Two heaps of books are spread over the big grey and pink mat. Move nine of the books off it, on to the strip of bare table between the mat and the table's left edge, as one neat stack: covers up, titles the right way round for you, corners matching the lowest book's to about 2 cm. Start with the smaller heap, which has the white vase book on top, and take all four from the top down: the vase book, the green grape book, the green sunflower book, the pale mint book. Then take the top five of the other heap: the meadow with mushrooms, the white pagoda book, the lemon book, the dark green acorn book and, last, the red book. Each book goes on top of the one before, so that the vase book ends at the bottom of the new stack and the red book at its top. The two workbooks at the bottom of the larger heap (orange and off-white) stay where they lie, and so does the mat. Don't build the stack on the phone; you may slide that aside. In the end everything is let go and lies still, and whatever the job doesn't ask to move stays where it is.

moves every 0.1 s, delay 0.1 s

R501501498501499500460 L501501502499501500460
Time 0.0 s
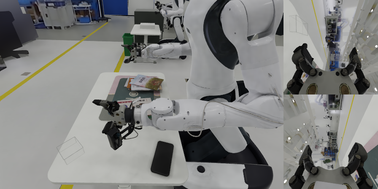C535 R457595526400506502506600501121e599582524 L452597357401512510488401503121e592577342

R501501496501498499460 L502501503499502499460
R503504492503495498460 L504504507497504498460
R504505488505493497460 L506504510496505497460
R506507484507491496460 L509507515494507496460
R507508480508489496467 L510507518493509496467
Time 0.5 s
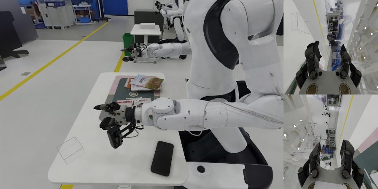C535 R458597521401510494510599508049e599580527 L454599361403517516485402510048e593575339

R509510477510486495482 L512510521492510495483
R510512474511485494493 L514510523491511494494
R512513471512483493500 L516512527490513493500
R513514468513482493500 L517512528489515493500
R513514467514481493500 L518513530488516493500
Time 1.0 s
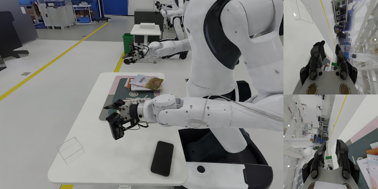C535 R463604507408524470515594531032e598575536 L461605373411531532478407531031e592570332

R513513465515479492500 L519513531488516493500
R513512464515478492500 L519513533487516492500
R512512464515478492500 L519513533487517492500
R512514464516478492500 L519512534487517492500
R512512464516478493500 L519513533487517492500
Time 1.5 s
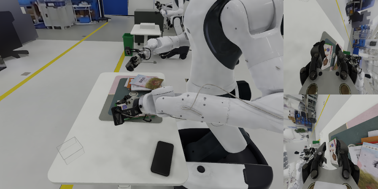C535 R470611490427546449513581557032e590570545 L470612387427551545477420555031e587566325

R512511464515479493500 L518511534488517493500
R511510465514479494500 L518511532488516493500
R510510466513480494500 L517511531488516493500
R508511469513482494500 L516510530489515494500
R507509470512483494500 L513509527490514494500
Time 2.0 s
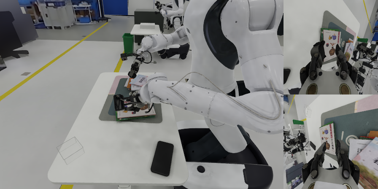C535 R478620471459571443495561579032e573568546 L481620404452573549487439578031e572564323

R507507471510484495500 L513509525491513494500
R505506475509486496500 L510507521492511496500
R505506478508488496500 L510507519493510496500
R504505482506490497500 L508506516494508497500
R503504485505492497500 L506504513495506497500
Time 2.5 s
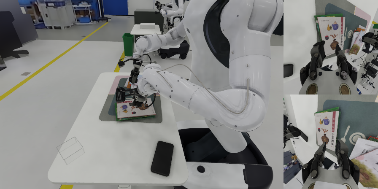C535 R482624460479583448480548585032e559569541 L487624414468583545498452588031e561565326

R502503490504495498500 L504503509497504498500
R500501493502497499500 L501502506498502499500
R500501497 L501502502
hold
hold
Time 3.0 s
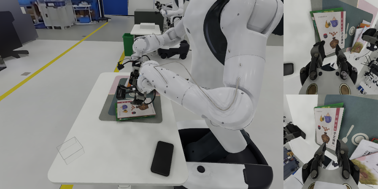C535 R483625457484585450477546586032e554569538 L488625417471585543500455589031e557566328

hold
R502503496501500500500 L501504502
R503506492502500501500 L501507504500501501500
R504512485 L501513507
R505517480501499500500 L502518509
R506524483 L503523508
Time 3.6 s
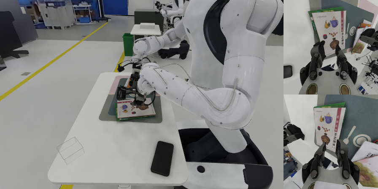C535 R483628453483586452476543587032e554570535 L488628418471585544502455589031e557567329

R505527487 L502526506500499499500
R504529494 L502529503
R503528497 L502528502
R502525500 L502525500
R502523500 L501522499
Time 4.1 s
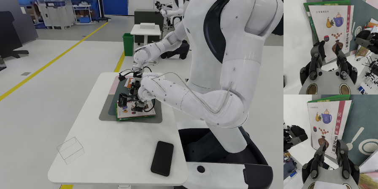C535 R484641449483586452475543587032e554574530 L489641421471585543501455589031e558571334

R501517500 L501516499
R502511499 L501511500
R501505499 L501505501
R501502500 L501502500
hold
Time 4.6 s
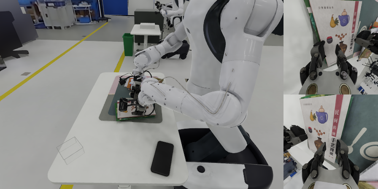C535 R485647449484586452476543587032e554576528 L489647421471585543500455589031e558573336

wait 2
R501502500 L500502500
R500503500 L500503500
R500504500 L500503500
R500504500 L500503501
R501504500 L500503501
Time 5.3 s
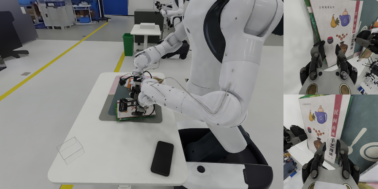C535 R484648449483586452476543587032e554576528 L489648420471585543500455589031e559573336

R501504500 L501503501
R501504499 L500503501
R501504499 L501504500
R500500500 L500500500
R500500500 L500500500
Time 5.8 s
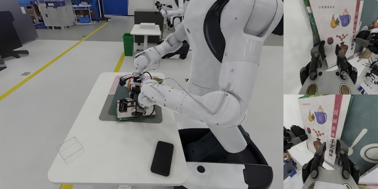C535 R484648449483586452475544587031e554576528 L488648421471585544501455589031e559573336

hold
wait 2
L500502500
L500503500
L500500500
hold
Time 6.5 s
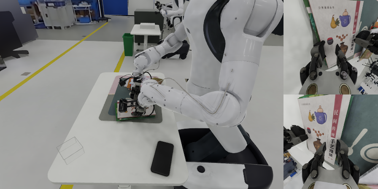C535 R484648449483586452476543587031e554576528 L488648421471585544501455589031e558573337

hold
hold
R501499501 L501499500
R502497501 L502497499
R501497507 L503497493
R499498512 L503498488
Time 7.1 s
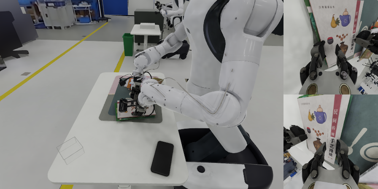C535 R485648450484586453476543587031e554576528 L489648420471585543501455589031e559573336

R498499513 L501500487
R498500512 L501500489
R499502506 L501502494
R499504503 L500504498
R499503500 L499504500
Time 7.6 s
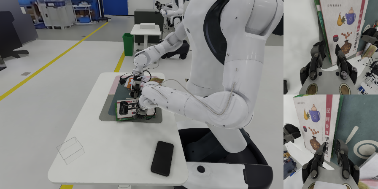C535 R484649455484587453476543587031e555575530 L490649415471585543501455589031e560571333

R500502499 L499503501
R500501496 L499501503
R501500494 L499500505
R501499493 L498500506
R500499493 L498500506
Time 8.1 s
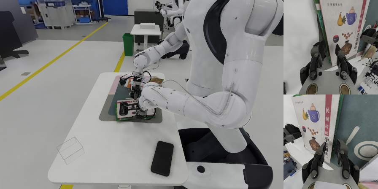C535 R484650454484587453476543587031e555575530 L490650416471585543500455589031e560572334

R500498492 L498498507
R500497491 L498497507
R500495492 L498496508
R500494491 L499496508
R500494492 L499495508
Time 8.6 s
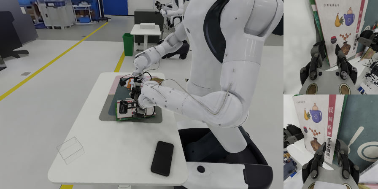C535 R484650452483587454477542588031e555576528 L489650419471586542500456590031e559573336

R501494492 L500495507
R501491492 L500492507
R501489492 L500489507
R500484493 L499484507
R500480493 L499480508
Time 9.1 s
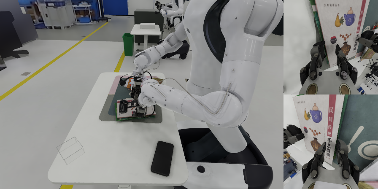C535 R485648451484587454477542588032e555575529 L489648418471586541499457590032e559572335

R499481493 L499482508
R500485493 L499485507
R500490493 L500490507
R500493493 L500493507
R501494493 L500494507
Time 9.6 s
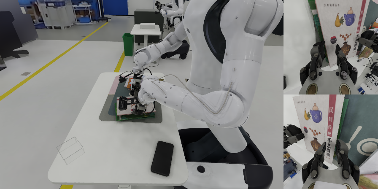C535 R484644451483587454477542588032e554575529 L489644418471586541500457590032e558571333

R501494493 L500494507
R501495493 L500494507
R501495493 L500495507
R501495493 L500495507
R501495493 L500495507
R500495486498500501500 L499495501
R499495479 L497495495502502500500
R498495463498501500500 L494495479502503500500
R496495451498503500500 L491495468502504501500
R495493436497503501500 L487496452501505501500
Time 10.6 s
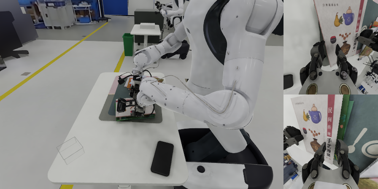C535 R483644442481588456481541589032e552577522 L487643409472586543503456590032e559567329

R495493429497503501500 L486497445501506500500
R495493423497504501500 L484498439501505500500
R494493421497504501500 L483498438501505500500
R495495425497503500500 L484500442501505500500
R495496430497503500500 L485502447501505501500
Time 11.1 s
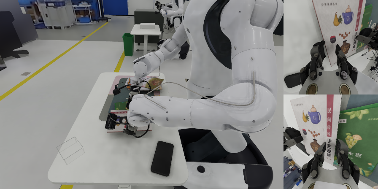C535 R479645411476588458490541591032e545579498 L480643378478586546513456589032e559557319

R497500443497503500500 L488505460501504501500
R499502453497502501500 L490507470
R499504470 L494508487
R500505481 L496510498502501500500
R499506490 L498510506
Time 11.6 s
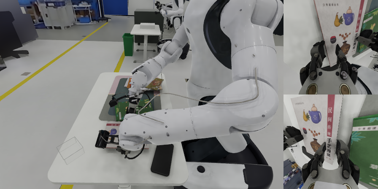C535 R477649395474587458493542591032e543577481 L476648362479586546516456588032e558555318

R501506491 L499510508
R501504492 L499509508
R501503492 L500507508
R501501491 L499504508
R501499492 L499502508
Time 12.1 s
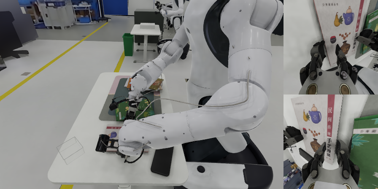C535 R477654395474587458493541591032e544576478 L476653362480586547516456588032e556558321

R501496492 L499500508
R501495492 L499499508
R501494492 L499498508
R501494492 L499498508
R501494492 L499498508
R501494492 L499498508
R501495492 L499498508
R501495492 L499498508
R501496497 L499500503
R501498502 L499502498
R501498504 L498501496
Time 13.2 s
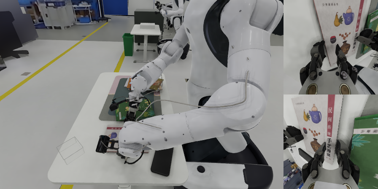C535 R477654395474587457492542590032e544576478 L476654362480585548517455587032e556558321

R500498507 L498499494
R500491505 L498490496
R500484502 L498483498
R500471502 L498470501
R500462505 L500462503
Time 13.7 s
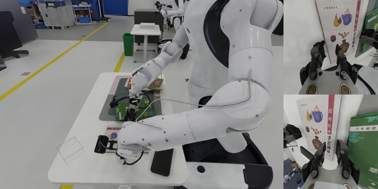C535 R478650397475587457493543590032e544578483 L476650360480585548517455588031e556557320

R499460519499498501500 L503461516500499501500
R500463532499497501500 L506464529500497501500
R500477551499496501500 L512477549501497501500
R502488561499494501500 L514488559501496501500
R503497572500494501500 L519495571502496500500
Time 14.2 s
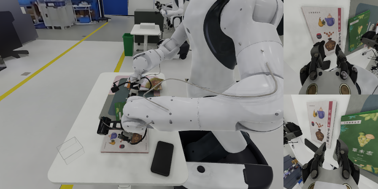C535 R480634411478586454488544589032e544578501 L479635373477586546511456589031e561552315

R506500575500494501500 L520497575502495500500
R506501573500495500500 L519498574502495501500
R506501570500495500500 L517498570502496501500
R504501556500496500500 L514498556501497500500
R503501545500498500500 L511497546501498500500
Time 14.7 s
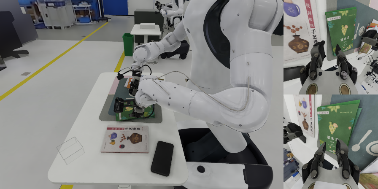C535 R483634445483585451477545586032e552574528 L487635406472586543502456590031e561563324

R502499525 L505497527
R501499513 L503498514
R501498502 L499499503
L499499502
R500498499 L498499501
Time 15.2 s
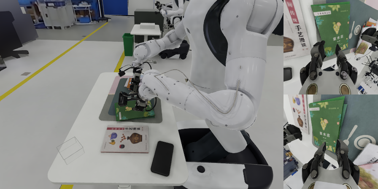C535 R484634454484586451476545586032e555572534 L490634416471586543501455589031e560568329

R500498499
R500498499
hold
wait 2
R499502499500498500500 L500502500500499500500
R498505497 L499504499500498500500
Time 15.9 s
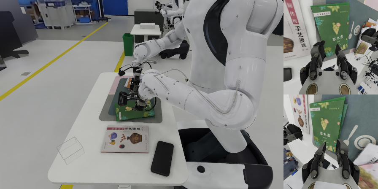C535 R484634454484585450476545586032e555572534 L489634416471585543501455589031e560568329

R495512495500498500500 L499512498500497500500
R494518493 L498519498500497500500
R494523494500498500500 L499524498
R496526494 L500526499500499499500
R497525497 L501526499
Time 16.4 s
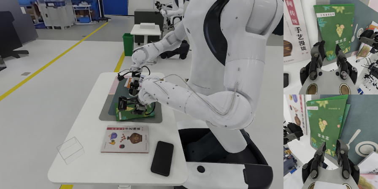C535 R482642452486585449472546584032e553574530 L488642415469585542498455589031e561570332

R499523499 L502524500
R501518500 L502518500
R501513500 L502512500
R501506497 L501506501
R501503496 L501503503
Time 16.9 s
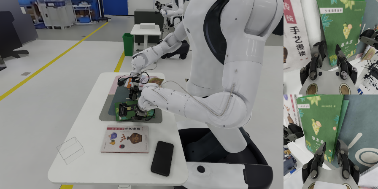C535 R482650451486585449472546584032e553575527 L488651415469585542497455589031e561573335

R501502496 L501501504
R500501496 L500500504
R501500495 L499499504
R501499494 L499498506
R501497492 L499497507
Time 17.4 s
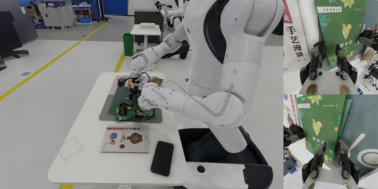C535 R482651450486585450473545585032e553576526 L488651417469586541497455589031e561573336

R502496490 L500496509
R502496490 L501495508
R502496491 L501495508
R502493491 L501492508
R502490491 L501489508
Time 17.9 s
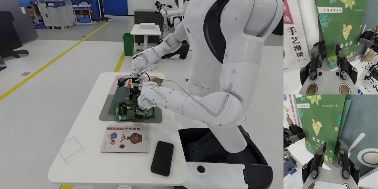C535 R482650450486586451474545586032e553576526 L487651417469586540496457590032e560574337

R501485492 L501483508
R501481492 L501479508
R501482492 L500481509503501501500
R501486492 L500485509503501501500
R502491492 L501490508
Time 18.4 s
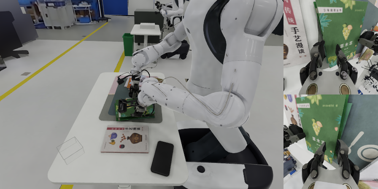C535 R482645449485586451473544586032e552575527 L487646417469586540496457590032e560572335

R502494492 L502493508
R502496492 L502494509
R502496492 L502494509
R502496492 L502494509
R502496492 L502495509
R502496492 L502495509
R502496492 L502494509
R501496485 L501495502502502500500
R501496479499500500500 L499495496502503500500
R500496464499502501500 L495495481502504500500
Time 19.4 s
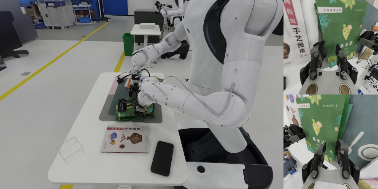C535 R482644447485586452474544586032e551576525 L487645415469586540497457590032e560570332

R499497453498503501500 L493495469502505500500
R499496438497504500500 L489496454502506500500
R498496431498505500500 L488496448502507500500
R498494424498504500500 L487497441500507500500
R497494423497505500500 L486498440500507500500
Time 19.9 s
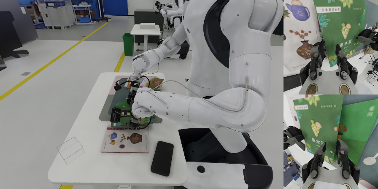C535 R480645426480586454483543589032e548579511 L483644393474586545506455589032e560563323

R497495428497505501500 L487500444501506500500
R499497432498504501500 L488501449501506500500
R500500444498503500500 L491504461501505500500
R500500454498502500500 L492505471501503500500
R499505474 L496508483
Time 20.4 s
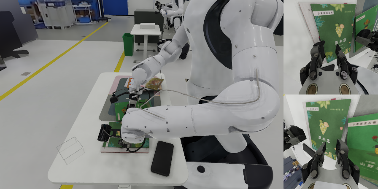C535 R478646395475585454491546589032e544578486 L477646367479585548517455587031e559556319

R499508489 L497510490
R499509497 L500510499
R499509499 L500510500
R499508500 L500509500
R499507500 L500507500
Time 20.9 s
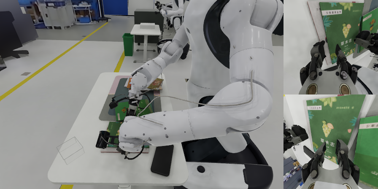C535 R478650393475585454492546589032e544577479 L476650364479585548517455588031e557558320

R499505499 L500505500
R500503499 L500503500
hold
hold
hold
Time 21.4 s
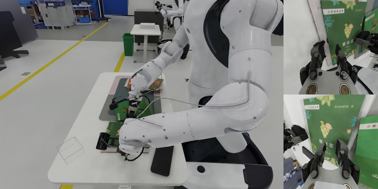C535 R478652393475585454492546589032e544576479 L476652364479585548517455588031e557559321

hold
R500499502502501500500
R501498504 L500500499
R503498509506500500500 L500500497
R505501517510501500500 L500500495
R504501518511501501500 L500500494
R504500518511501501500 L499499492
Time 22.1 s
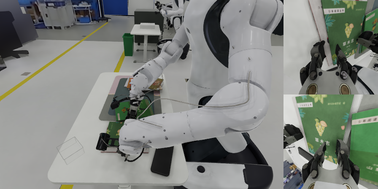C535 R480652398475590465495534594032e544577480 L476652363479585548517455588031e557558321

R502501513508500500500 L499498493
R500501507504500500500 L499498493
R499503505 L499499495
R500505502 L499499496
R500505501 L499499498
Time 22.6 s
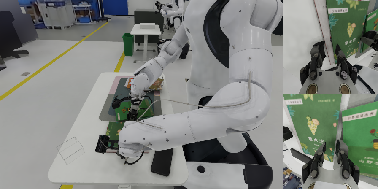C535 R480653402474593472495527596032e543576480 L476652361479585548517455588031e557558321

R500504500
R500502498
R500501496
R500499491
R499499488499501501500
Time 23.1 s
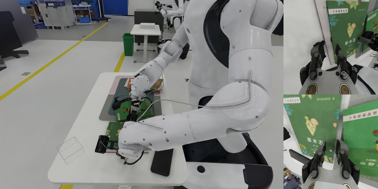C535 R481654401475593473495527596032e543576478 L476652360479585548517455588031e557558321

R498498485
R500499485
R501498488499501499500
R499498491
R499499496
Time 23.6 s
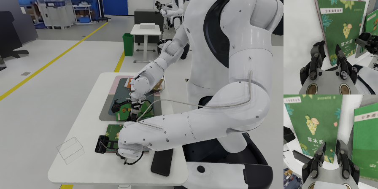C535 R481654395474592472497528596032e543574473 L476652360479585548517455588031e557558321

R499499498
hold
hold
R499498500
R499498500
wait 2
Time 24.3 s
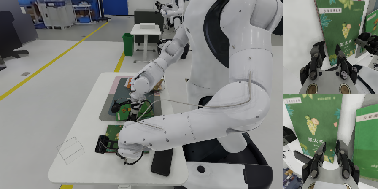C535 R480654394474592472497529596032e543574472 L476652360479585548517455588031e557558320

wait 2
R500494501 L500494500
R500487502 L500487499
R499475506 L501477501
R499466510 L502470503
R498465523498497502500 L504469516500499500500
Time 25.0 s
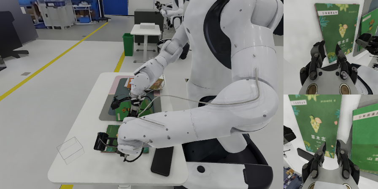C535 R481645396475593472498529596032e542575480 L476643360479585548516455588031e559555318

R498468535497495502500 L507471528500498500500
R498483554497494501500 L513482548501497500500
R498492563496493501500 L514491557501495501500
R499499572495493501500e521507565 L518498569501495500500
R500502576495493500500e526503564 L519500573501495500500
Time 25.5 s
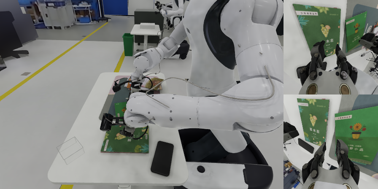C535 R481635416477590462486536592032e542576503 L480635379475586545508456589031e562554316

R501504573495493499500 L519499573502495500500
R501503570495493499500 L518499568502495500500
R501503557497495499500 L514499555501497500500
R500503547498497499500 L512499544501498500500
R501502526 L506499526
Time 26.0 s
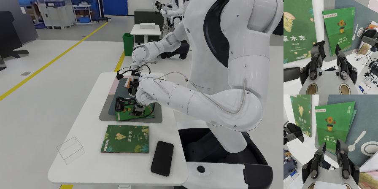C535 R482635448485585450473545585032e552574528 L487635411470586542498455589031e561566327

R500502514 L504499514
R502501503 L500500504
L500500502
hold
hold
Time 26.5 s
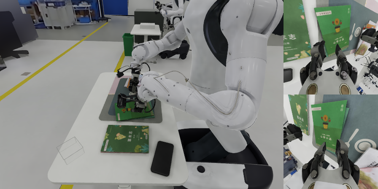C535 R482635452485585450474545585032e553573531 L488635414470585543499455589031e561569330

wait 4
R498503500500499500500 L500502502500498500500
R497506500500498500500 L499505503
R495513500500497500500 L499513505500497500500
R494518499500497500500 L498519505500496500500
R494523500501498500500 L501524505
R495526499501498500500 L500526503500498500500
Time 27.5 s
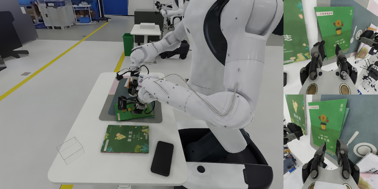C535 R481641452487585449470546584032e552574529 L487641416468585542495454589031e561571333

R497525499 L500526501
R499523499 L502524501
R499517500 L501517499
R501513500 L501512499
R501507498 L500506501
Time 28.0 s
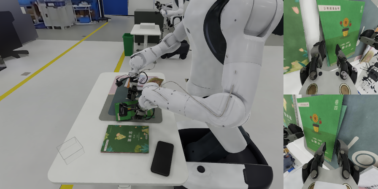C535 R479651452488585449469545584032e551575525 L487652417467585541493455589031e562574337

R501503496 L500503503
R501502495 L499501504
R501502496 L499500503
R501500496 L499498504
R501499494 L498497506
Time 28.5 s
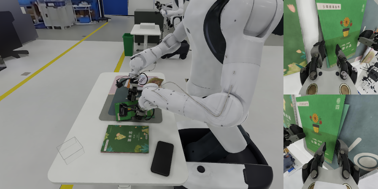C535 R480652451488585449469545584032e551576524 L487652418467585541493455589031e562575338

R502498493 L498496508
R503496490 L498495509
R503496490 L499495509
R503496491 L500495508
R503494491 L501492508
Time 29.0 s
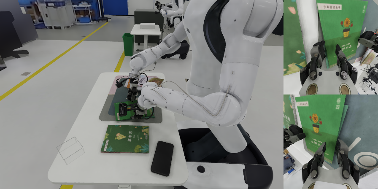C535 R480652451487586451470544585032e551576524 L486652418467586539492456590032e561575339

R503491491 L500488508
R502486492 L500483509
R501482492 L499479509502502500500
R501483492 L499481509503502501500
R501486491 L499484509503501501500
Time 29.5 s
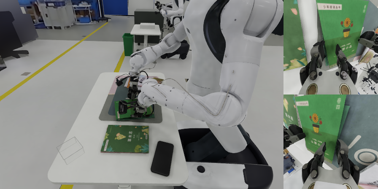C535 R480647451487586451470544585032e551575525 L486648418467586539492457590032e560574338

R502491491 L500489508
R502494491 L500492508
R502496492 L500493509
R502496492 L500493509
R502496492 L500493509
R502496492 L500494509
R502496491 L500494509
R502496491 L500494509
R502496485498500500500 L499494502502502501500
R501496479 L498494496502503500500
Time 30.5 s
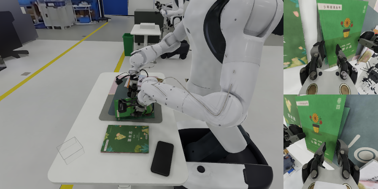C535 R480646450487586451471544585032e550575524 L486646418467586539493457590032e560573335

R501496463498502500500 L495494479502505500500
R501497451498504500500 L492494468503506501500
R501496436497504501500 L489496452501507501500
R501496429498505500500 L490497446501508500500
R502495423498506500500 L488497440501508500500
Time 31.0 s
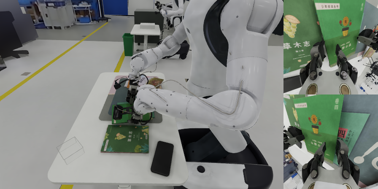C535 R478646430482587453480543588032e548578511 L483646397472586543503456590032e561565326

R501494422497506501500 L486497438501508500500
R502495425497505500500 L487498442501507500500
R501496430498505500500 L488499447501506500500
R501497442498504500500 L490501460501505500500
R502497452498502500500 L492502470501504500500
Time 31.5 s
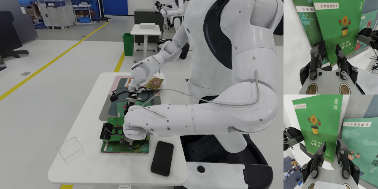C535 R477647403476586455491544589032e545579490 L478646370478586546514456589032e560557319

R502499470 L495503487502503501500
R501499481 L497503498
R500501489 L499504506
R500501491 L499504508
R501500492 L500504509
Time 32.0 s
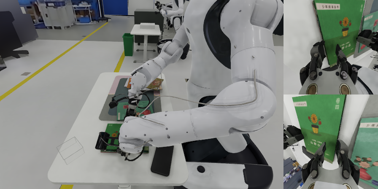C535 R477650395475586456493544590032e544577480 L476649362479586546516456588032e558557319

R501499492 L500503509
R501498492 L500501508
R501497491 L500500508
R502497492 L500499509
R502496492 L500499510
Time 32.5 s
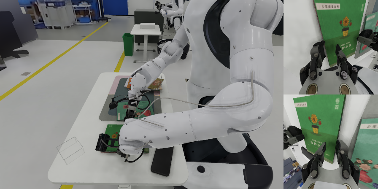C535 R477652394475586456492544589032e544577479 L476651361478586546516456589032e558558320

R502496493 L500498510
R502496493 L500498510
R502496493 L500498510
R502496493 L500498510
R502496493 L500498510
R502496493 L500497510
R502498498 L500499505
R502500503 L500501500
R502499505 L499501497
R501499506 L499499494
R501495505 L499493495
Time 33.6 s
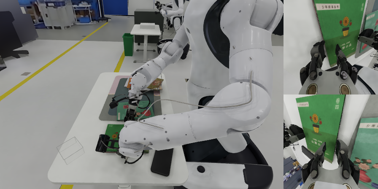C535 R478651395475585454491546589032e545578481 L476652361479585548517455587031e557558320

R501490503 L499488496
R500480503 L499478500
R500474506 L500472502
R498472520500498502500 L503471515500499500500
R498474533500497502500 L506474527500497500500
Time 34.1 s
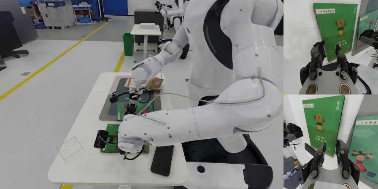C535 R479641399477585453490546588032e545578490 L476642362478586547515455588031e559555317

R498486552501496501500 L510483548501496500500
R499494561501494501500 L511491558501494500500
R498499571501493501500 L515496570501494500500
R500501575501493500500 L517498574501494500500
R500503574502494500500 L516498573502495501500
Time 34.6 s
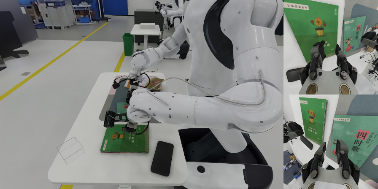C535 R480636424481585450480547586032e547578511 L481637386473586543504456590031e562558319

R500503569502494500500 L515498569502495500500
R500502556501496500500 L512498555501496500500
R499502545501497500500 L509497546501497500500
R501501526 L504498525
R500501513 L502498514
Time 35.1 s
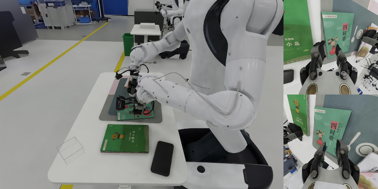C535 R480637452486585450472545585032e552574529 L487637415470585542497455589031e560569330

R500500503 L499500502
hold
hold
hold
R502503500 L500502500
R504505500500502500500 L501504501500502500500
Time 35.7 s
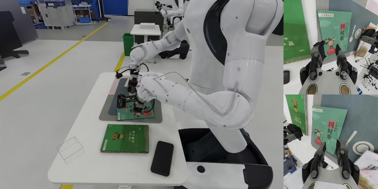C535 R480637453486585450472546585032e553573530 L487637415469585542497455589031e560570332

R507512499500504500500 L502512502501504500500
R509518499500505500500 L502518502500504500500
R509524499500504500500 L502524501499503500500
R508527499 L502525502
R505527499 L501525500
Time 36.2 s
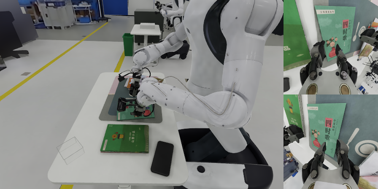C535 R483644453482585450477546586032e556575530 L487645417471585544502455589031e560571334

R503525499 L502523500
R501518499 L502517500
R501512499 L501512500
R501506498 L500506501
R501503496 L500502503
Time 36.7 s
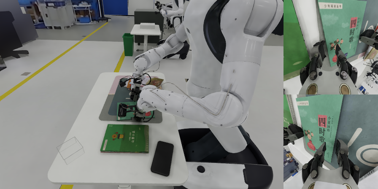C535 R484653453483585450478546586032e557577527 L488654417471585544502455589031e560574337

R501502495 L499500504
R501502496 L499500504
R501500495 L499499505
R501499494 L499497506
R501497492 L499496508
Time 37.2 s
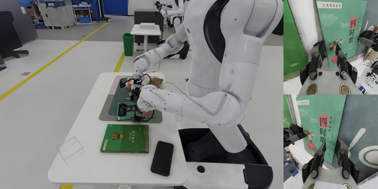C535 R484654451483585451478545586032e557578526 L487654418471586543502456590031e559574338

R501496490 L500495510
R502496490 L500495509
R502495490 L501494509
R502491491 L501490509502502500500
R502488491 L501486509502502500500
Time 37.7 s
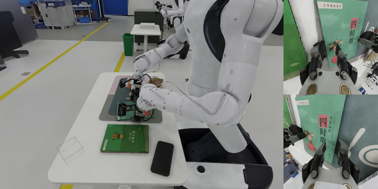C535 R484653451482586452479544587032e557578526 L487654418471586542501457590032e559574338

R501482491 L500480509503502501500
R501477491 L501476509503502501500
R500479491 L501477509
R500483492 L501481509
R501489492 L501488509
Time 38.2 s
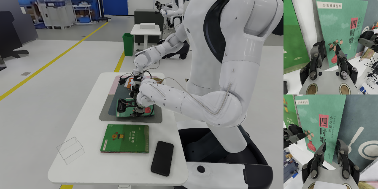C535 R484647451482586452479544587032e556577528 L487647418471586542502457590032e559573336

R501493492 L501492509
R502495492 L502494509
R502495492 L502494509
R502496491 L502494509
R502496491 L501494509
R502496491 L501494509
R502496491 L502494509
R501496485499500500500 L500495502
R500496478 L499495496
R499496462498501501500 L496495480502503500500
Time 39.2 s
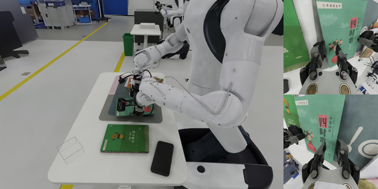C535 R483645449482586453480544588032e555577525 L486645416471586542502456590032e559570333

R498496451498502501500 L494495468502505500500
R498495436497502500500 L490497453501505500500
R496495429497502500500 L489497446501504500500
R495494423498502500500 L488497440501504499500
R495494421498503501500 L488498439501505499500
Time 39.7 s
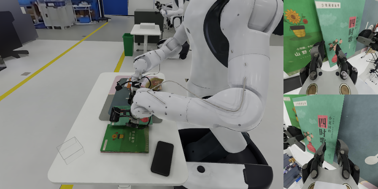C535 R480646424478587455487543589032e550580508 L482645391476586546510455589032e560563324

R495494425497503501500 L487499442501504500500
R497495430498502500500 L488500448501504500500
R498496443498502500500 L490500461501503500500
R499496452 L491501470501502500500
R500499470 L495502488
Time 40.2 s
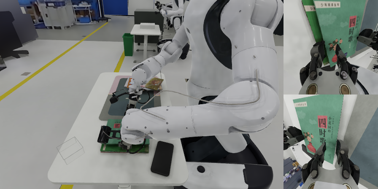C535 R478647399475586456492544589032e545579486 L477646366479586546515456589032e559556319

R500498481 L497502498
R500499489 L499502507
R501499491 L500503508
R501499492 L500502509
R501498492 L500502509
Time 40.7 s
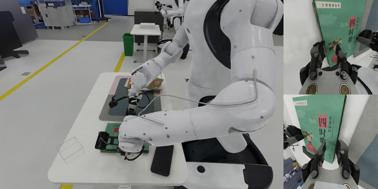C535 R477650395475586455492544589032e544577480 L476649362479586546515456589032e558557319

R501497492 L500501509
R501497492 L500500509
R502497492 L501499509
R502496492 L501498509
R502496492 L501498510
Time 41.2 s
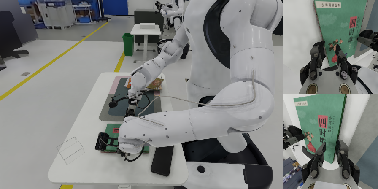C535 R477650394475586455492544589032e544577480 L476650361479586546515456589032e557557320

R502496492 L501498510
R502496492 L501498509
R502496492 L501498510
R502496492 L501498510
R502496493 L501498510
R502498498 L500500505
R502500502 L500502500
R502499505 L500501497
R502499506 L499499494
R501492505 L499490495
R501484503 L499482496
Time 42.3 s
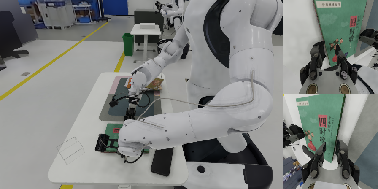C535 R478649396476585454492546589032e545578483 L476649360480585548516455588031e558556319

R500469503500501501500 L499468500
R499459505 L501459501
R501457513 L501457510500502501500
R503461522500501502500 L503461518
R506477536501503501500 L506475534501504501500
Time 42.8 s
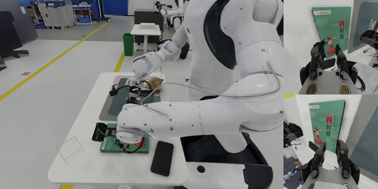C535 R480631401475585454494546589032e545579493 L477631364480585548517455588031e560551314

R509489544501503501500 L508488543501505501500
R514499557501504500500 L511496556501505500500
R517501565500505500500 L512497565500505500500
R521503575501506500500e544506556 L514497576501507500500
R523504581501507500500e551501556 L515497582502508500500
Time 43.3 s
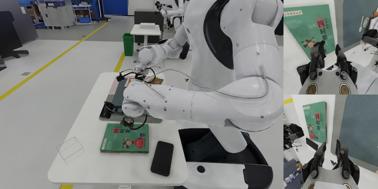C535 R486627425471585456498546589032e554580514 L481629387482586548523456587031e558555318

R525504586500507500500 L516498587501508500500
R526503590501507500500 L516497591501508500500
R526503593502508500500 L517496594502508500500
R527504594502508499500 L517497594501508500500
R527504592502507499500 L517498591501508500500
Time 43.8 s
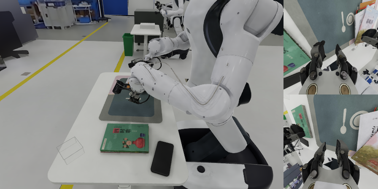C535 R499627472465584458510548587032e583570543 L489629436489586551534455583031e545569341

R527504591503507499500 L516497590501508500500
R526504585503506499500 L515498582500507500500
R526505580503506499500 L514499578500507500500
R524506572503506498500 L513499568500506500500
R522506564502506498500 L511499561500504500500
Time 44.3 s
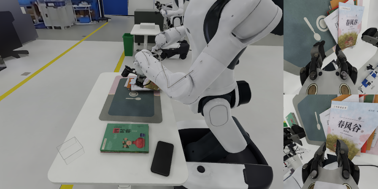C535 R508627508461584463518547587032e603550557 L496628473495585552543455578031e536573369

R518504551501505498500 L508499550500503500500
R515504543500504498500 L507499541500503500500
R510502529500503499500 L504500527
R506502520501503500500 L503500518500502500500
R503501509 L501501507
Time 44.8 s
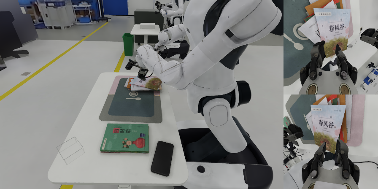C535 R515628529460585466523546586032e613544556 L500628494498585553547455576031e534571388

R502502504 L500500502
R501501501
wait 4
R500501497 L501500501
R498502492 L502501502
R495507485499501500500 L503507504
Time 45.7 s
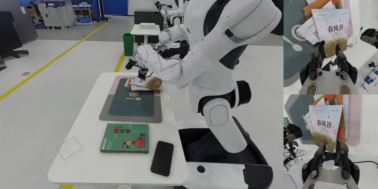C535 R516628530460585467525545586032e613544555 L500628495498585552547455575031e534570390

R492511480 L503513506
R493518483 L504520504
R494522488 L503524503499501499500
R496524494 L503526501
R497522497 L502525500
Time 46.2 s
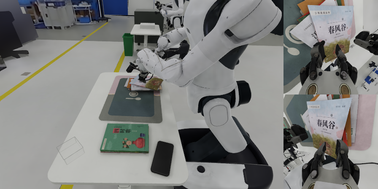C535 R514637523460585466525546585032e609548555 L501636498498585552548455575031e536570393

R498517500 L502519499
R498511500 L502513499
R498507500 L501507501
R498505500 L502506501
R498504500 L501505501
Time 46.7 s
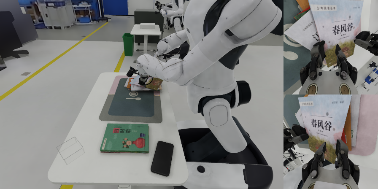C535 R513644522460585466525546585032e607552554 L501644497499585552548455575031e537570396

R498504500 L502505500e497498499
R500504500 L501504499e496498498
R501503500 L500504497
R502503500 L500504497
R502503500 L501504497
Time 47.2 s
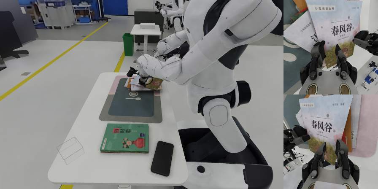C535 R512644522459585466525546585031e607553554 L501644499499585553548454575030e536570396

R502503500 L501504497
R502503500 L501504497
R502503500 L501504497
R502503500 L501504497
R502500500 L500500496
R502497501 L500496496
R504497505 L498496493
R504498509 L497497491
R505500510 L496501489
R505502510 L496501491
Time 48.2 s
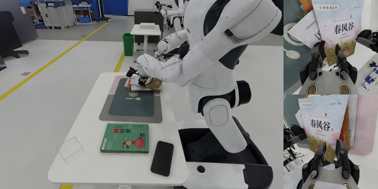C535 R514644524459585466525546585031e608551554 L500643495499586552548455575030e535570393

R503503505 L498502496
R501504502 L500504499
R500504500 L501504500
R499503500 L501503501
R497501498 L502501502
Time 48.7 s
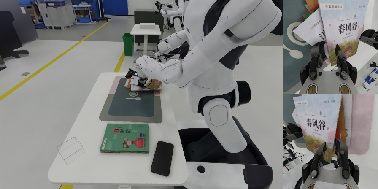C535 R515645526460585466525546585031e608551554 L500645493499586552548455575030e535571392

R497500497 L502500503
R497500497 L502500504
R497500496 L502500504
R496498495 L503499505
R496496494 L503498506
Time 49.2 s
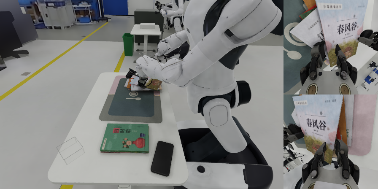C535 R514646525460585466526545585031e608552554 L500645495499586552548455575030e535570393

R496496493 L504497507e496496502
R495495491 L505496508e496496502
R495494491 L505495507
R496494491 L505495507
R497492492 L506491507
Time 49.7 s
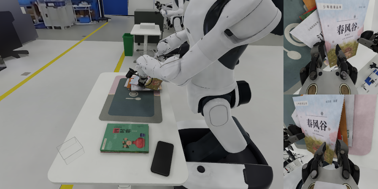C535 R514645525460586468527544586032e607552554 L500645495497586550547457577032e534569394

R497489493 L507488507
R497484493 L507483508
R497481493 L506480508
R497483493 L506481508503501500500
R498487493 L506484509503501500500
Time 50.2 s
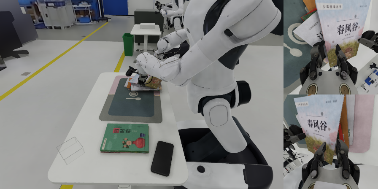C535 R513640525460586468526544586032e608550555 L499640495497586550547457577032e533569392

R499492493 L507489509502502499500
R499494493 L507491508502502499500
R498495493 L506493508502502499500
R498496493 L507493508
R498496493 L507494508
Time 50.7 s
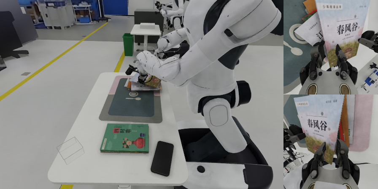C535 R514639525460586468526544586032e608550555 L499639495497586550547457577032e533569390

R498496493 L507494508
R498496493 L507494508
R498496493 L507494508
R497496489 L506494504
R496496485 L505494500502500499500
R492496475499497501500 L503494489
R490496468499497501500 L502494481503499499500
R486495456498496502500 L499495470502498499500
R484495449498495502500 L498495462502497499500
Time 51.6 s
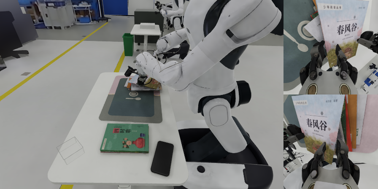C535 R511639515462587468525543587032e604554553 L498638485496586550545457578032e533571380

R481494439498494502500 L496495453502497499500
R480493433497494502500 L495496446502497499500
R477492425497493502500 L493496439502496499500
R476493421497493502500 L492496434502495499500
R474492415497492502500 L490497429501494500500
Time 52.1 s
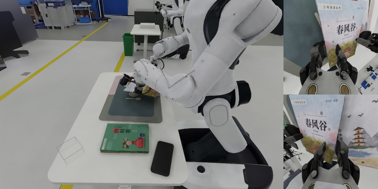C535 R503640485465587465517543589032e591568545 L492638453492586551538456581032e538570354

R475493413497492502500 L490497427501494500500
R474492411497492502500 L489497425501494500500
R475492410497492501500 L489497424501495499500
R475492410497492501500 L489497425501495499500
R476492412497492502500 L489497427501494500500
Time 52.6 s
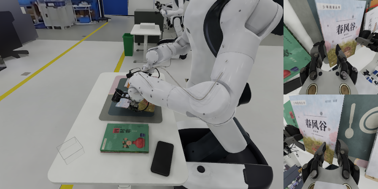C535 R493640449469587461508543590032e572582526 L485638417487586550530456585032e547563331

R479492416497493501500 L490498432501494500500
R481492419498493501500 L491499435501495500500
R482492426498493501500 L491499442501495500500
R484491431498494501500 L492499447501495499500
R486494440498495501500 L493500457502496499500
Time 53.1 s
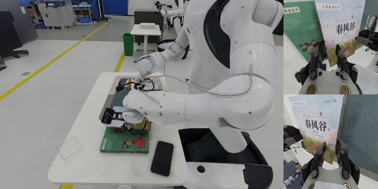C535 R482640411473586458499544590032e553583498 L479638378481586548521456587032e555552317

R488495446498495501500e485489453 L494502463501497500500
R492499458498495501500e490490461 L496505474
R495500464497496500500 L497507481502499500500
R497503477 L499509494
R498504485 L499510502
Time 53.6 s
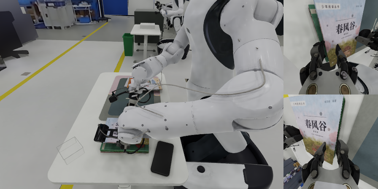C535 R478643395475586455493544589032e547579481 L476641362479586546517456588032e557549315

R499505491 L501510508
R500505492 L502510508
R500503492 L501508509
R501502492 L501508509
R501500492 L501505509
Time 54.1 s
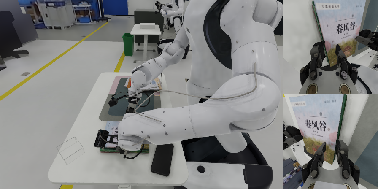C535 R477648395475586456493544589032e546578479 L476646362479586547516456588032e556552316

R501499492 L502503509
R501497492 L501501509
R501495492e496498501 L501500509
R501495493e496498501 L501499510
R501496494 L502498511
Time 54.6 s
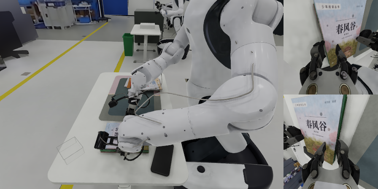C535 R477649394475586455493545589032e546578478 L476647361479586546516456589032e555553317

R501496494 L501498511
R501496494 L501498511
R501496494 L501498511
R501496494 L501498511
R501497499 L501500506
R501499504 L501502501
R501499506 L501501497
R501499507 L500500494
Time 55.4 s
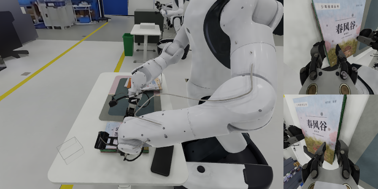C535 R477648395475585454492546589032e546578480 L476648361479585548518455587031e555552317

R501493505 L500493495
R501487503 L499486497
R500474503 L499473500
R499466505 L500466501
R500464514500501502500 L501465510
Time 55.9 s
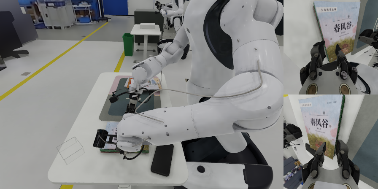C535 R479639397476585454493546589032e547580487 L476639360479585548517455587031e556549314

R503467523 L504468520500502500500
R508481537500503501500 L507479536500504500500
R511492546501504501500 L507489544500504500500
R515500559501505500500 L511496558501506500500
R517501566500505500500 L513499566501506500500
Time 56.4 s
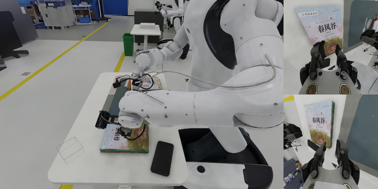C535 R482630412473585455496546589032e551582501 L478630374481586548520455587031e556547314

R521503576501506500500 L514499577501507500500
R523503582501507500500e550499556 L515498583501508500500
R525503588501507499500e557493555 L516497590501508500500
R527503590501507499500 L516497592501508500500e477534544
R527503592501508500500 L517497594502509500500e476532552
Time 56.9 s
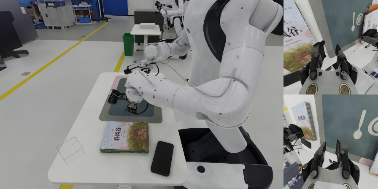C535 R493630450468585458506546588032e573581528 L485630413487586549529456585031e548559327

R527503593502508500500 L517498594502508500500
R528503591502507499500 L516499590501508500500
R527503588502507499500 L516498588500508500500
R525503583502507499500 L515498581500507500500
R525503577502506499500 L515498576501507500500
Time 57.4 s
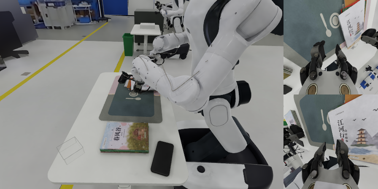C535 R506630497462584462517547586032e600562549 L494630463494585552541455579031e535570359

R522504567502506499500 L512500565500505500500
R520504559502505498500 L510499558500505500500
R515502546501504499500e517481503 L507499545500504500500
R512502537501504499500e513486501 L505499536
R508502523 L503500522499501501500
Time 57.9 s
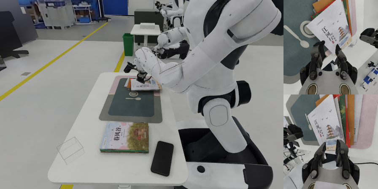C535 R513630522460585466524546586032e612550553 L499630488498585553547454576031e531570381

R504501513 L503500513
R502500505 L500501504
hold
hold
hold
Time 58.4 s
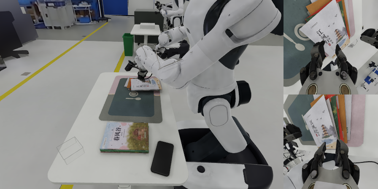C535 R515631527460586467525545586032e613548553 L499630492498585552548455576031e532569386

hold
R497499499499498501500 L501500499501498499500
R495499498499495501500 L503500497501496499500
R490499498500490500500 L506500494500490499500
R486499497501485500500 L508499492500485500500
R481499497501481500500 L512499492501483500500
R480499495501480500500 L513500492501481499500
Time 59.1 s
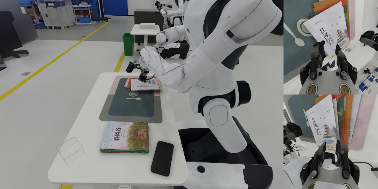C535 R512631525466585459510546588032e606548557 L501630490489586550534456583031e536573384

R479501497501481501500 L513502494501482499500
R481502496501483501500 L512504495501483499500
R484509498501488501500 L510511498501488499500e534515506
R486514497500492501500 L509517500501493499500e531512508
R493522497500497501500 L506524499501496498500
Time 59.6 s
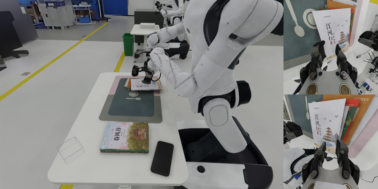C535 R505634523480585452484546587032e591550559 L505633487474585546510455589031e550580384

R495524498 L503527499
R499524498 L501526498
R498522499 L502524499
R498516499 L502517500
R498511499 L502512500e509502506
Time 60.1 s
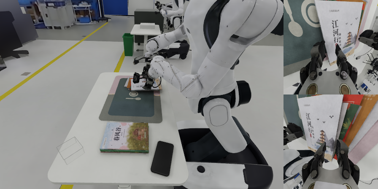C535 R504646523480585452482546587032e588558555 L506645486474585546508455589031e556582386

R498505498 L501505502e508501507
R499502497 L501503503
R499500496 L500501504
R499499495 L500500503
R500499494 L499498504
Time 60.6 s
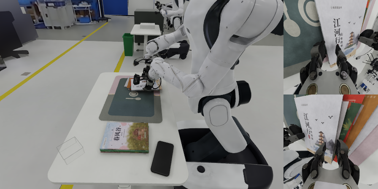C535 R503647522480585451483546587032e588560554 L506647488475585546507455589031e558583389

R501498493 L499497506
R501497492 L499496508
R501496489 L500494510
R501496489 L501493509
R501497490 L501493508e505500506
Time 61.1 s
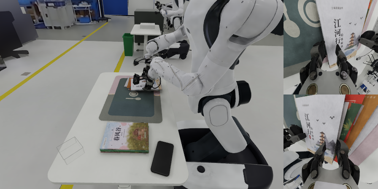C535 R503647521479586454484544588033e588559554 L505647488474586544506456590032e558582390

R501494490 L501489508e505500505
R501491491 L503486508
R501486491 L503481509
R501483491 L502477509
R501485491 L502479509
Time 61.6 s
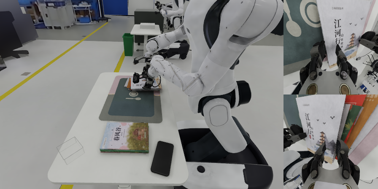C535 R503643521479586453484544588033e589558555 L505644488474586543505457590033e558582391

R501488492 L502482509502502501500
R502493491 L503487509
R501496491 L502490509503501500500e505500504
R501498491 L503492509503501500500e505501504
R501498491 L503492509503501500500
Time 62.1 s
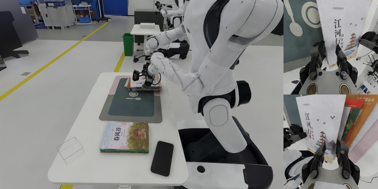C535 R503640521479586454483544588033e589556556 L505641488474587543505457590033e558582390

R501498491 L503492509503502500500
R501498491 L503492509503502500500
R501498491 L503492509503502500500
R501498491 L503492509503502500500
R500498487 L502492505503502500500
R499498483 L501492501503502500500
R497498472 L498492490
R495498463 L496492481502502500500
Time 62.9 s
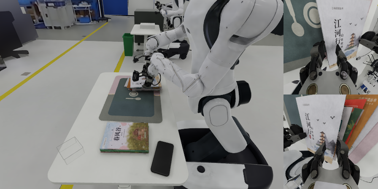C535 R503640518479586454484543589033e588558555 L504640485474586544506456590033e559583386

R493497450497499500500 L493494468
R491497443 L491494461503502500500e510505467
R488496432497500501500 L489494451502502500500e512504461
R487495426497500501500 L488495444502502500500
R486494418497499502500 L485495436502502501500
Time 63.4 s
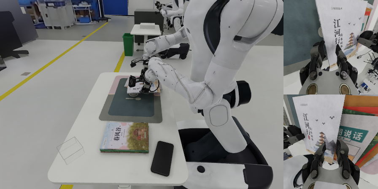C535 R498641497479587455487543589033e584567548 L499640464475586545508456589033e560584371

R485494414497499502500 L485496432502502500500
R484493409496500501500 L484496427501502500500
R483493407496500501500 L483496425501502500500
R483493406497500501500 L483496424501503500500
R484493406497500501500e462515447 L483497424
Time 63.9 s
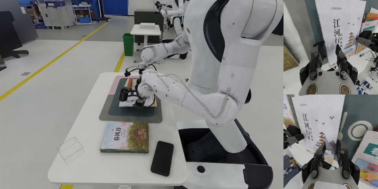C535 R490641459477587456490543590033e571580529 L490640426477586546512455589033e564579345

R485492408497499501500e463510445 L483497426501502500500
R486492411497499501500 L485498429
R486492416497499501500 L486498434501502500500
R488492420497499500500 L487498438
R489492429498500501500 L489499447
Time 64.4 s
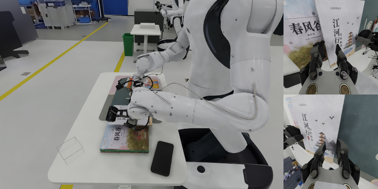C535 R481641417476586456492544590033e555584500 L481639384478586547516456588033e566568327

R490492436 L490500453501501499500
R493495446 L492501464
R494496454498499501500 L492502472501501500500
R497498467 L495503484
R498499475 L497504492
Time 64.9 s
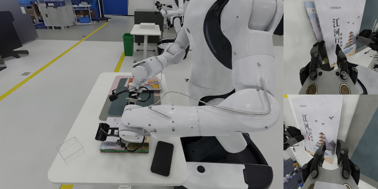C535 R477643396474586456493544590033e549580481 L476642364479586546516457589033e564563323

R499500484 L499505502503502500500
R500501489 L500505507503501500500
R500501492 L501505510
R501500492 L501505509
R501499492 L501505509
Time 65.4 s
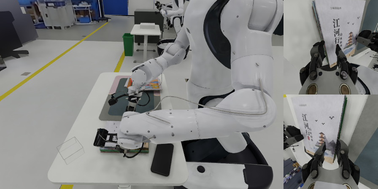C535 R477646395474586456493544590033e548578478 L476645362479586546516456588033e563564324

R501498492e495497501 L501503509
R501497492e494497502 L501501509
R500496494 L501499511
R500495494 L501499511502502500500
R500495494 L501499511502502500500
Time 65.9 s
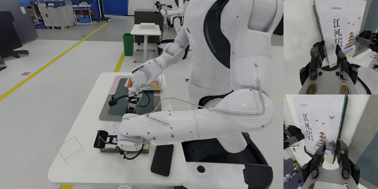C535 R477647394475586455493544589033e547578478 L475646361479586546515456589033e562564324

R500495494 L502499511502502500500
R500495494 L502498511502502501500
R500495494 L502498511502502501500
R500495494 L502498511503502500500
R501495493 L502498511503502500500
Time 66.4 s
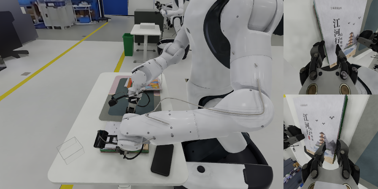C535 R477647394474586456493544589033e547578478 L475646361479586546516457589033e562564324

R501495493 L501498511
R501495493 L501498511
R501495493 L501498511
R501497499 L501500506
R501499503 L501502501
R501499505 L501501498
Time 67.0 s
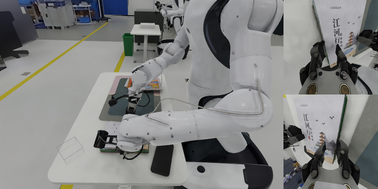C535 R477647394474586455493545589033e547578479 L476646361480586547517456588032e562564324

R501498507 L500499495
R500494506 L499493495
R500490503 L499488496
R500480503 L500478499
R499472505 L501472501
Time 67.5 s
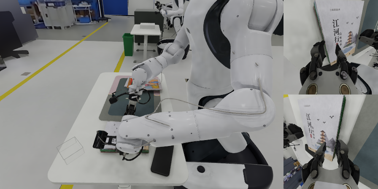C535 R478643396475585454492546589032e547580483 L476643360480585548517454587031e562563323

R500471516 L502471510
R502473525500501501500 L504474520
R506485540 L508483536500502500500
R509494548500502501500 L510491545
R512501562 L514498560501504500500
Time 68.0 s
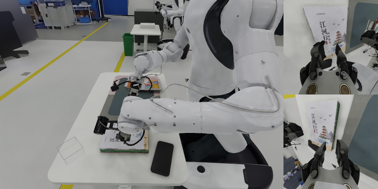C535 R481631410474585454493546588032e551581498 L478632372480586547517455588031e564562322

R516502570501502500500 L516500569501504500500
R517503580501503500500 L517498579501504500500
R519503585501503500500 L517497584501504501500
R521503591502503500500 L518497590502504501500
R522503594502503500500 L519497592502504500500
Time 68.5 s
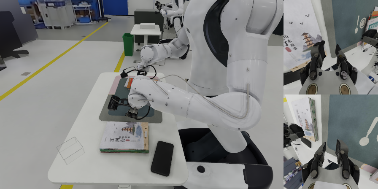C535 R490631447473584454496547588032e568580526 L486633410482586548520456587031e561572335

R522503596502504500500 L520496594501504500500
R522503596502504500500 L520496593501504500500
R522503591502503500500 L520498589501505500500
R521504588503503500500 L517499584501504500500
R520504580503503499500 L516498576501503500500
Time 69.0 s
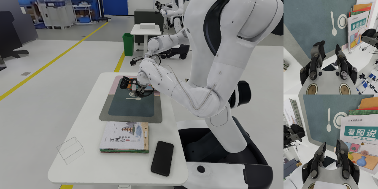C535 R500631491470584455500548588032e588564550 L495632455484586549525455586031e553580359

R519504574503503499500 L515498569501503500500
R516503562502502499500 L512499557
R515503554502502499500 L511500549500502500500
R510503539 L508500535
R508503528 L506499525
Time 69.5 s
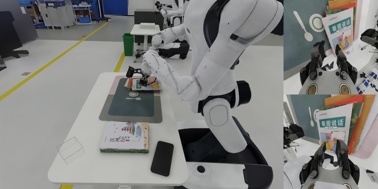C535 R506632518469584457503546589032e598549559 L500632481486585551528454585031e549581379

R504501514 L502500512
R502500506 L501500505
hold
hold
hold
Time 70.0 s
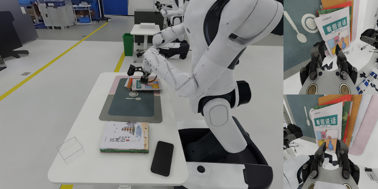C535 R508632523469585458504546589032e599547559 L501632486486585550528455585031e549580385

hold
R499502500500497500500 L503502501500498500500
R499505501500495500500 L506505502500495500500
R497512504501491500500 L514512505500491499500
R496518505501488500500 L518517507500489499500
R495522505500491500500 L518523507500491499500
R494524503500494500500 L513527505500493499500e527504513
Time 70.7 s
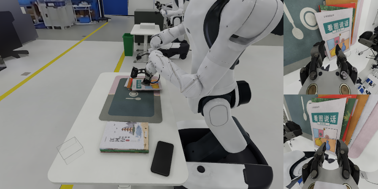C535 R508639524476585453489546588032e594550559 L506638488477585548515455588031e557582388

R496525500500497500500 L508527502500496499500e520502511
R496522499 L505525500
R498516499 L501518499
R498511499 L501512499
R498506498 L501505502
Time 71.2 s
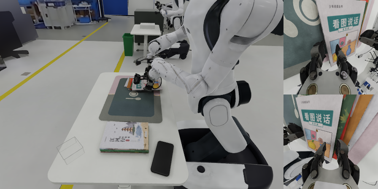C535 R507648524478585453487545588032e591557555 L507648488476585547512455588031e563583392

R499502497 L502503503
R499501496 L501500504
R499500496 L501500504
R500499494 L500499505
R500498493 L500498506
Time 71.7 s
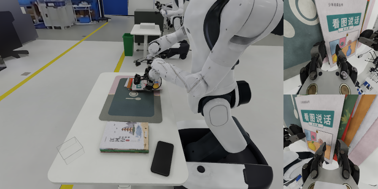C535 R507649523478585453487545588032e591558555 L507649490476585546512455589031e563583393

R500498493e500500500 L500497505e494499500
R500498491 L501496507
R500497489 L502495509
R501497489 L503494509
R501497490 L503493508
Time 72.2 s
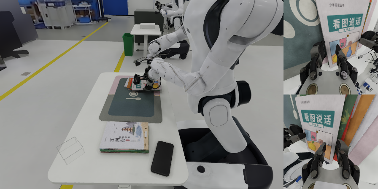C535 R507648523477586455488544589033e591557555 L507649490476586545511457589032e561582393

R501493490 L503489508
R501490490 L503485508
R500483491 L502478509503502500500
R500479491 L502473509503502500500
R500481491 L502475509503502501500
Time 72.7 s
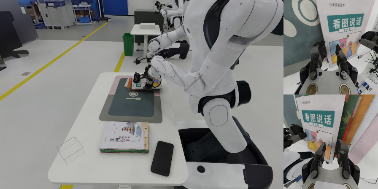C535 R507643523477586455488544589033e592555557 L506644490477587544510457590033e560582393

R501486491 L503480509502502501500
R502492491 L504486509
R502496491 L503490509503502500500
R502498491 L503492509503501500500
R501499491 L503492509503501500500
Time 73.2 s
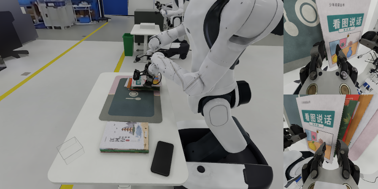C535 R507640523477586455488543589033e592552558 L506641490476586544511457590033e559582392

R501498491 L503492509503501500500
R501498491 L503492509503501500500
R501498491 L503492509503502500500
R501498491 L503492509503502500500
R501498491 L503492509503502500500
R500498487 L502492504
R499498482 L501492500
R496499471 L499493490
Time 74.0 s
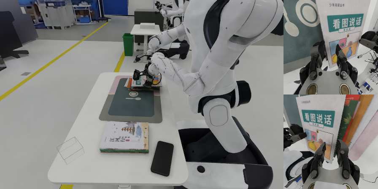C535 R506639521477586455488544589033e592553557 L506641488476586545511457589033e559583389

R494499463 L497493482
R491497451497499501500 L494493470
R490497444497499501500 L492493462
R488496433497499501500 L489494452502502500500e509504463
R486496427497499501500 L488495446e511502460
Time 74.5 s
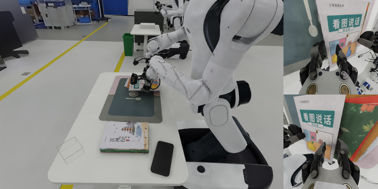C535 R503640505477587456490543590033e589561553 L502640472477586546512456589033e560584376

R483494419496499501500 L485496437
R482494415496499501500 L485496433501502499500
R481493409496499502500 L483496428
R481493407496499501500 L482496426
R482494406496499501500 L483496425501501500500
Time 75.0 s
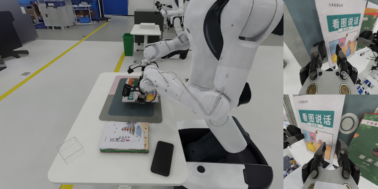C535 R494641470476587456491543590033e577576536 L493640437478586546514456589033e564581352

R481493406497499501500 L483496424
R482493407497499501500 L483497426501501500500
R482492409497499501500 L483498427
R484492414497499501500 L485499433501501499500
R485491418497499501500 L486499437
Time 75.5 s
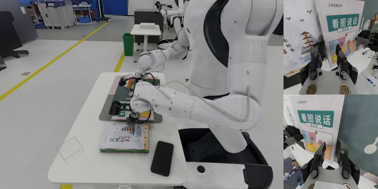C535 R485641430475586456493544590033e560585510 L484639397478586546515456589033e567572333

R487492426 L488499445502501500500
R489492432 L488498450
R491493443 L491499461501501500500
R493494450 L491500468
R495496462 L494501480
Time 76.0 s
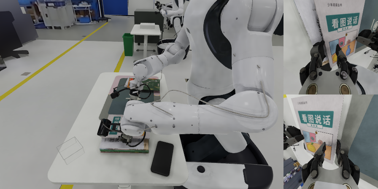C535 R478642402475586456494544589033e550582486 L477640369479586546516457589033e565565325

R497496470 L496502488
R499498480 L499503499
R500498486 L500503504
R500498490 L500503508503502500500
R501498492 L501503509503502500500
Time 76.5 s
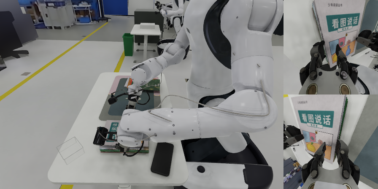C535 R477644394475586456493544589033e548579478 L475642362479586546516457589033e564564324

R501497492 L501503509
R501497491e495497500 L501503509
R501497491e494497501 L502501509
R500496493 L502499511
R501496494 L502499511
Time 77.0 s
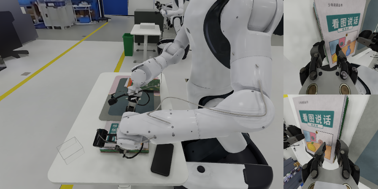C535 R477645394475586455493545589033e547578479 L475644361479586546516456589033e563565325

R501496494 L502499511
R501496494 L502499511
R501496494 L502499511
R501496494 L502499511
R501496494 L502499511
R501496493 L502499511
R501496493 L502499511
R501497499 L502501506
R501499504 L501503501
R502499505 L501501498
R501499506 L499499495
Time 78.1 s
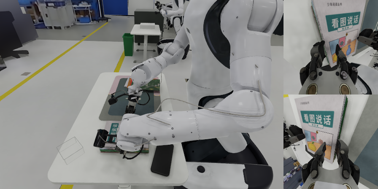C535 R477644395475585454492546588032e547579481 L476645361480585548518455587031e563565325

R501495505 L499494495
R500492503 L500490496
R500484502 L500483499
R500479505 L501479501
R501477514501501501500 L502477510
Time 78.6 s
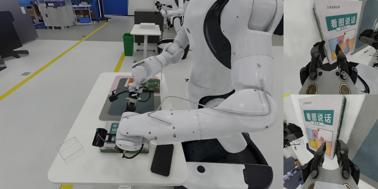C535 R478639397476585453492546588032e548580486 L476639360480585548517454587031e564564323

R503479524 L505479519
R507488537 L509487535
R509496547 L512494545
R513502561500502500500 L516498559500503500500
R515502569 L517499567500503500500
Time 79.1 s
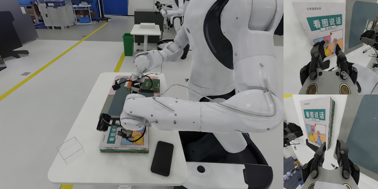C535 R482633412475585454493546588032e551582500 L479633375479586547517455588031e566565324

R518504579 L519499578501503500500
R519503584502502500500 L520498583502503500500
R521503590502503500500 L521497589502503500500
R522502592 L521497591
R522503595 L522497594501503500500
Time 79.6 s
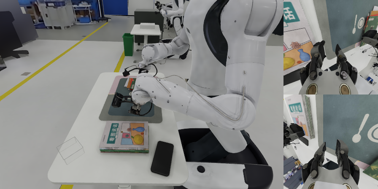C535 R492633455474584453494547588032e571577532 L489634418481586547518456588031e563575340

R522503596502502500500 L522497593501503500500
R522504593502503500500 L521497589501503500500
R522504590503503500500 L521498586501503500500
R521504582503502499500 L519499578501503500500
R520504577503502499500 L518499572
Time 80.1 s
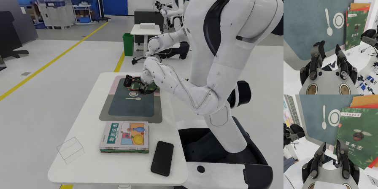C535 R501632494472584453496547588032e589561553 L498633458482586548521455587031e557583363

R517504566502502499500 L515499561
R516504557 L514499553
R512503543 L510500539500501500500
R509503534 L508500529
R505502519 L504500515
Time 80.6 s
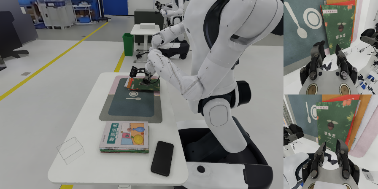C535 R508633521472585455497547588032e596545561 L504633484483585549522455586031e555582384

R502502510 L502500507
R500500503
R500500501
hold
hold
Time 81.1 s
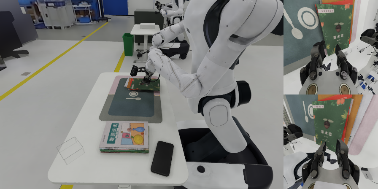C535 R510633525472585455498546589032e596544561 L505633487483585549522455586031e554582387

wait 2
R498503501 L499503502
R497505502 L498505504
R494512504 L497512506
R493518505 L495518508
R494524503 L496524506
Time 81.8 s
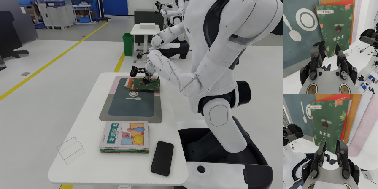C535 R508638526472585456498546589032e595547560 L504638490482585549523455586031e555581390

R495526502 L497525505
R497524500 L499525502
R498522499 L501523500
R499517498 L502517499
R499512499 L502512499
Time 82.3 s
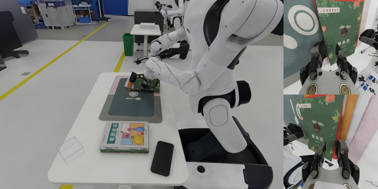C535 R507649527472585456498546589032e593555556 L503649491482585549523455586031e555580394

R499505498 L501505502
R499502497 L501502503
R499501496 L501500504e493498499
R499500495 L500500504e492498498
R499499494 L500500503
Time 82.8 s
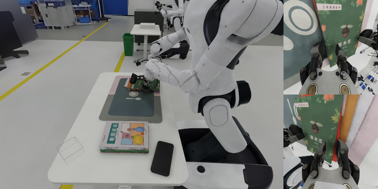C535 R507651526472585456498546589032e592557555 L503650493483585549523455586031e554580395

R499498493 L501498505
R499497491 L502496507
R499496489 L502495509
R500496489 L503495509
R500496490 L503494508
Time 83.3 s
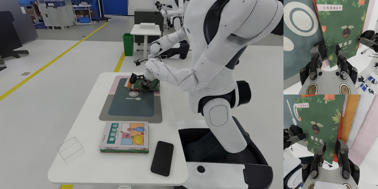C535 R506650526472586458500544590033e593557555 L502650493482586547522456587032e553579395

R500494490 L503490508e494499497
R500491490 L504487508e493499495
R500484491 L503480508503502501500
R501479492 L504474509503502500500
R501477492 L504472509503501500500
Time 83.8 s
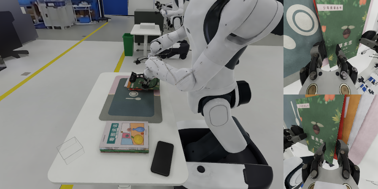C535 R506645525472586457499544590033e593554557 L502646492482587547521457588032e551579394

R501478492 L503471509503501500500
R502483491 L504477509503502500500
R502488492 L504481509502502501500
R502493491 L504487508
R502496491 L504491509503502500500
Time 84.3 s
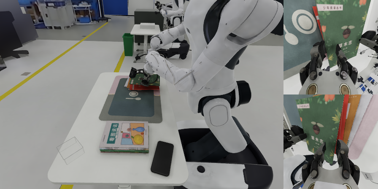C535 R506638525471586458499544590033e594549559 L502639493481586547521457588033e549579392

R502498491 L504493508503502500500
R502498491 L504493508503502500500
R501498491 L504493508502502499500
R501498491 L505493508
R501498491 L505493508
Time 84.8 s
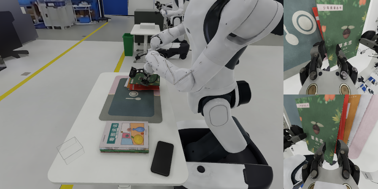C535 R506638525472586458499544590033e594549559 L502639493482586547522457588033e549579392

R501498491 L505493508
R501498491 L505493509
R500498487 L504493504503501500500
R499498483 L503493500503501500500
R497498472498498501500 L501494489
R495498464 L499494481
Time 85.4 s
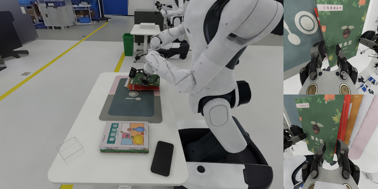C535 R505638523472586458499544590033e594550559 L502639490481586547521457588033e549579389

R493498452498498500500 L496494470
R490497445498498500500 L495494463
R487496434497497501500 L492495452
R485495428496497501500 L491495446502500499500
R484494420496497501500 L489496438e513500451
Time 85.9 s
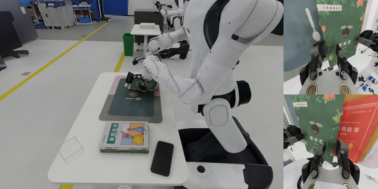C535 R501639502473587459499542591033e589561552 L497638469482586548521456587033e550581371

R483494416497497502500 L488496434502499500500e516496450
R482494410496497502500 L487497428
R482494407496497501500 L487497425
R482494406496497501500 L486497424501499500500
R482493406497496501500 L486497424
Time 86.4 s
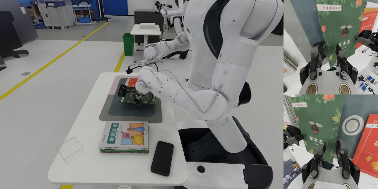C535 R492639464472587458498543590033e575577534 L489638432481585548520455587033e556577345

R483493408497496500500 L487497425
R483493409497497500500 L486497427
R485493414497497500500 L487498431500499499500
R486493417497497501500 L488498434
R488493425498497501500 L490499442
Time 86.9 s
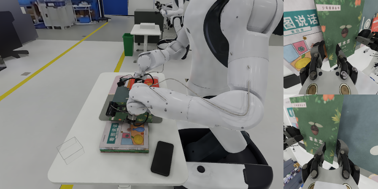C535 R483640426474586457496543590033e557584507 L481637393480586547519456588033e562566327

R490493430498497500500 L491499447501499499500
R491494440498497500500 L492500458
R492494447498497501500 L493501465
R495496459498498501500 L495502476
R498497466 L496502484
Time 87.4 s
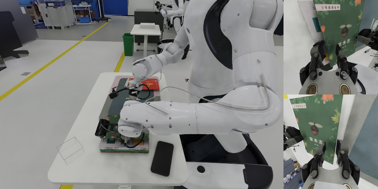C535 R477640398474586456494544590033e547580485 L476639365480586546517457588033e562560320

R500499478 L499502495502500500500
R501498485 L500502502
R501499490 L500503507
R501499491 L501504508
R501499491 L501503509
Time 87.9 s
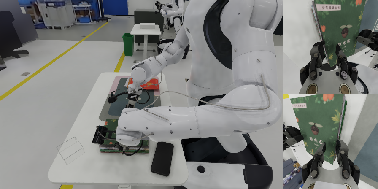C535 R477643395474586456494544590033e546578479 L475641362480586546516457589033e561560320

R502498491 L501503509
R502497492 L501501509
R502497492 L501500509
R502497492 L502500509
R503497492 L502499510
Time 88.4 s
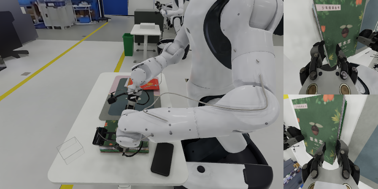C535 R476643394474586456494544590033e546578479 L475642362479586546516457589033e561560321

R503497492 L502499510
R503497492 L502499510
R503496493 L502499510
R503496493 L502499510503501500500
R503497493 L502499510503501500500
R503497493 L502499510
R503496493 L502498510
R503496493 L502498510
R503498498 L502500505
R503500503 L501502500
R503500505 L500501497
R502499506 L500499495
R502497504 L500495495
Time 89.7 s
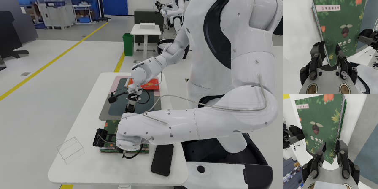C535 R477643396474585454493545589032e547579481 L475643361480585548517454587031e561560321

R502494502 L500493496
R502489503 L500487499
R501485505 L501483501
R502484514 L502483510
R504485523 L505485519
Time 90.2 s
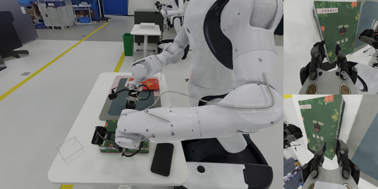C535 R478638398475585454493546589032e548580485 L475638361480585548517455588031e562559319

R507492537 L509490535500502500500
R510498547 L510494544
R512502560 L513498559
R514502568501502500500 L515499567
R517503577 L518499578502503500500
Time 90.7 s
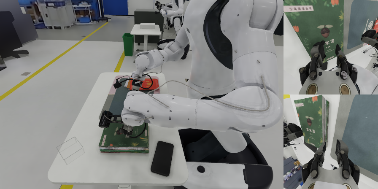C535 R482634419474585454493546589032e554583504 L479635381480586547517456588031e563562322

R519503582 L519498583502503501500
R520504590501502500500 L519497588501503501500
R521503594 L520497592501503500500
R521503595 L520496594502503500500
R521503596502502499500 L521496594502503500500
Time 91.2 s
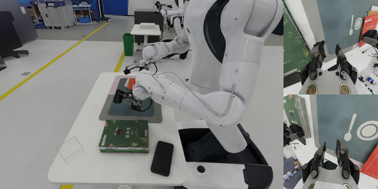C535 R492634464473584453494547588032e575575536 L489635427481586548519455587031e557574342

R521504594502503499500 L520497590501503500500
R521504591503502499500 L519498587501503500500
R520503584503501499500 L517498580
R518503579502502499500 L516499574
R517504568 L514499563500502500500
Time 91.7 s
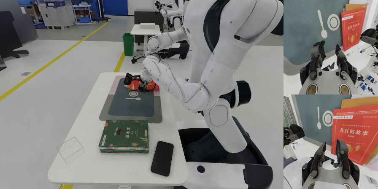C535 R501634506472584454496547588032e590558555 L498634469482585549521455587031e551581369

R516504560502502499500 L513499555
R512503546 L509500542
R510503537 L508500533
R506502522 L504500519
R503502512 L503500510
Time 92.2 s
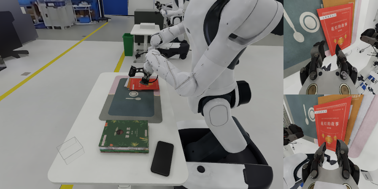C535 R506634526471585455498546589032e595547560 L502634489482585549523455586031e549580386

R502501504 L500501502e505501505
R501500502 Le505501503
hold
hold
hold
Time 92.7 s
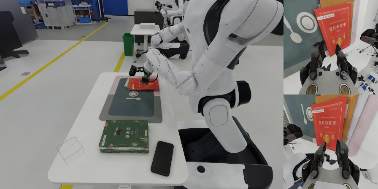C535 R507634528472585456498546589032e595546560 L502634490482585549523455586031e550580389

hold
R498503501500498500500 L501503502500499499500
R496506502500497500500 L501506504500498499500
R492513504501495500500 L500512507500495500500
R489519504500493500500 L500518508500493500500
R488522503499495500500 L502524507500494499500
R489524502500497500500 L501526505500496499500
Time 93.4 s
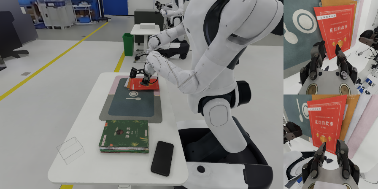C535 R504642530476585454490545589032e590553558 L502641493478585548516455588031e554580393

R494524499 L501525502
R497522498 L501523500
R499516498 L501517499
R499511498 L501512499
R499505497 L500505502
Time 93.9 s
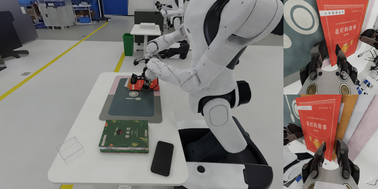C535 R503651530477586454489545589032e587560554 L502651494478585547514455588031e556580397

R499502496 L500501503
R499501496 L499499505
R499501495 L499499505
R499499493 L499498505e493497501
R499498492 L499497506e492497501
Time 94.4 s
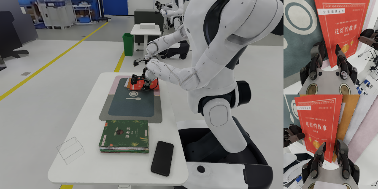C535 R503652529477586454489545589032e586560554 L503652495479586547513455588031e556579398

R500497491 L498496507
R500496489 L500494509
R500497490 L501493509
R500497491 L501492509
R500494491 L501488508
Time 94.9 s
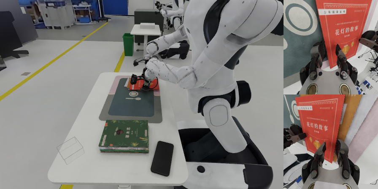C535 R503651528477586455490544589032e587559554 L502652495478586545512456589032e553578399

R500490491 L502484509
R500482492 L501476509502501501500
R500476492 L501469509502501501500e492500492
R500473492 L501466509503502502500e490499492
R501473492 L501466509503503502500
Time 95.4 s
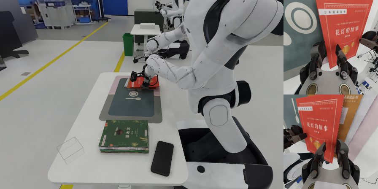C535 R502642528476586455490544589032e588555557 L502644495478587545511457589032e552578397

R501480492 L502473509503502501500
R501486492 L502478509503502501500
R502492491 L503486509
R502496492 L502490509
R502499491 L503492508
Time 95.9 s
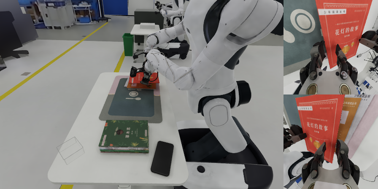C535 R502636528477586456490543590032e589551559 L502638495478586545512456589033e550578395

R501499491 L503492508
R501498491 L502492508
R501499491 L502492508
R501499491 L503492508
R501499491 L503492508
R500499487 L502492504
R499499483 L501492500
R497498472 L499493490
R496498464 L498494481
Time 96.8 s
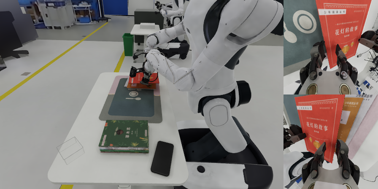C535 R501637525477587456490543590032e589553558 L501637492478586546513456589033e549579390

R494498452497499501500 L495494470
R492498445497499501500 L494494462
R490497435497499501500 L491494453
R489496429497499501500 L490495447e510504455
R487495420497498501500 L488496438501502500500e513501451
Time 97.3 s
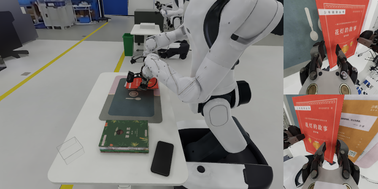C535 R497637502476587457492543590032e584563551 L496637469478586546513456589033e550581370

R486495416497498501500 L488496434
R485494410496498501500 L485496428
R485494408496498501500 L486496425
R485493406496498501500 L485496423501501501500
R485494405497499501500 L486497423
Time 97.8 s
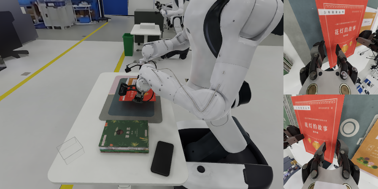C535 R491638468476587457492543590032e573576535 L490637435479586547515455588033e556577347

R485494406497499501500 L486497424
R486493408497498501500 L486497426500501500500
R487492412497498501500 L487498430
R488492415498498501500 L488499432
R490492422 L490499440
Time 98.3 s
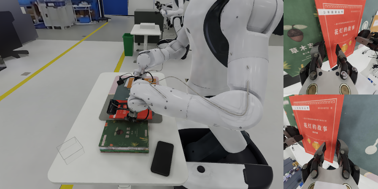C535 R483638428475586457493543590032e557584509 L482636395479586547516456588033e562566327

R490492427 L490499445501501500500
R492493437497499500500 L492500455
R494493444 L493501461
R496495455 L494502472
R497496462 L495502480
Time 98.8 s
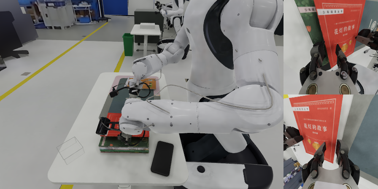C535 R478639401475586456494544590032e548581486 L477637368479586547517456588033e563559320

R499498475 L497503492
R500498482 L499503500
R500499488 L500504506
R501499491 L501504508
R501498492 L501504509
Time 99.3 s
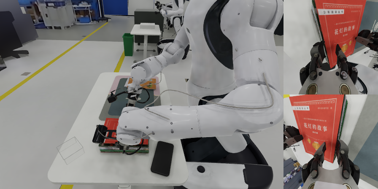C535 R477641395475586456494544590032e547578479 L475639362479586547516456588033e562559319

R501498491 L501504508
R502497491 L501503508
R502497492 L501501509
R503497492 L501500509
R503497492 L501500510
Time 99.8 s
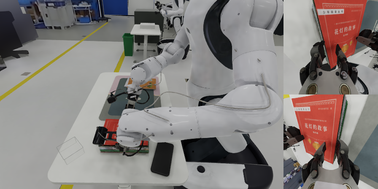C535 R476642394475586456493544589032e547578479 L475641362479586546516456588033e562559320

R503496492 L501499510
R503496493 L501499510
R503496493 L501499510
R503496493 L501499510
R503496493 L501499510
R503496493 L501499510
R503498498 L501501505
R503500503 L501502500
R503499505 L500501497
R502499506 L499500494
R501495504 L499495496
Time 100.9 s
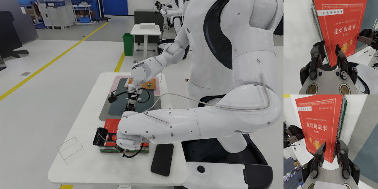C535 R477642396475585454492546589032e547579481 L476642361480585548517454587031e562559320

R501491502 L499490498
R501481502 L500480497
R502473504 L502474495
R502464509 L503466489
R504460513 L505462485
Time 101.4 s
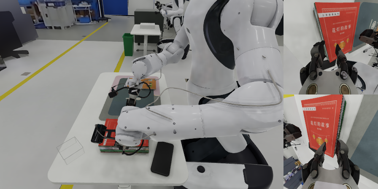C535 R479632398476586454493546589032e547580486 L476631359480585549517454587031e564553316

R506459518501500502540 L506460480499501500540
R507459520501500502540 L507460478499501500540
R507463521500499502540 L507464477499500500540
R507467522500499502540e500500520 L508469477499500500540
R507477520500500501540e504502516 L508479480500500500540
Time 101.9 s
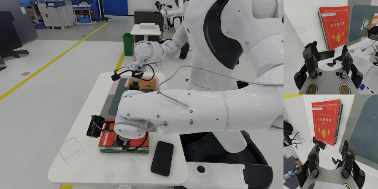C535 R483615407475586454492545589081e545579496 L479614349480585549517454587081e568542308

R507485516499501500533 L507487482499500500532
R505494513500500500517 L505495487499500500516
R503498509501500501506 L503498492500501500506
R502499504 L502500496
L501500498
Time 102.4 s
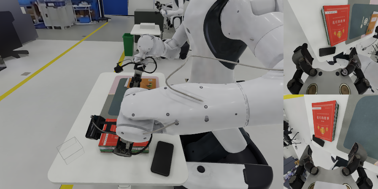C535 R485609413474585455492545589120e546580502 L482609342480585549518454587120e570534306

hold
hold
hold
hold
hold
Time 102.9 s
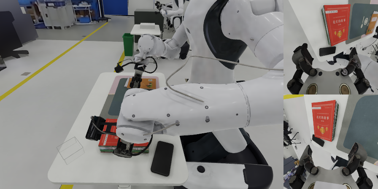C535 R486609413475585455492545589120e546580502 L482609342480585549517454587120e570534305

hold
hold
hold
hold
hold
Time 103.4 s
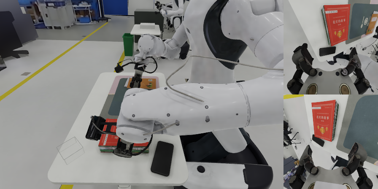C535 R486609413475585455492545589120e546580502 L482609342480585549518454587120e570534305

hold
hold
hold
hold
hold
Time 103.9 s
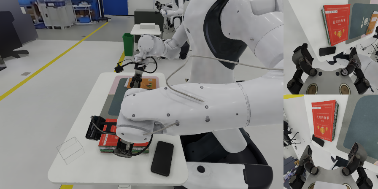C535 R486609413475585455492545589120e546580502 L482609342480585549518454587120e570534305

done
